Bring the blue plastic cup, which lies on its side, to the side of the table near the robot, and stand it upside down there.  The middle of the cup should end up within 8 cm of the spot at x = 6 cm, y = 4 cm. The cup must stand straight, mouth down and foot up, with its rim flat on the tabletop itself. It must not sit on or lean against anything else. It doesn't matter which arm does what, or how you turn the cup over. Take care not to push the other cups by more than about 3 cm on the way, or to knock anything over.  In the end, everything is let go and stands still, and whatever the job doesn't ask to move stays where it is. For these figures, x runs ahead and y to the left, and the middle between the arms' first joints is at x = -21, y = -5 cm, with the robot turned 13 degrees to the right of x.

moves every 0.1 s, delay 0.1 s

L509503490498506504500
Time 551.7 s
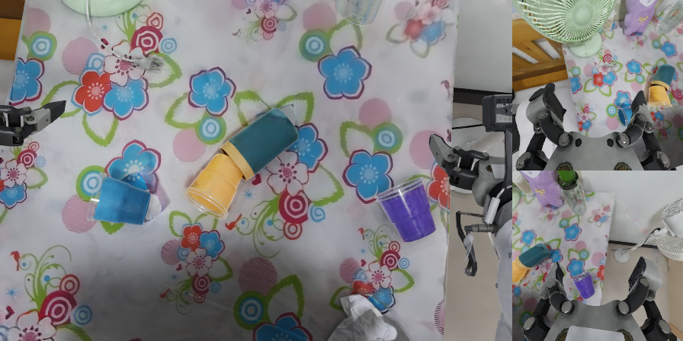C577 R570682305497560580600502503121e567676182 L423679319529560575594498465121e426672203

L519505480495513509500
L522506475494516511500
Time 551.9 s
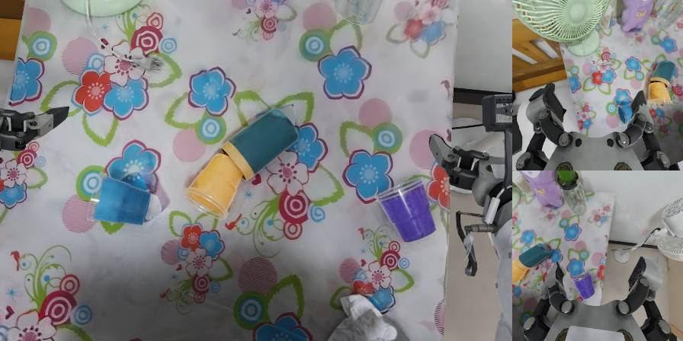C577 R570682305497560580600502503121e567676182 L426680315531564570590502457121e425671201

L521506476495515510500e464491485
L520508477495515510495e457487486
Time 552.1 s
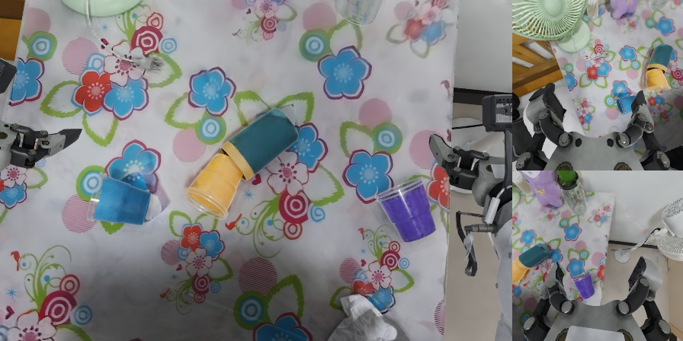C577 R570682305497560580600502503121e567676182 L431681310535570563584508446120e416669198

L519511477494516512495
L518511479494516511495
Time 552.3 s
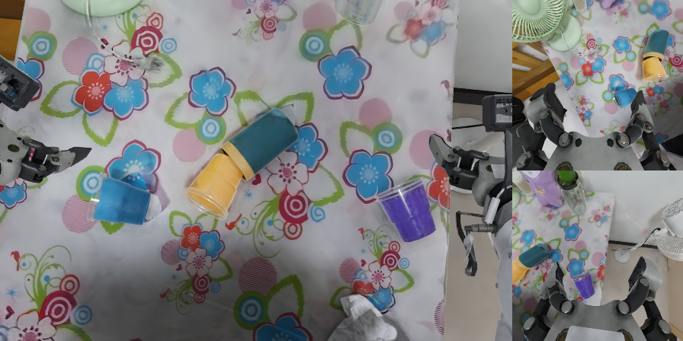C577 R570682305497560580600502503121e567676182 L433683306535574558578511439117e412668198

L518509480494516510500e464484503
L517510482494516511500e458479506
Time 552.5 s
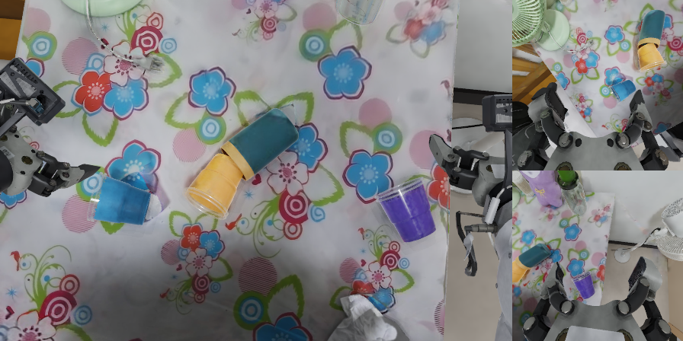C577 R570682305497560580600502503121e567676182 L437685302536578551570513430115e405665198

L515512482494517512500
L514512483494516511500
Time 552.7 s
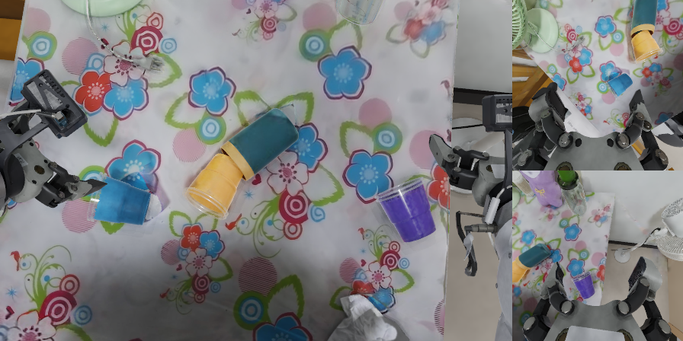C577 R570682305497560580600502503121e567676182 L440688298534584543560516422115e399662200

L513510486495515510500e471480517
L513511487495516510494e469476521
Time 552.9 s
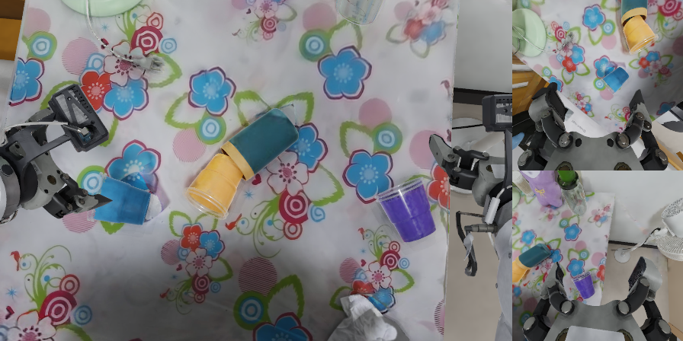C577 R570682305497560580600502503121e567676182 L443689295533587536550516415115e394658203

L509513487494516511494
L509513489494516511494
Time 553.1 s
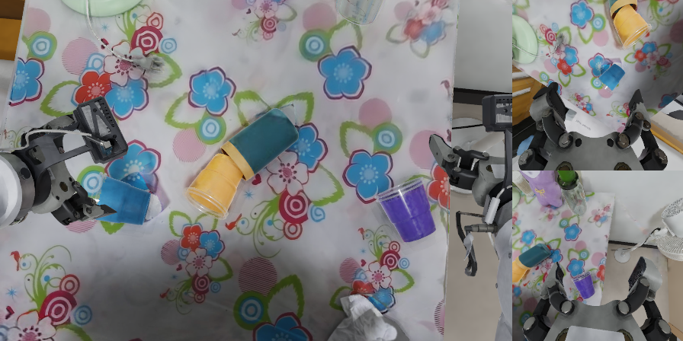C577 R570682305497560580600502503121e567676182 L445692292530591529539516409110e390655207

L509513491494516511500e486482528
L508514492494515510500e485480530
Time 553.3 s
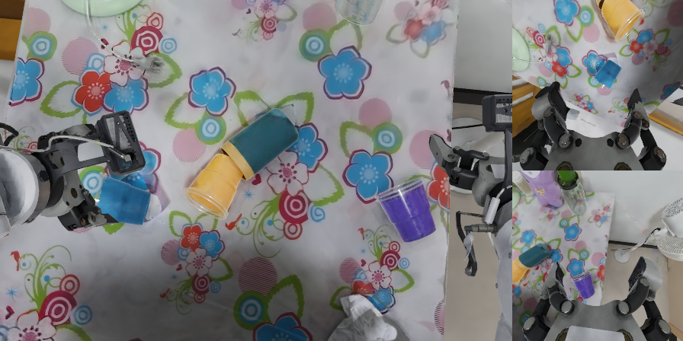C577 R570682305497560580600502503121e567676182 L447696290524595520524514404107e387651214

L505514493495515511500
L505515493495516511500
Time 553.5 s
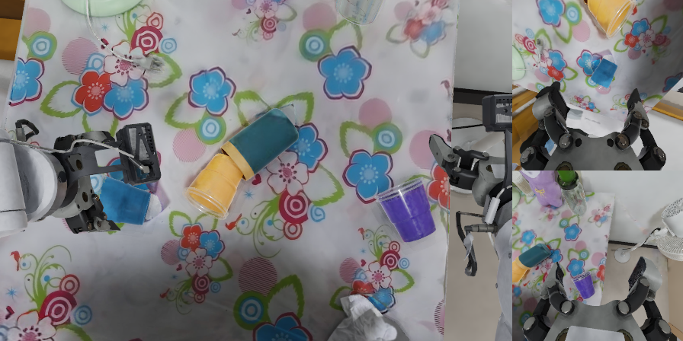C577 R570682305497560580600502503121e567676182 L447698289520597516515513402107e386649218

L506515495494516510500e495481533
L502514497495514510494e495478533
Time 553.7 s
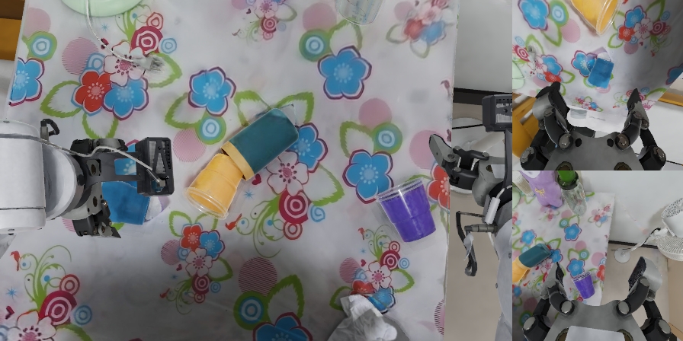C577 R570682305497560580600502503121e567676182 L449701287515598509503509400107e386646224

L500512499496512509494
L501510499497510507500
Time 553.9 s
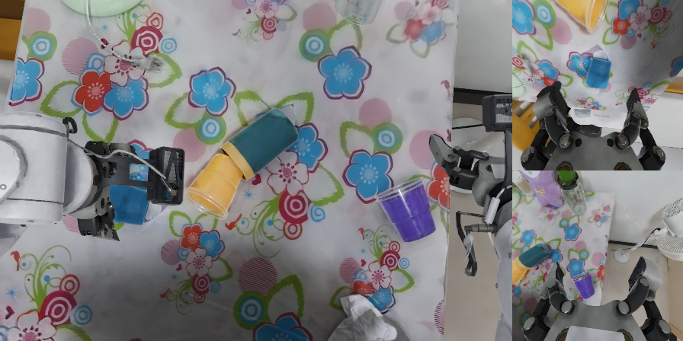C577 R570682305497560580600502503121e567676182 L449704287509599506494506400102e386643229

L501505500498505503500
L501504500499504503500e499488513
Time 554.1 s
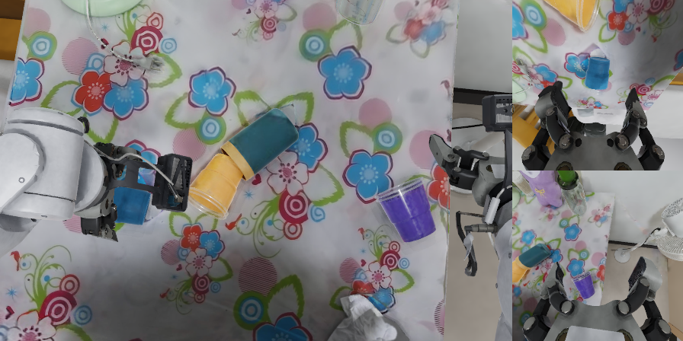C577 R570682305497560580600502503121e567676182 L449705287506600504490504401102e386641232

L500506500498505504500e499487515
L498507501498506505500
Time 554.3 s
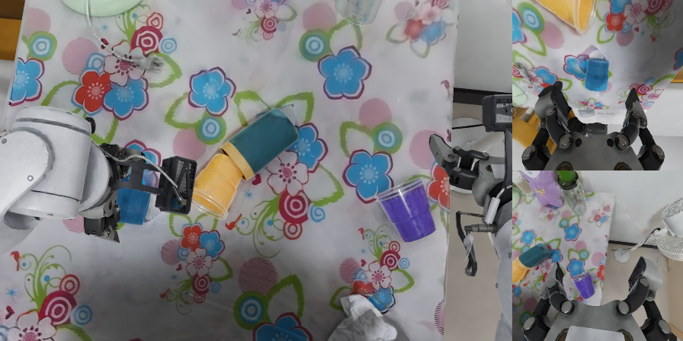C577 R570682305497560580600502503121e567676182 L450706286504600502486503401102e386640235

L499506501498506504500
L502506500498506504500
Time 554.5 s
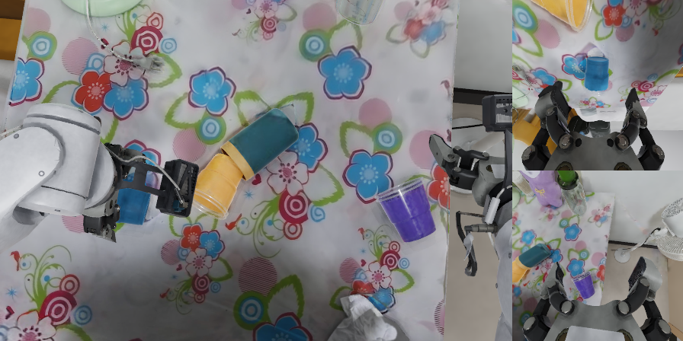C577 R570682305497560580600502503121e567676182 L449708286501600501482501402102e387639237

L502504500499504502500e500488513
Le498489509
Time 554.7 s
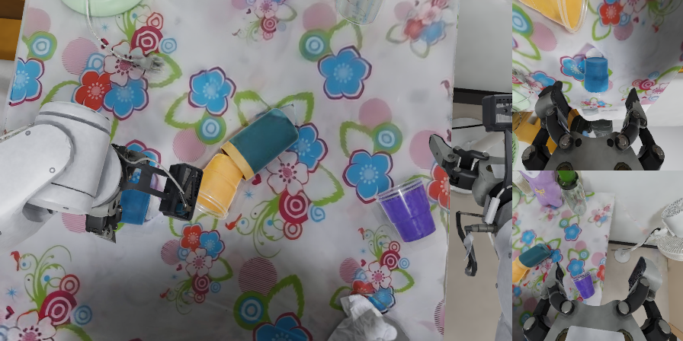C577 R570682305497560580600502503121e567676182 L450709286500600499478499402102e388638239

L496499502
hold
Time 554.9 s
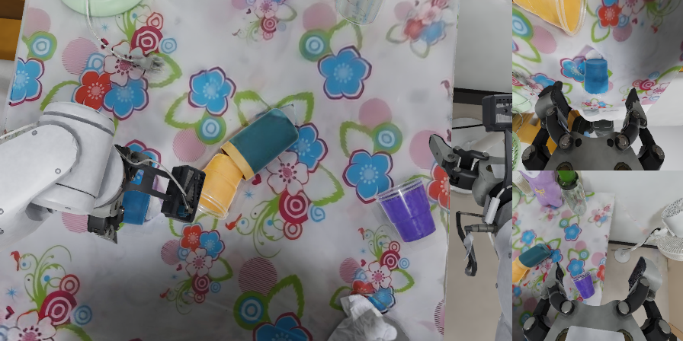C577 R570682305497560580600502503121e567676182 L450709286499600500478500402102e387636240

hold
hold
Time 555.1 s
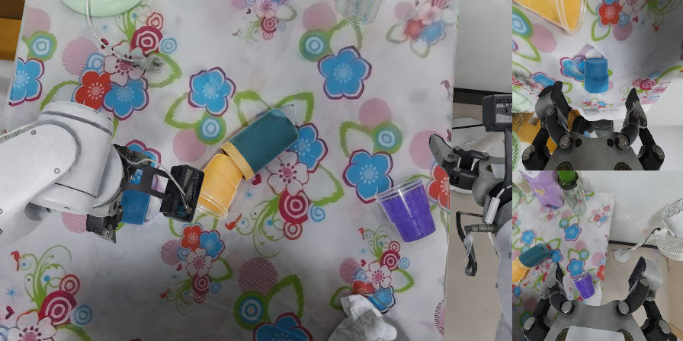C577 R570682305497560580600502503121e567676182 L449709286499600500478500402102e387636240

hold
L501515501
L501528502
L501526497
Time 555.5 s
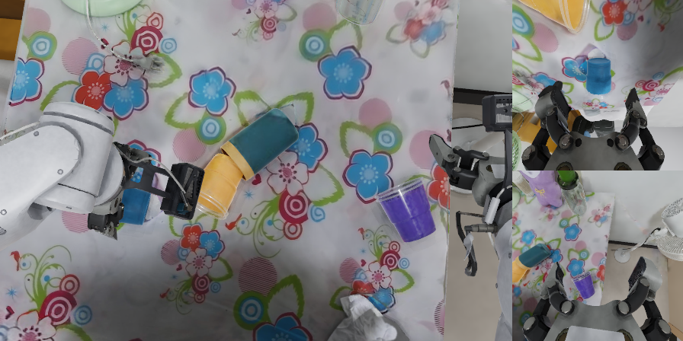C577 R570682305497560580600502503121e567676182 L449713288499600501478501402102e388638239

L501522497e503497507
L501521498e502493509
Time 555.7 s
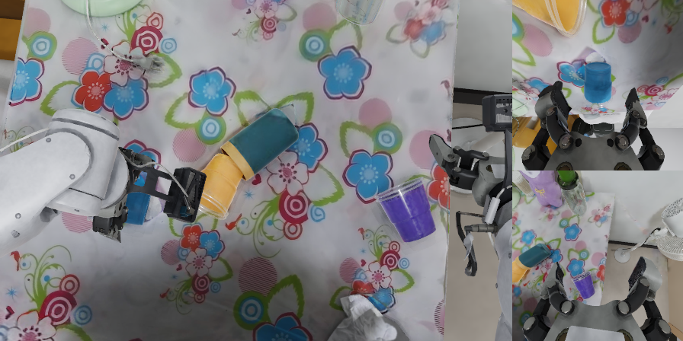C577 R570682305497560580600502503121e567676182 L451718287500600500478500402102e389638240

L497518500
L498515501
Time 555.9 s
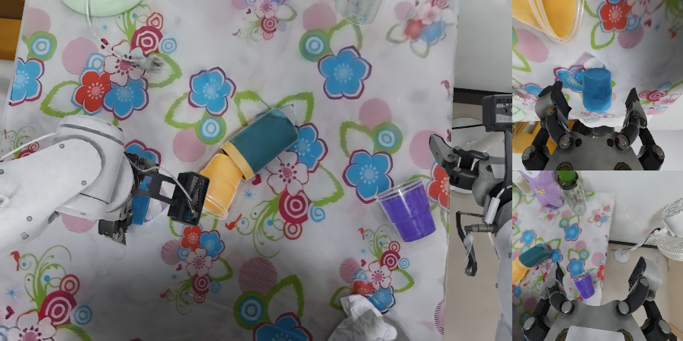C577 R570682305497560580600502503121e567676182 L449722287499600500478500402102e389638241

L500512500
L500511497e502494508
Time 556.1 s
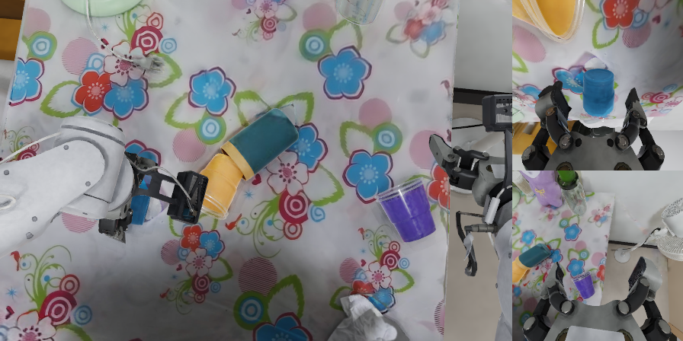C577 R570682305497560580600502503121e567676182 L449724288499600501478500402102e390638242

L501509498e501492509
L498507501
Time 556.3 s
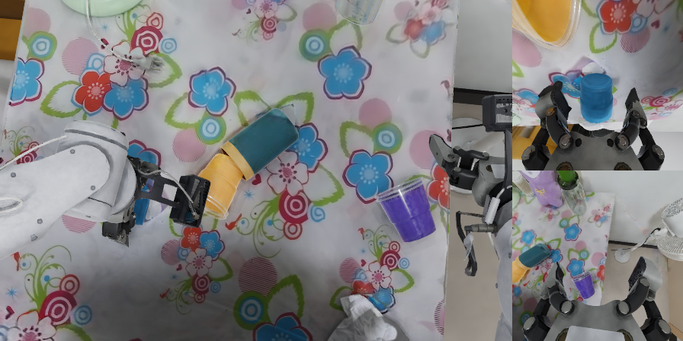C577 R570682305497560580600502503121e567676182 L450726287499600500478500402102e390637243

L499507501
L501507500
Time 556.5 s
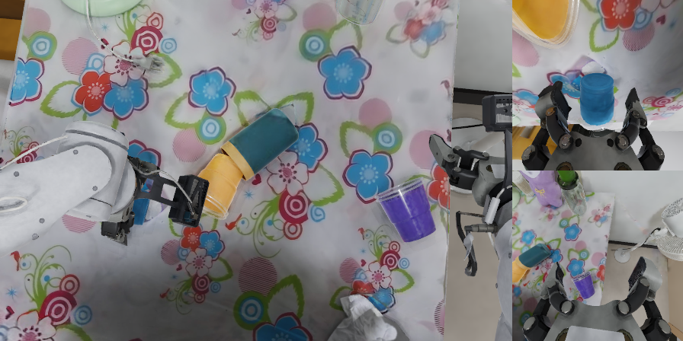C577 R570682305497560580600502503121e567676182 L449727287499600500478500402102e390637243

L501506499499500500492
L500505498499500500492e501495506
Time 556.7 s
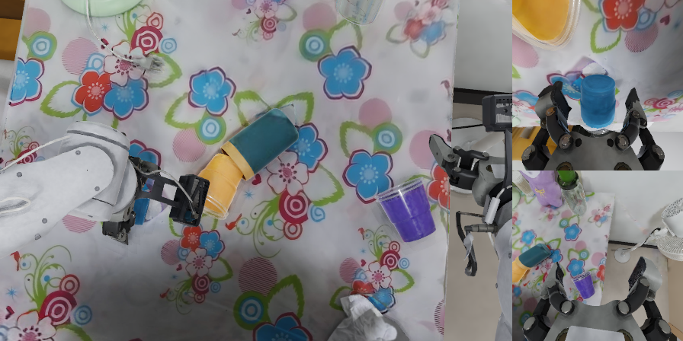C577 R570682305497560580600502503121e567676182 L450728287499600500478500402097e391636244

L500503498499501500484e500494506
L499500500500501501484
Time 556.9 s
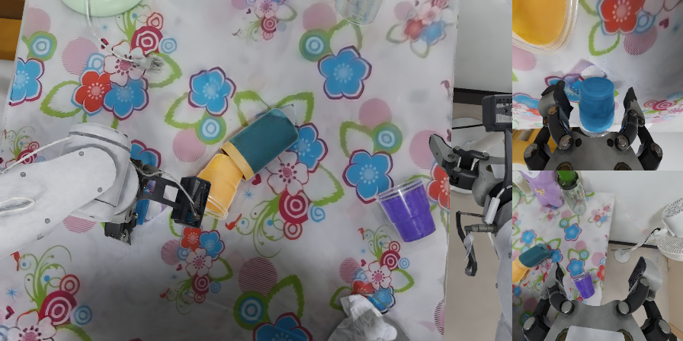C577 R570682305497560580600502503121e567676182 L450729287499600499478499403091e391636244

L499500501500500500484
L500500500500500500484
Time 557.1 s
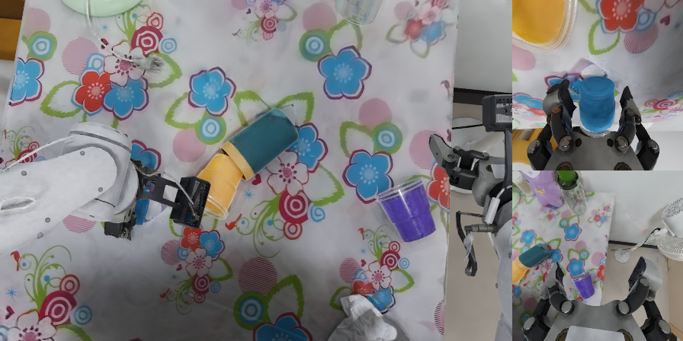C577 R570682305497560580600502503121e567676182 L450729287499600500478499403078e391635245

L500500500500500500484
L499500500500500500484
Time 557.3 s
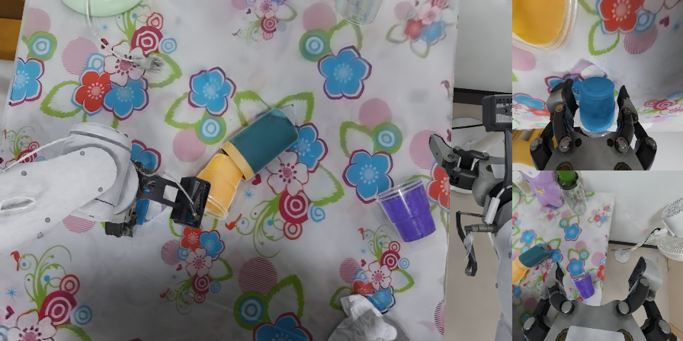C577 R570682305497560580600502503121e567676182 L450729287499600500478499403067e391635245

L500500500500500500484
L500500500500500500484
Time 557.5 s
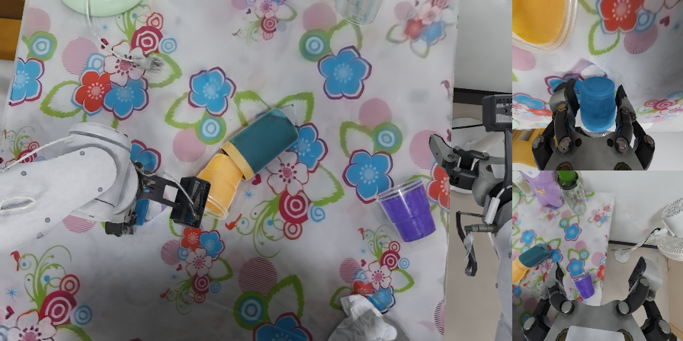C577 R570682305497560580600502503121e567676182 L450729287499600500478499403065e391635245

L500500500500500500492
L500486499500500500492
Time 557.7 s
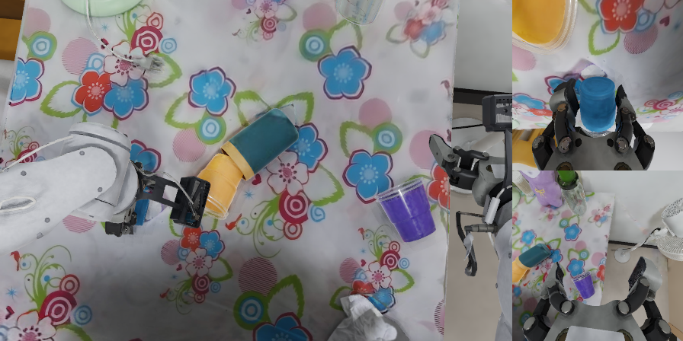C577 R570682305497560580600502503121e567676182 L450729287499600500478499403065e390635245

L501472498500500501492
L509461491
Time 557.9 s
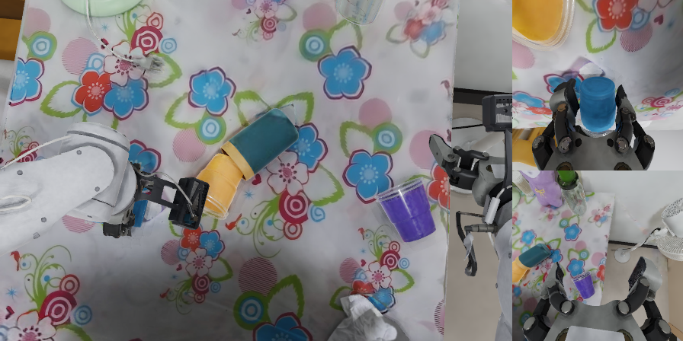C577 R570682305497560580600502503121e567676182 L449724286498600499478498402065e389633245

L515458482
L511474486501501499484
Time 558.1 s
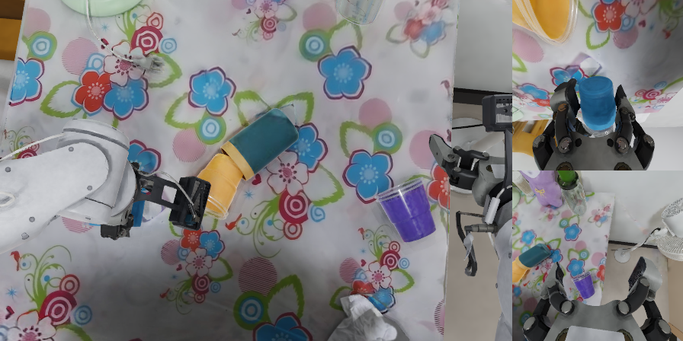C577 R570682305497560580600502503121e567676182 L452716282498600499478498402058e388631245

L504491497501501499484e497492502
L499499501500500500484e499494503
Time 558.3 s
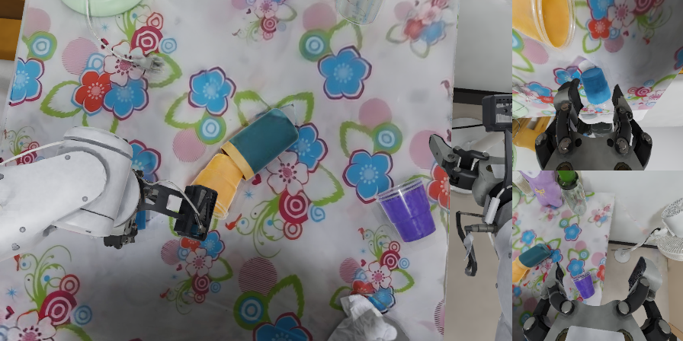C577 R570682305497560580600502503121e567676182 L453713281499600500478499403047e387630245

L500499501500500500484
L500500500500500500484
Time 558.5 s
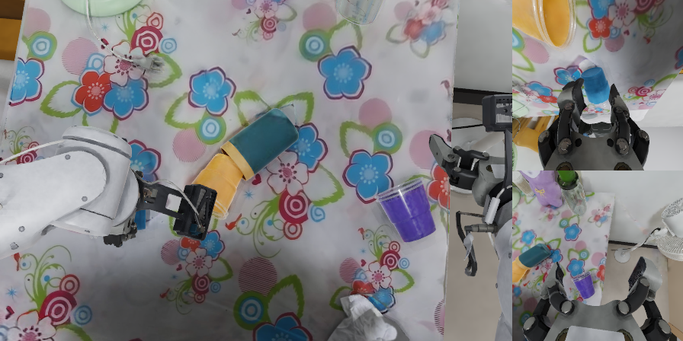C577 R570682305497560580600502503121e567676182 L453713281499600500477500403036e387629245

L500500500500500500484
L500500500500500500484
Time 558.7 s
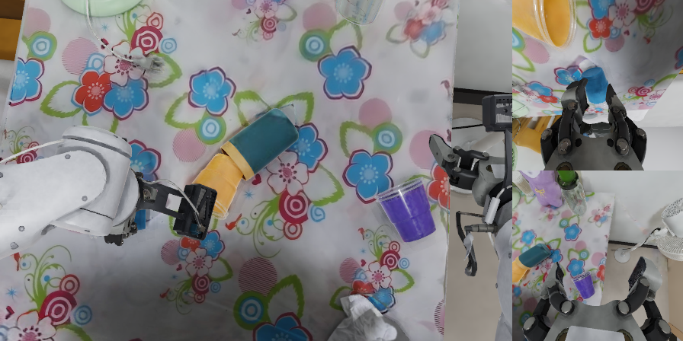C577 R570682305497560580600502503121e567676182 L453713281499600500477500403025e387629245

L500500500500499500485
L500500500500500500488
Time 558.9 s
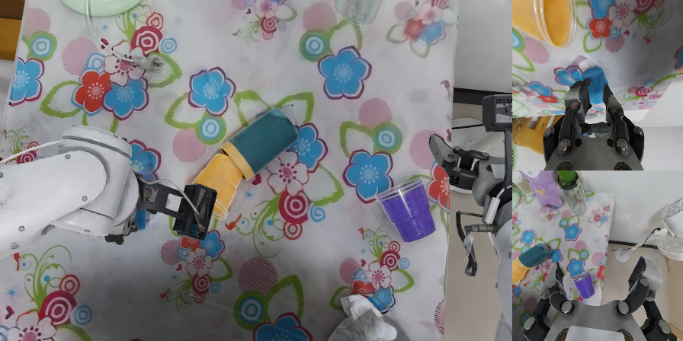C577 R570682305497560580600502503121e567676182 L453713281499600500478500402013e387629245

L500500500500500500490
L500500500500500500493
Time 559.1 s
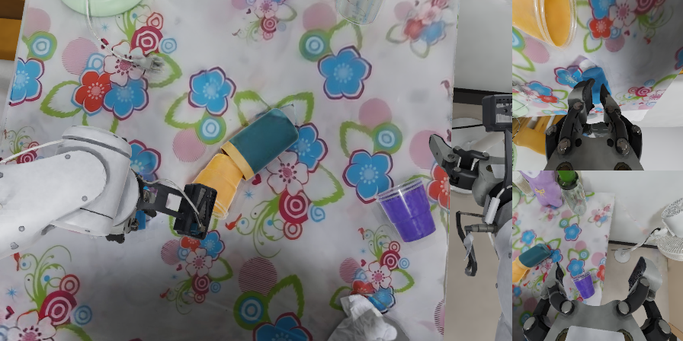C577 R570682305497560580600502503121e567676182 L453713281499600500478500403002e387629245

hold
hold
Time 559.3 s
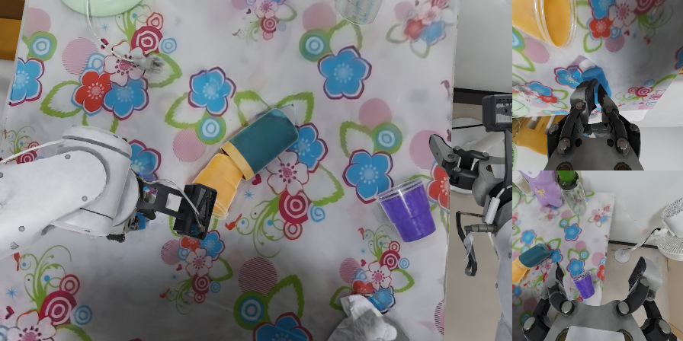C577 R570682305497560580600502503121e567676182 L453713281499600500478500403000e387629245

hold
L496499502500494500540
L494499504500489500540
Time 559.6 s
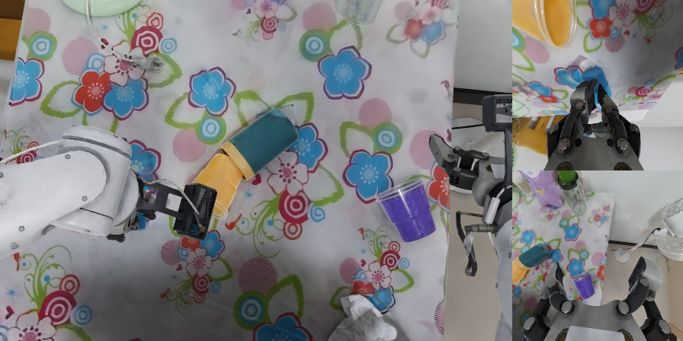C577 R570682305497560580600502503121e567676182 L453713282499600500481500402010e387629245

L493499505500488500540
L496500502499494500540
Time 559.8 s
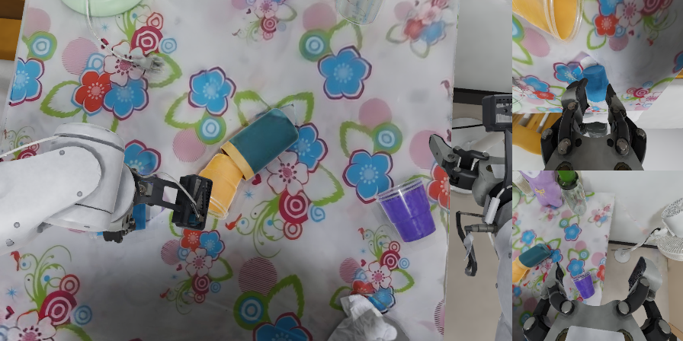C577 R570682305497560580600502503121e567676182 L451713283499600500490500401042e386628245

L495499502499494500540e498491503
L494499503500491500540e498490504
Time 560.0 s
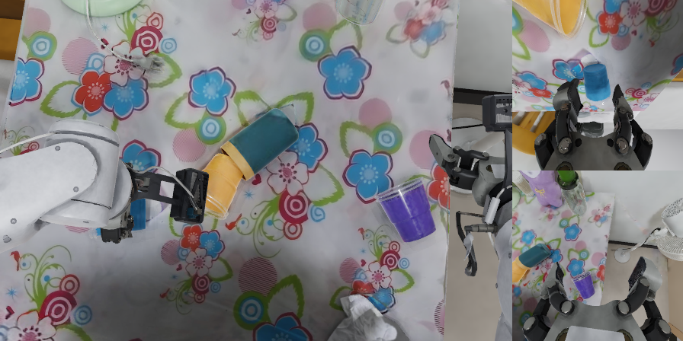C577 R570682305497560580600502503121e567676182 L451713283500600499493499400072e386627245

L492498505500490501528
L494499503500492500515
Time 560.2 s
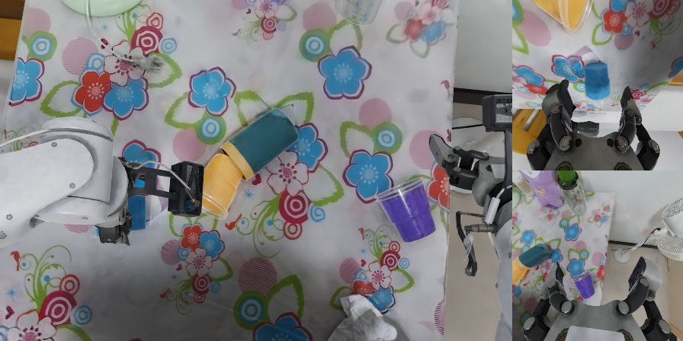C577 R570682305497560580600502503121e567676182 L449712284499600499502499400097e385626245

L497500502500496500505
hold
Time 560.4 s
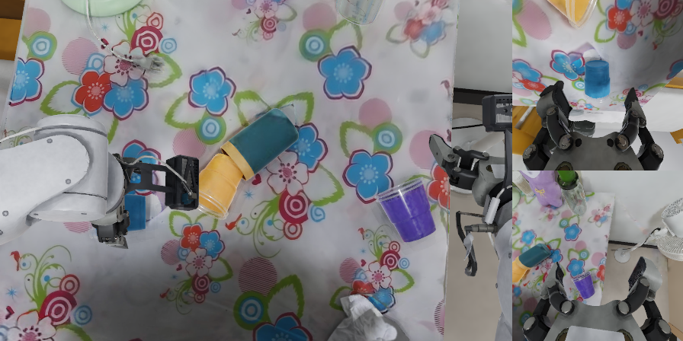C577 R570682305497560580600502503121e567676182 L448712284499600500504500400100e385625245

hold
hold
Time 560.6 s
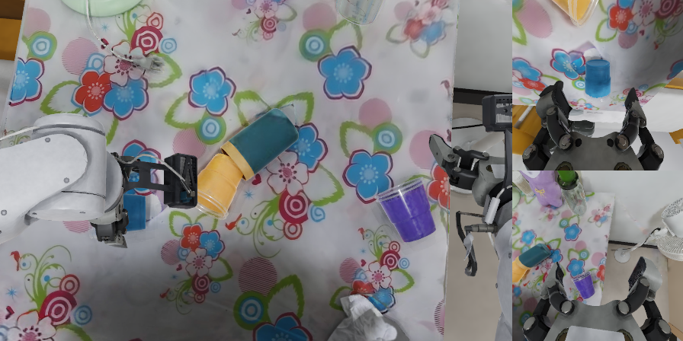C577 R570682305497560580600502503121e567676182 L449712284499600499504499400100e385626245

hold
L501513500
L501524500
L501522497
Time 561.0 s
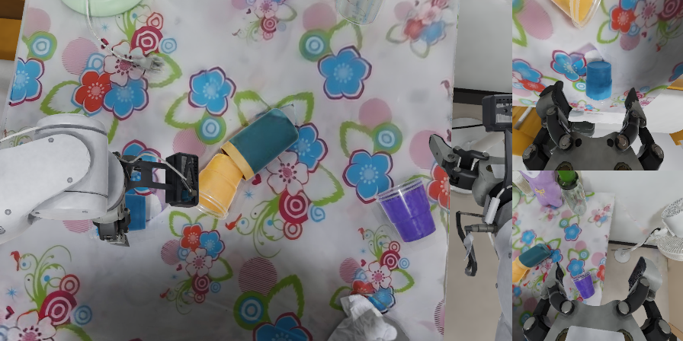C577 R570682305497560580600502503121e567676182 L449716285499600500505500400100e386627245

L500518497
L500516499
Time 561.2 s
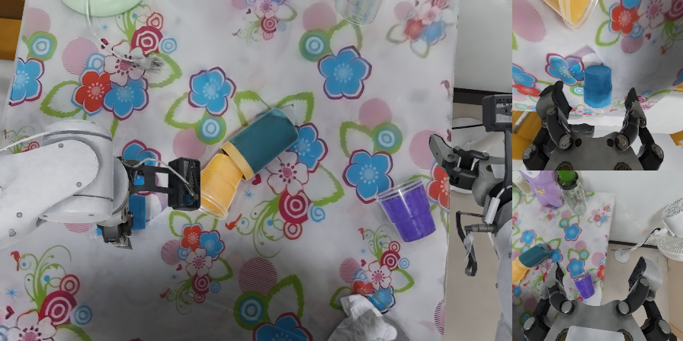C577 R570682305497560580600502503121e567676182 L449720284499600500504500400100e387629245

L499516499
L500513499
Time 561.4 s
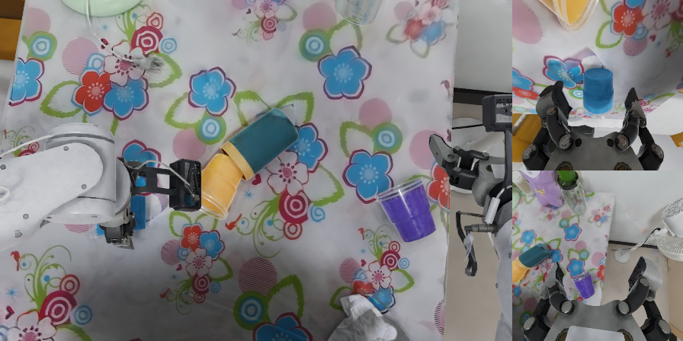C577 R570682305497560580600502503121e567676182 L449723285499600500505500400100e388630246

L500511499
L500506498
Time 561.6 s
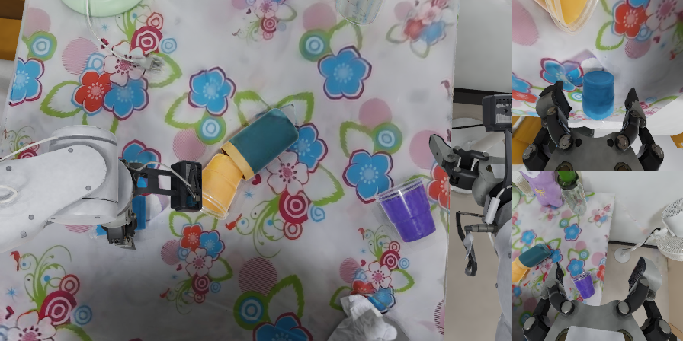C577 R570682305497560580600502503121e567676182 L449725285499600499505499400100e388631246

L500505498
L500506499
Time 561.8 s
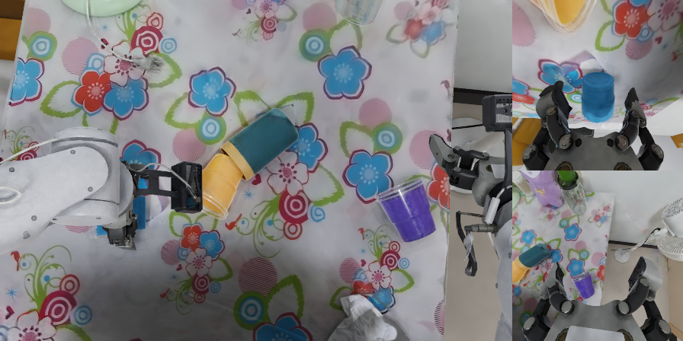C577 R570682305497560580600502503121e567676182 L449725284499600499505500400100e389631246

L500508499
L500507499
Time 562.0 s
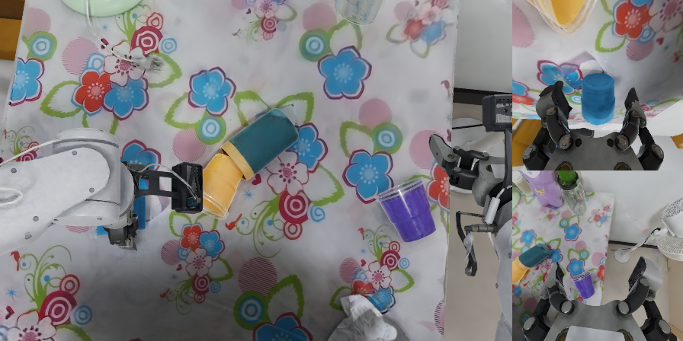C577 R570682305497560580600502503121e567676182 L449727284499600499505500400100e389631246

L500505499500500500492
L500504499500501500492
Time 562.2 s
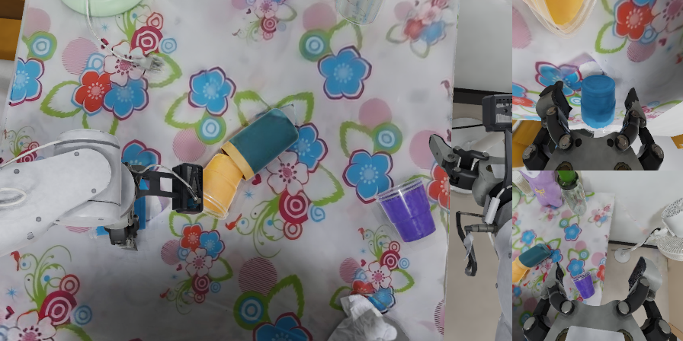C577 R570682305497560580600502503121e567676182 L449728284499600499505500400098e389632246

L500503499500501500484
L500502499500500500484
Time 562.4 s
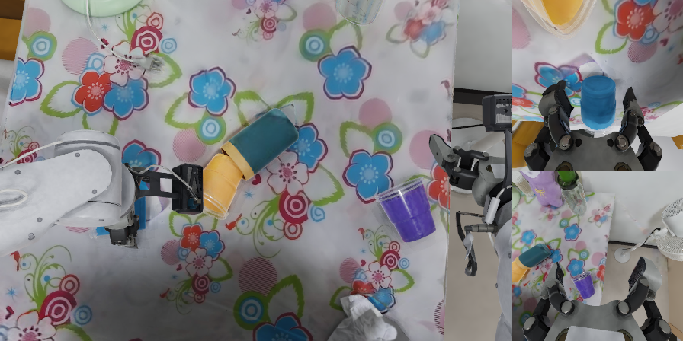C577 R570682305497560580600502503121e567676182 L449728284499600500504500400089e389632246

L500501499500500500484
L500501499500500500484
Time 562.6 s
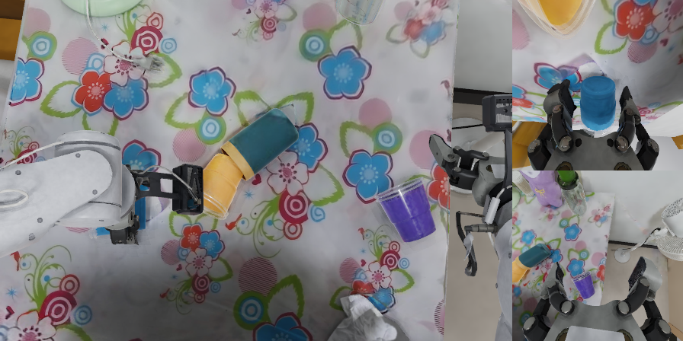C577 R570682305497560580600502503121e567676182 L449728284499600500504500400077e389632246

L500501499500500500484
L500501499500500500484
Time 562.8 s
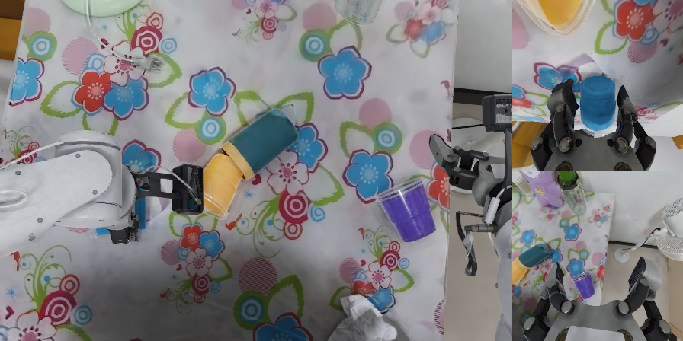C577 R570682305497560580600502503121e567676182 L449728284499600500505500400065e389632246

L500501499500500500484
L500501499500500500484
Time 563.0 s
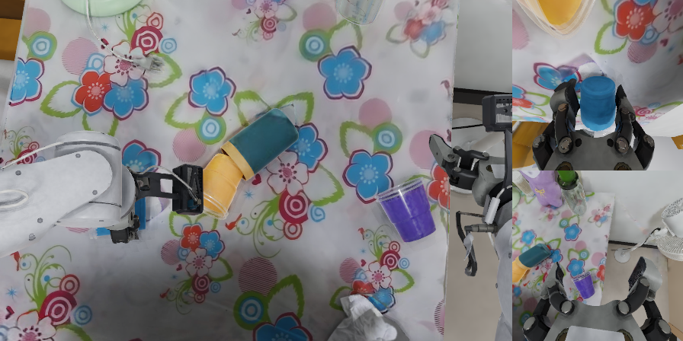C577 R570682305497560580600502503121e567676182 L449728284499600500505500400063e389632246

L500501499500500500492e501497503
L501487498500500500492
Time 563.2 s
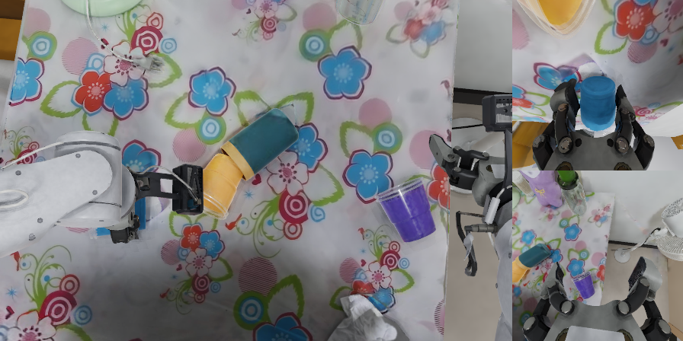C577 R570682305497560580600502503121e567676182 L449728284499600500505500400063e389632246

L501473497500501500492
L508461492
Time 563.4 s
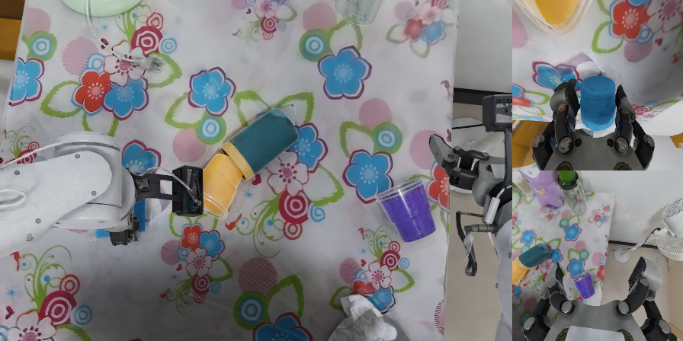C577 R570682305497560580600502503121e567676182 L449724283499600499504499400063e388630246

L514456486
L512472489
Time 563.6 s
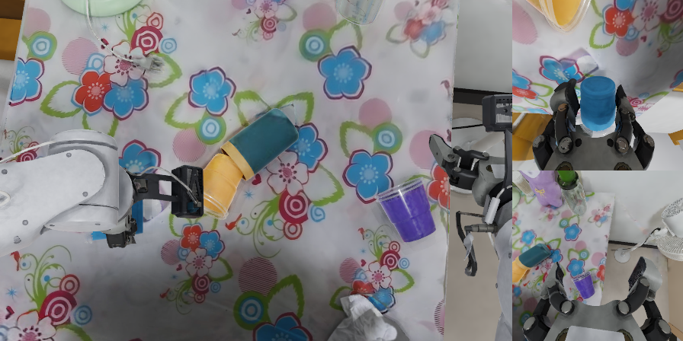C577 R570682305497560580600502503121e567676182 L451716279499600499505499400063e387627246

L504490498
L498499501
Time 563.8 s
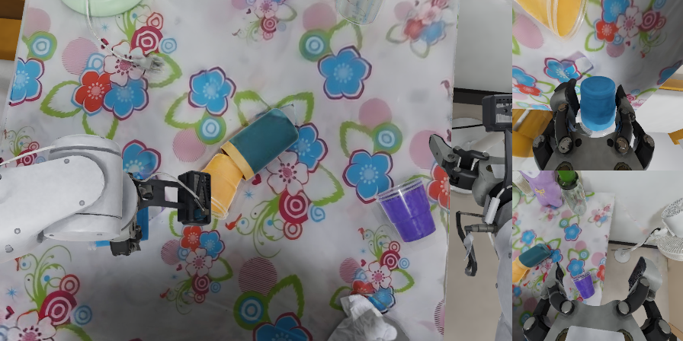C577 R570682305497560580600502503121e567676182 L453713279499600499504499400063e386626246

hold
hold
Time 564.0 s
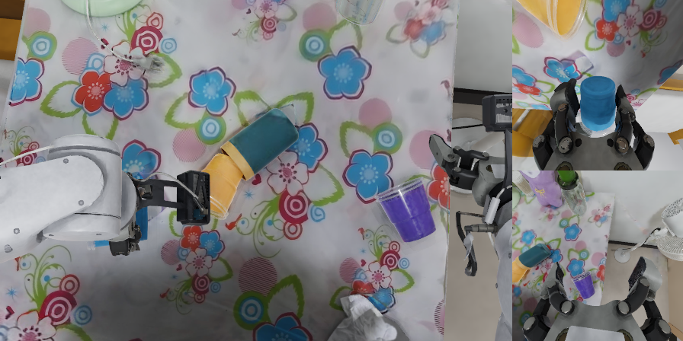C577 R570682305497560580600502503121e567676182 L452713279499600499504499400063e385626245

hold
L506489496501499492490
L512479492503498484490
L513478488503498481490
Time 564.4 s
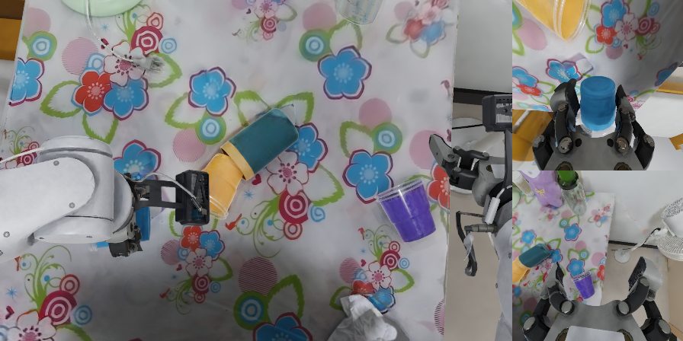C577 R570682305497560580600502503121e567676182 L455709278511599501505501400063e382624242

L514482486503498481490
L515486484503498481490
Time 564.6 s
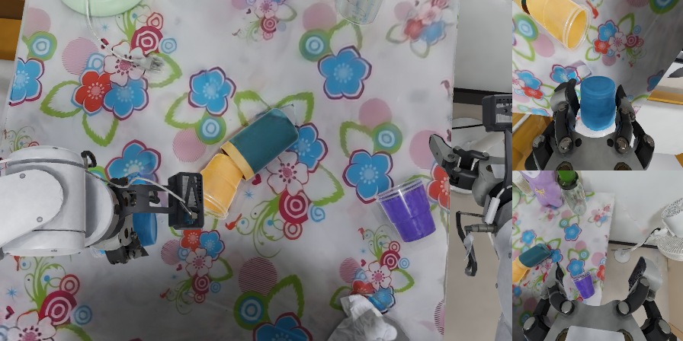C577 R570682305497560580600502503121e567676182 L459706275525597503507502400063e377620236

L516489484503498481490
L516493483502498481490
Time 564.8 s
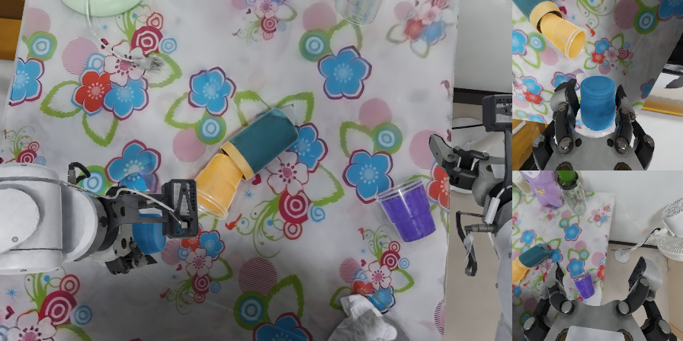C577 R570682305497560580600502503121e567676182 L464703271542590507509503400063e373617230

L515495484502497481490
L513498484502497482490
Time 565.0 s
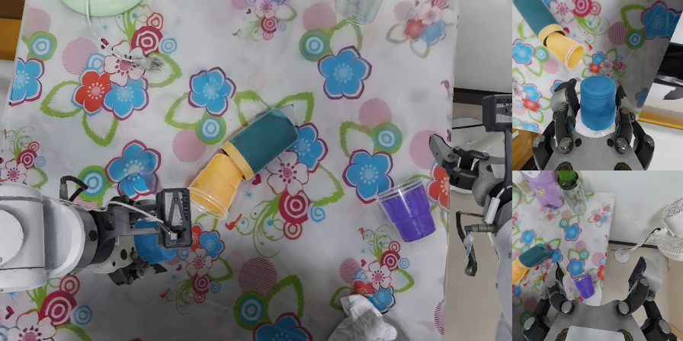C577 R570682305497560580600502503121e567676182 L467701270552585509511504401063e371616227

L512501483502498482490
L511504485502498481490
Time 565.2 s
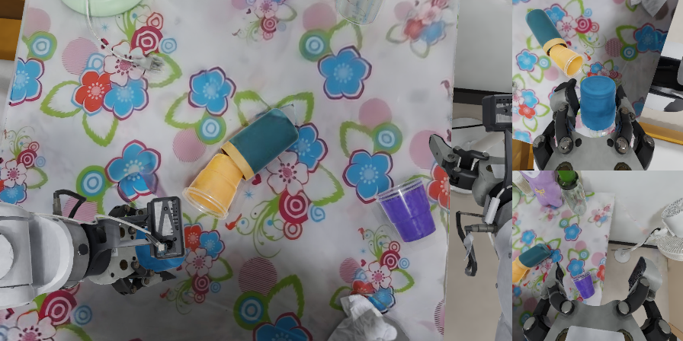C577 R570682305497560580600502503121e567676182 L471701266566574512513504401063e370614223

L509507487502498482490
L506510489501498482490
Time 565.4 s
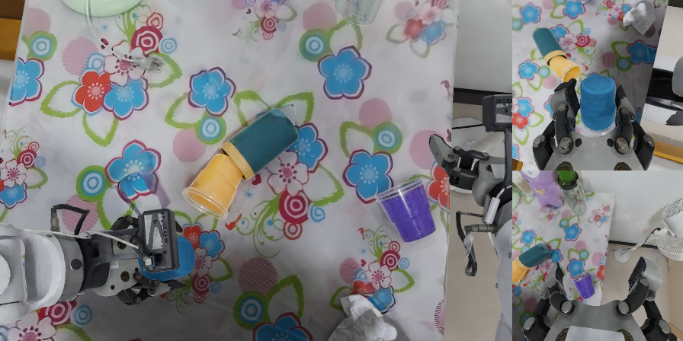C577 R570682305497560580600502503121e567676182 L473701265573566514515505401063e369615222

L506510489501498482490
L504512492502497482490
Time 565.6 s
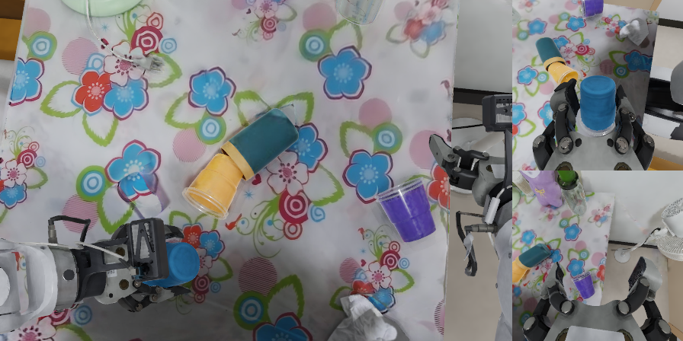C577 R570682305497560580600502503121e567676182 L474702264582555516517504401063e369617221

L504513492502498481490
L502515494502498482490
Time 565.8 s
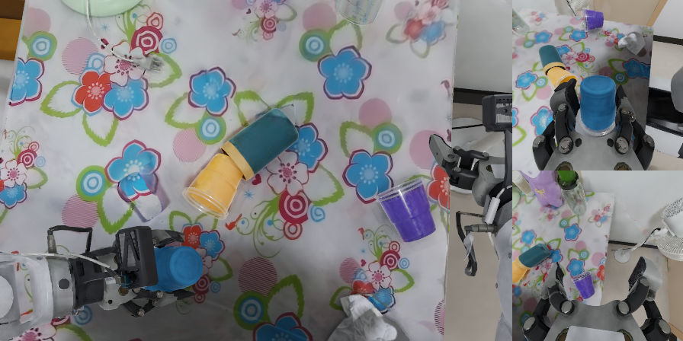C577 R570682305497560580600502503121e567676182 L476703262589542518519503402063e371621221

L501515496501498482490e511532497
L500515496502498481490e514535496
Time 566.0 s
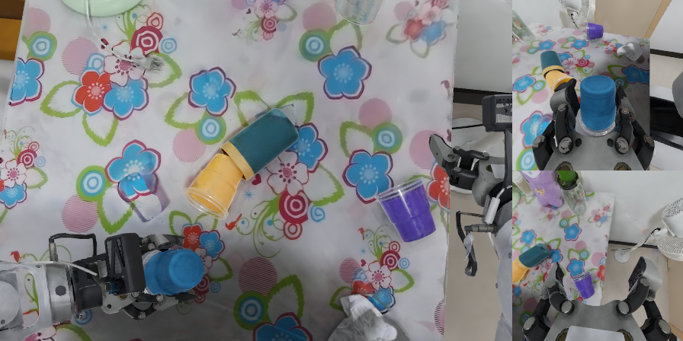C577 R570682305497560580600502503121e567676182 L476705262594529520520502402063e373626221

L499515498502497481490
L500516498501498490490
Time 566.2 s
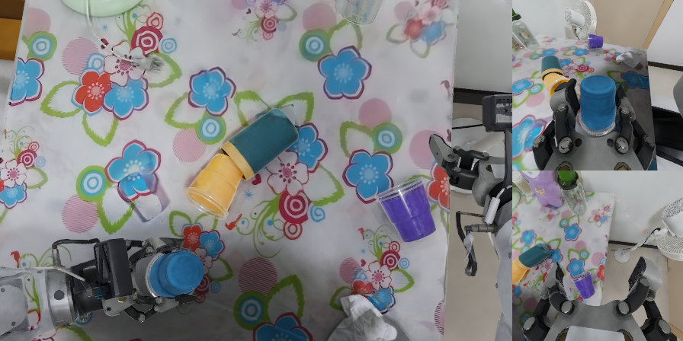C577 R570682305497560580600502503121e567676182 L476707262596515522522501402063e376633221

L500515499
L500510499
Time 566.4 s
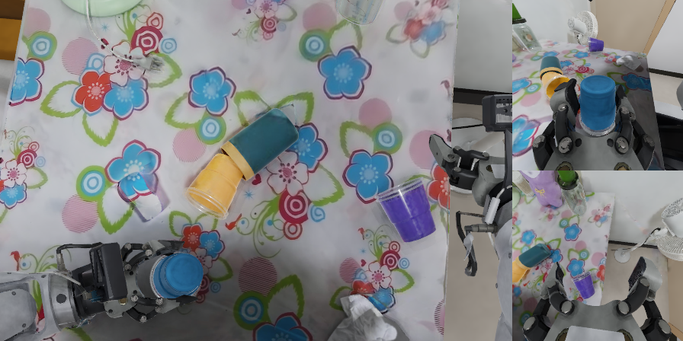C577 R570682305497560580600502503121e567676182 L476710262596513523523501403063e378636221

L500508499
L501507498
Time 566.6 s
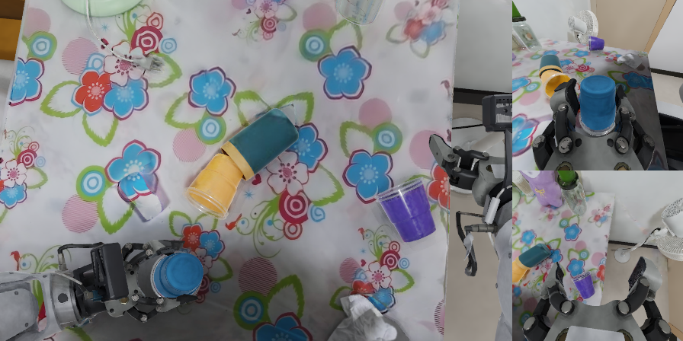C577 R570682305497560580600502503121e567676182 L476712262596513523523501403063e378638221

L501507499
L500508499
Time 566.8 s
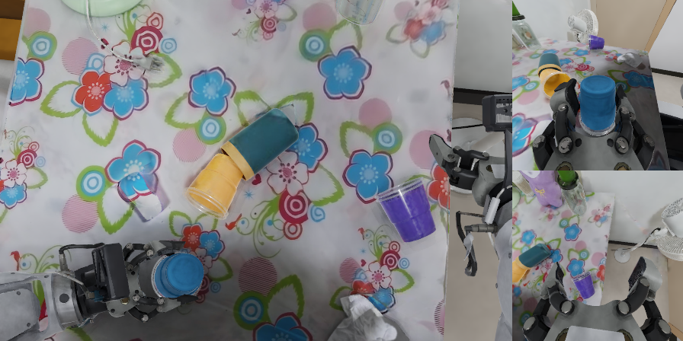C577 R570682305497560580600502503121e567676182 L476713262596513523523501403063e379638221

L500506499
L500504498
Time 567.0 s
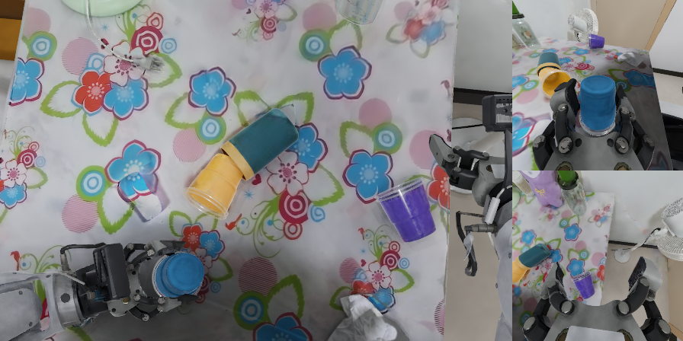C577 R570682305497560580600502503121e567676182 L476714262596513523523501403063e379639221

L501501498
L501501498
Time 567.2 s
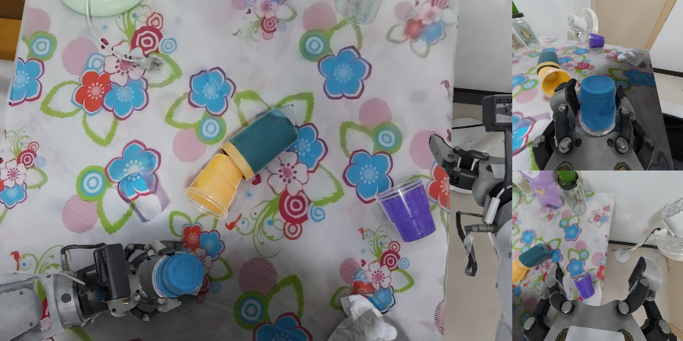C577 R570682305497560580600502503121e567676182 L476714262596513523523501403063e379639221

hold
hold
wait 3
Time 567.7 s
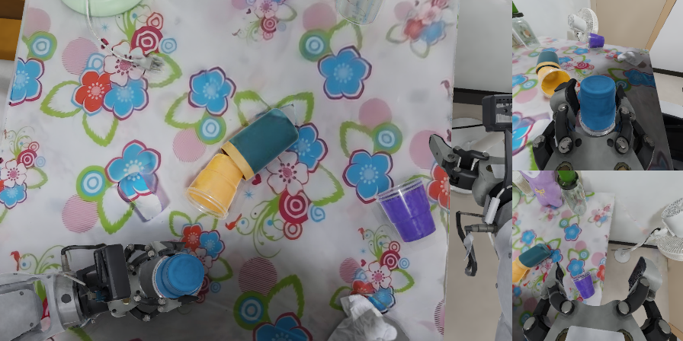C577 R570682305497560580600502503121e567676182 L476714261596513523523500403063e380639221

hold
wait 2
L500500500499500500537
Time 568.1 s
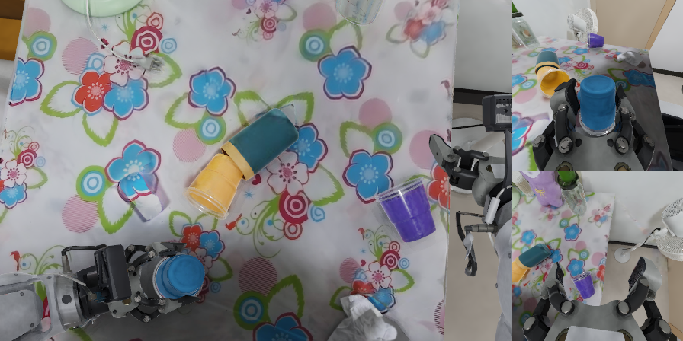C577 R570682305497560580600502503121e567676182 L476715261596513523523500403063e380639221

L500500500500500500537
L500500501500500500528
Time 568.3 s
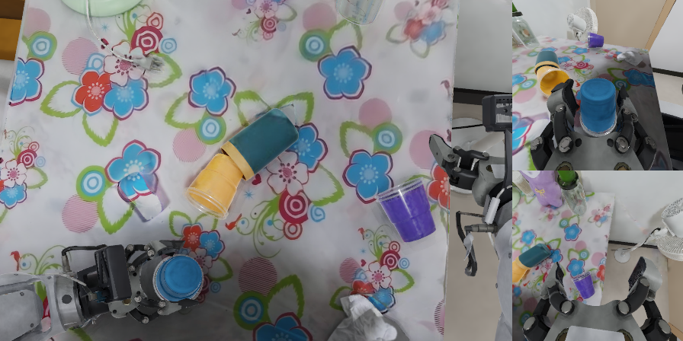C577 R570682305497560580600502503121e567676182 L476715261596513523523500403091e380639221

L500500501500500500509
hold
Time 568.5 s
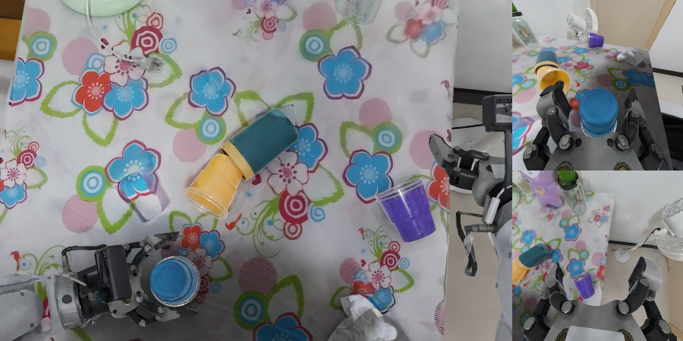C577 R570682305497560580600502503121e567676182 L476715261596513523523500403099e380639221

hold
hold
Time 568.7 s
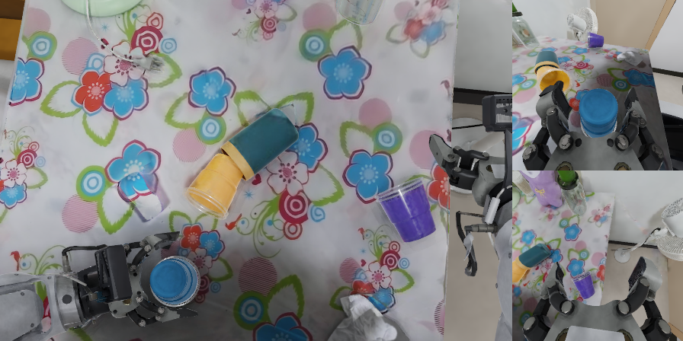C577 R570682305497560580600502503121e567676182 L476715261597513523523500403099e379639221

hold
L494488499
L489477497
L482465497
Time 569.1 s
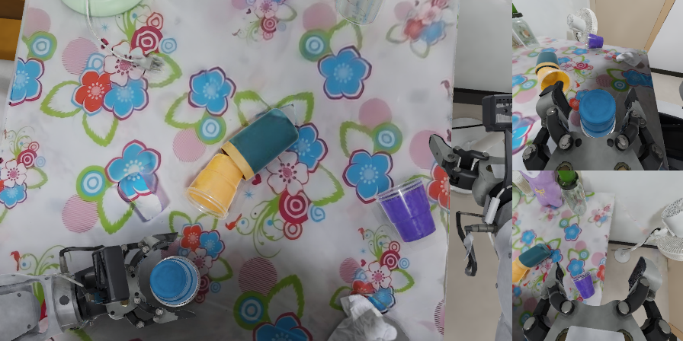C577 R570682305497560580600502503121e567676182 L474711260597514522523500403099e377635220

L480457497
L480458497
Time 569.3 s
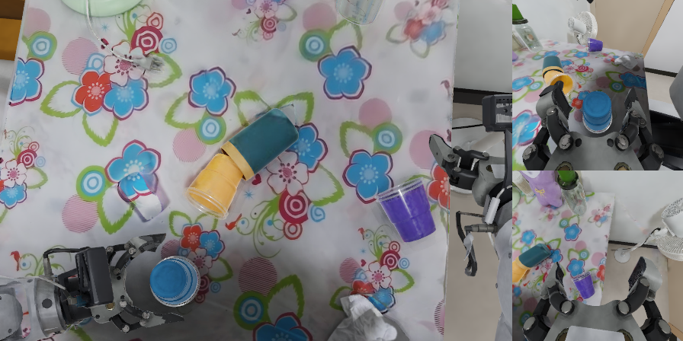C577 R570682305497560580600502503121e567676182 L469701259597514522523500403099e372626218

L483462497
L491479499
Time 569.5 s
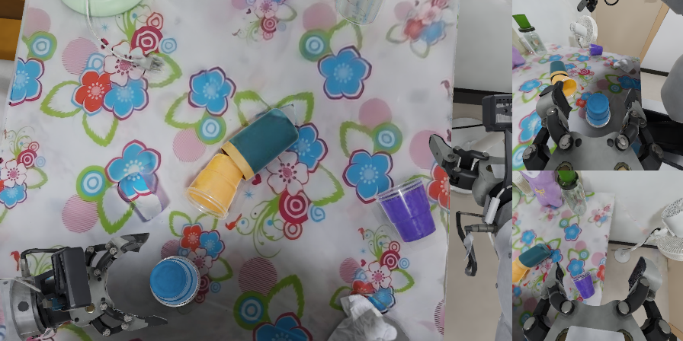C577 R570682305497560580600502503121e567676182 L467696259596514522523500403099e370622217

L497492501
L500497500
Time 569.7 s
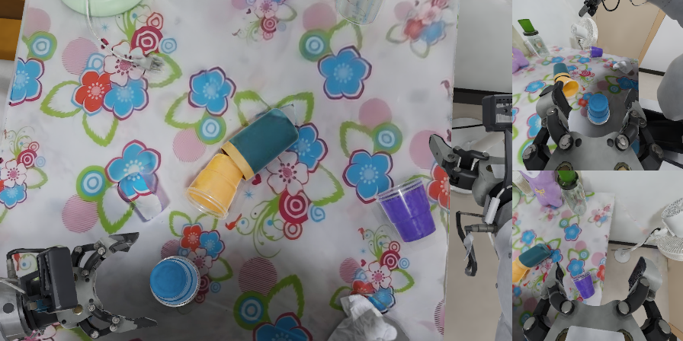C577 R570682305497560580600502503121e567676182 L466694259596514523523500403099e369619217

L501497500
L500498501
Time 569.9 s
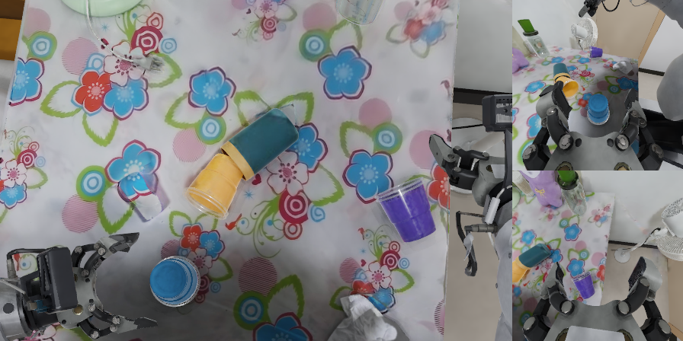C577 R570682305497560580600502503121e567676182 L466694259596514522523500403099e369619217

hold
hold
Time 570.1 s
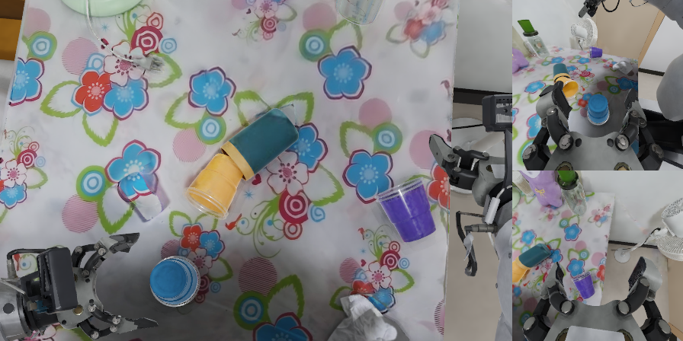C577 R570682305497560580600502503121e567676182 L466694259597514522523500403099e369619217

hold
hold
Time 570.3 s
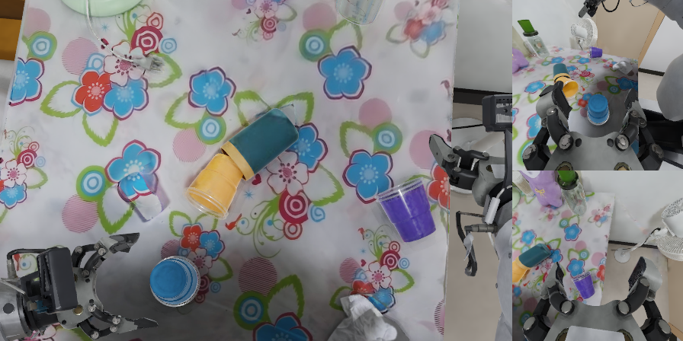C577 R570682305497560580600502503121e567676182 L466694259597514522523500403099e369619217

hold
hold
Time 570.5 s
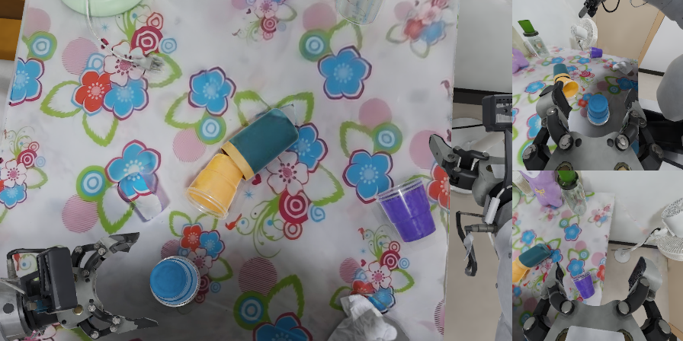C577 R570682305497560580600502503121e567676182 L466694259597513523523500403099e369619217

hold
hold
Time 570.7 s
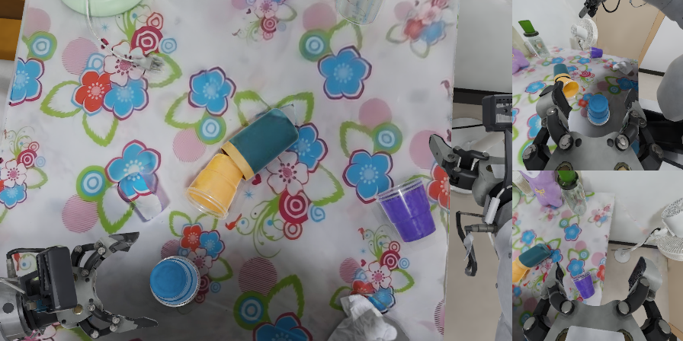C577 R570682305497560580600502503121e567676182 L466694259596513523523500403099e369619217

hold
hold
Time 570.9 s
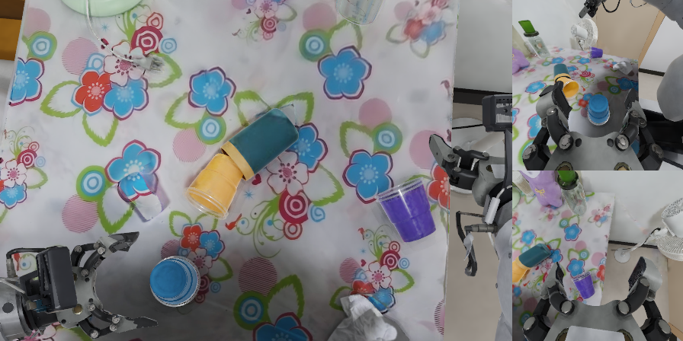C577 R570682305497560580600502503121e567676182 L466693259596513523523500403099e369619217

hold
hold
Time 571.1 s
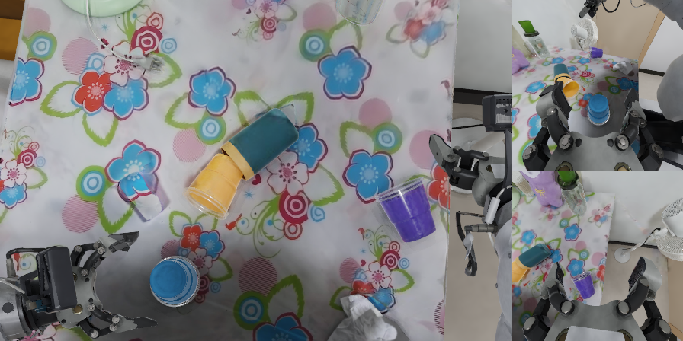C577 R570682305497560580600502503121e567676182 L466693259596513523523500403099e369619217

done
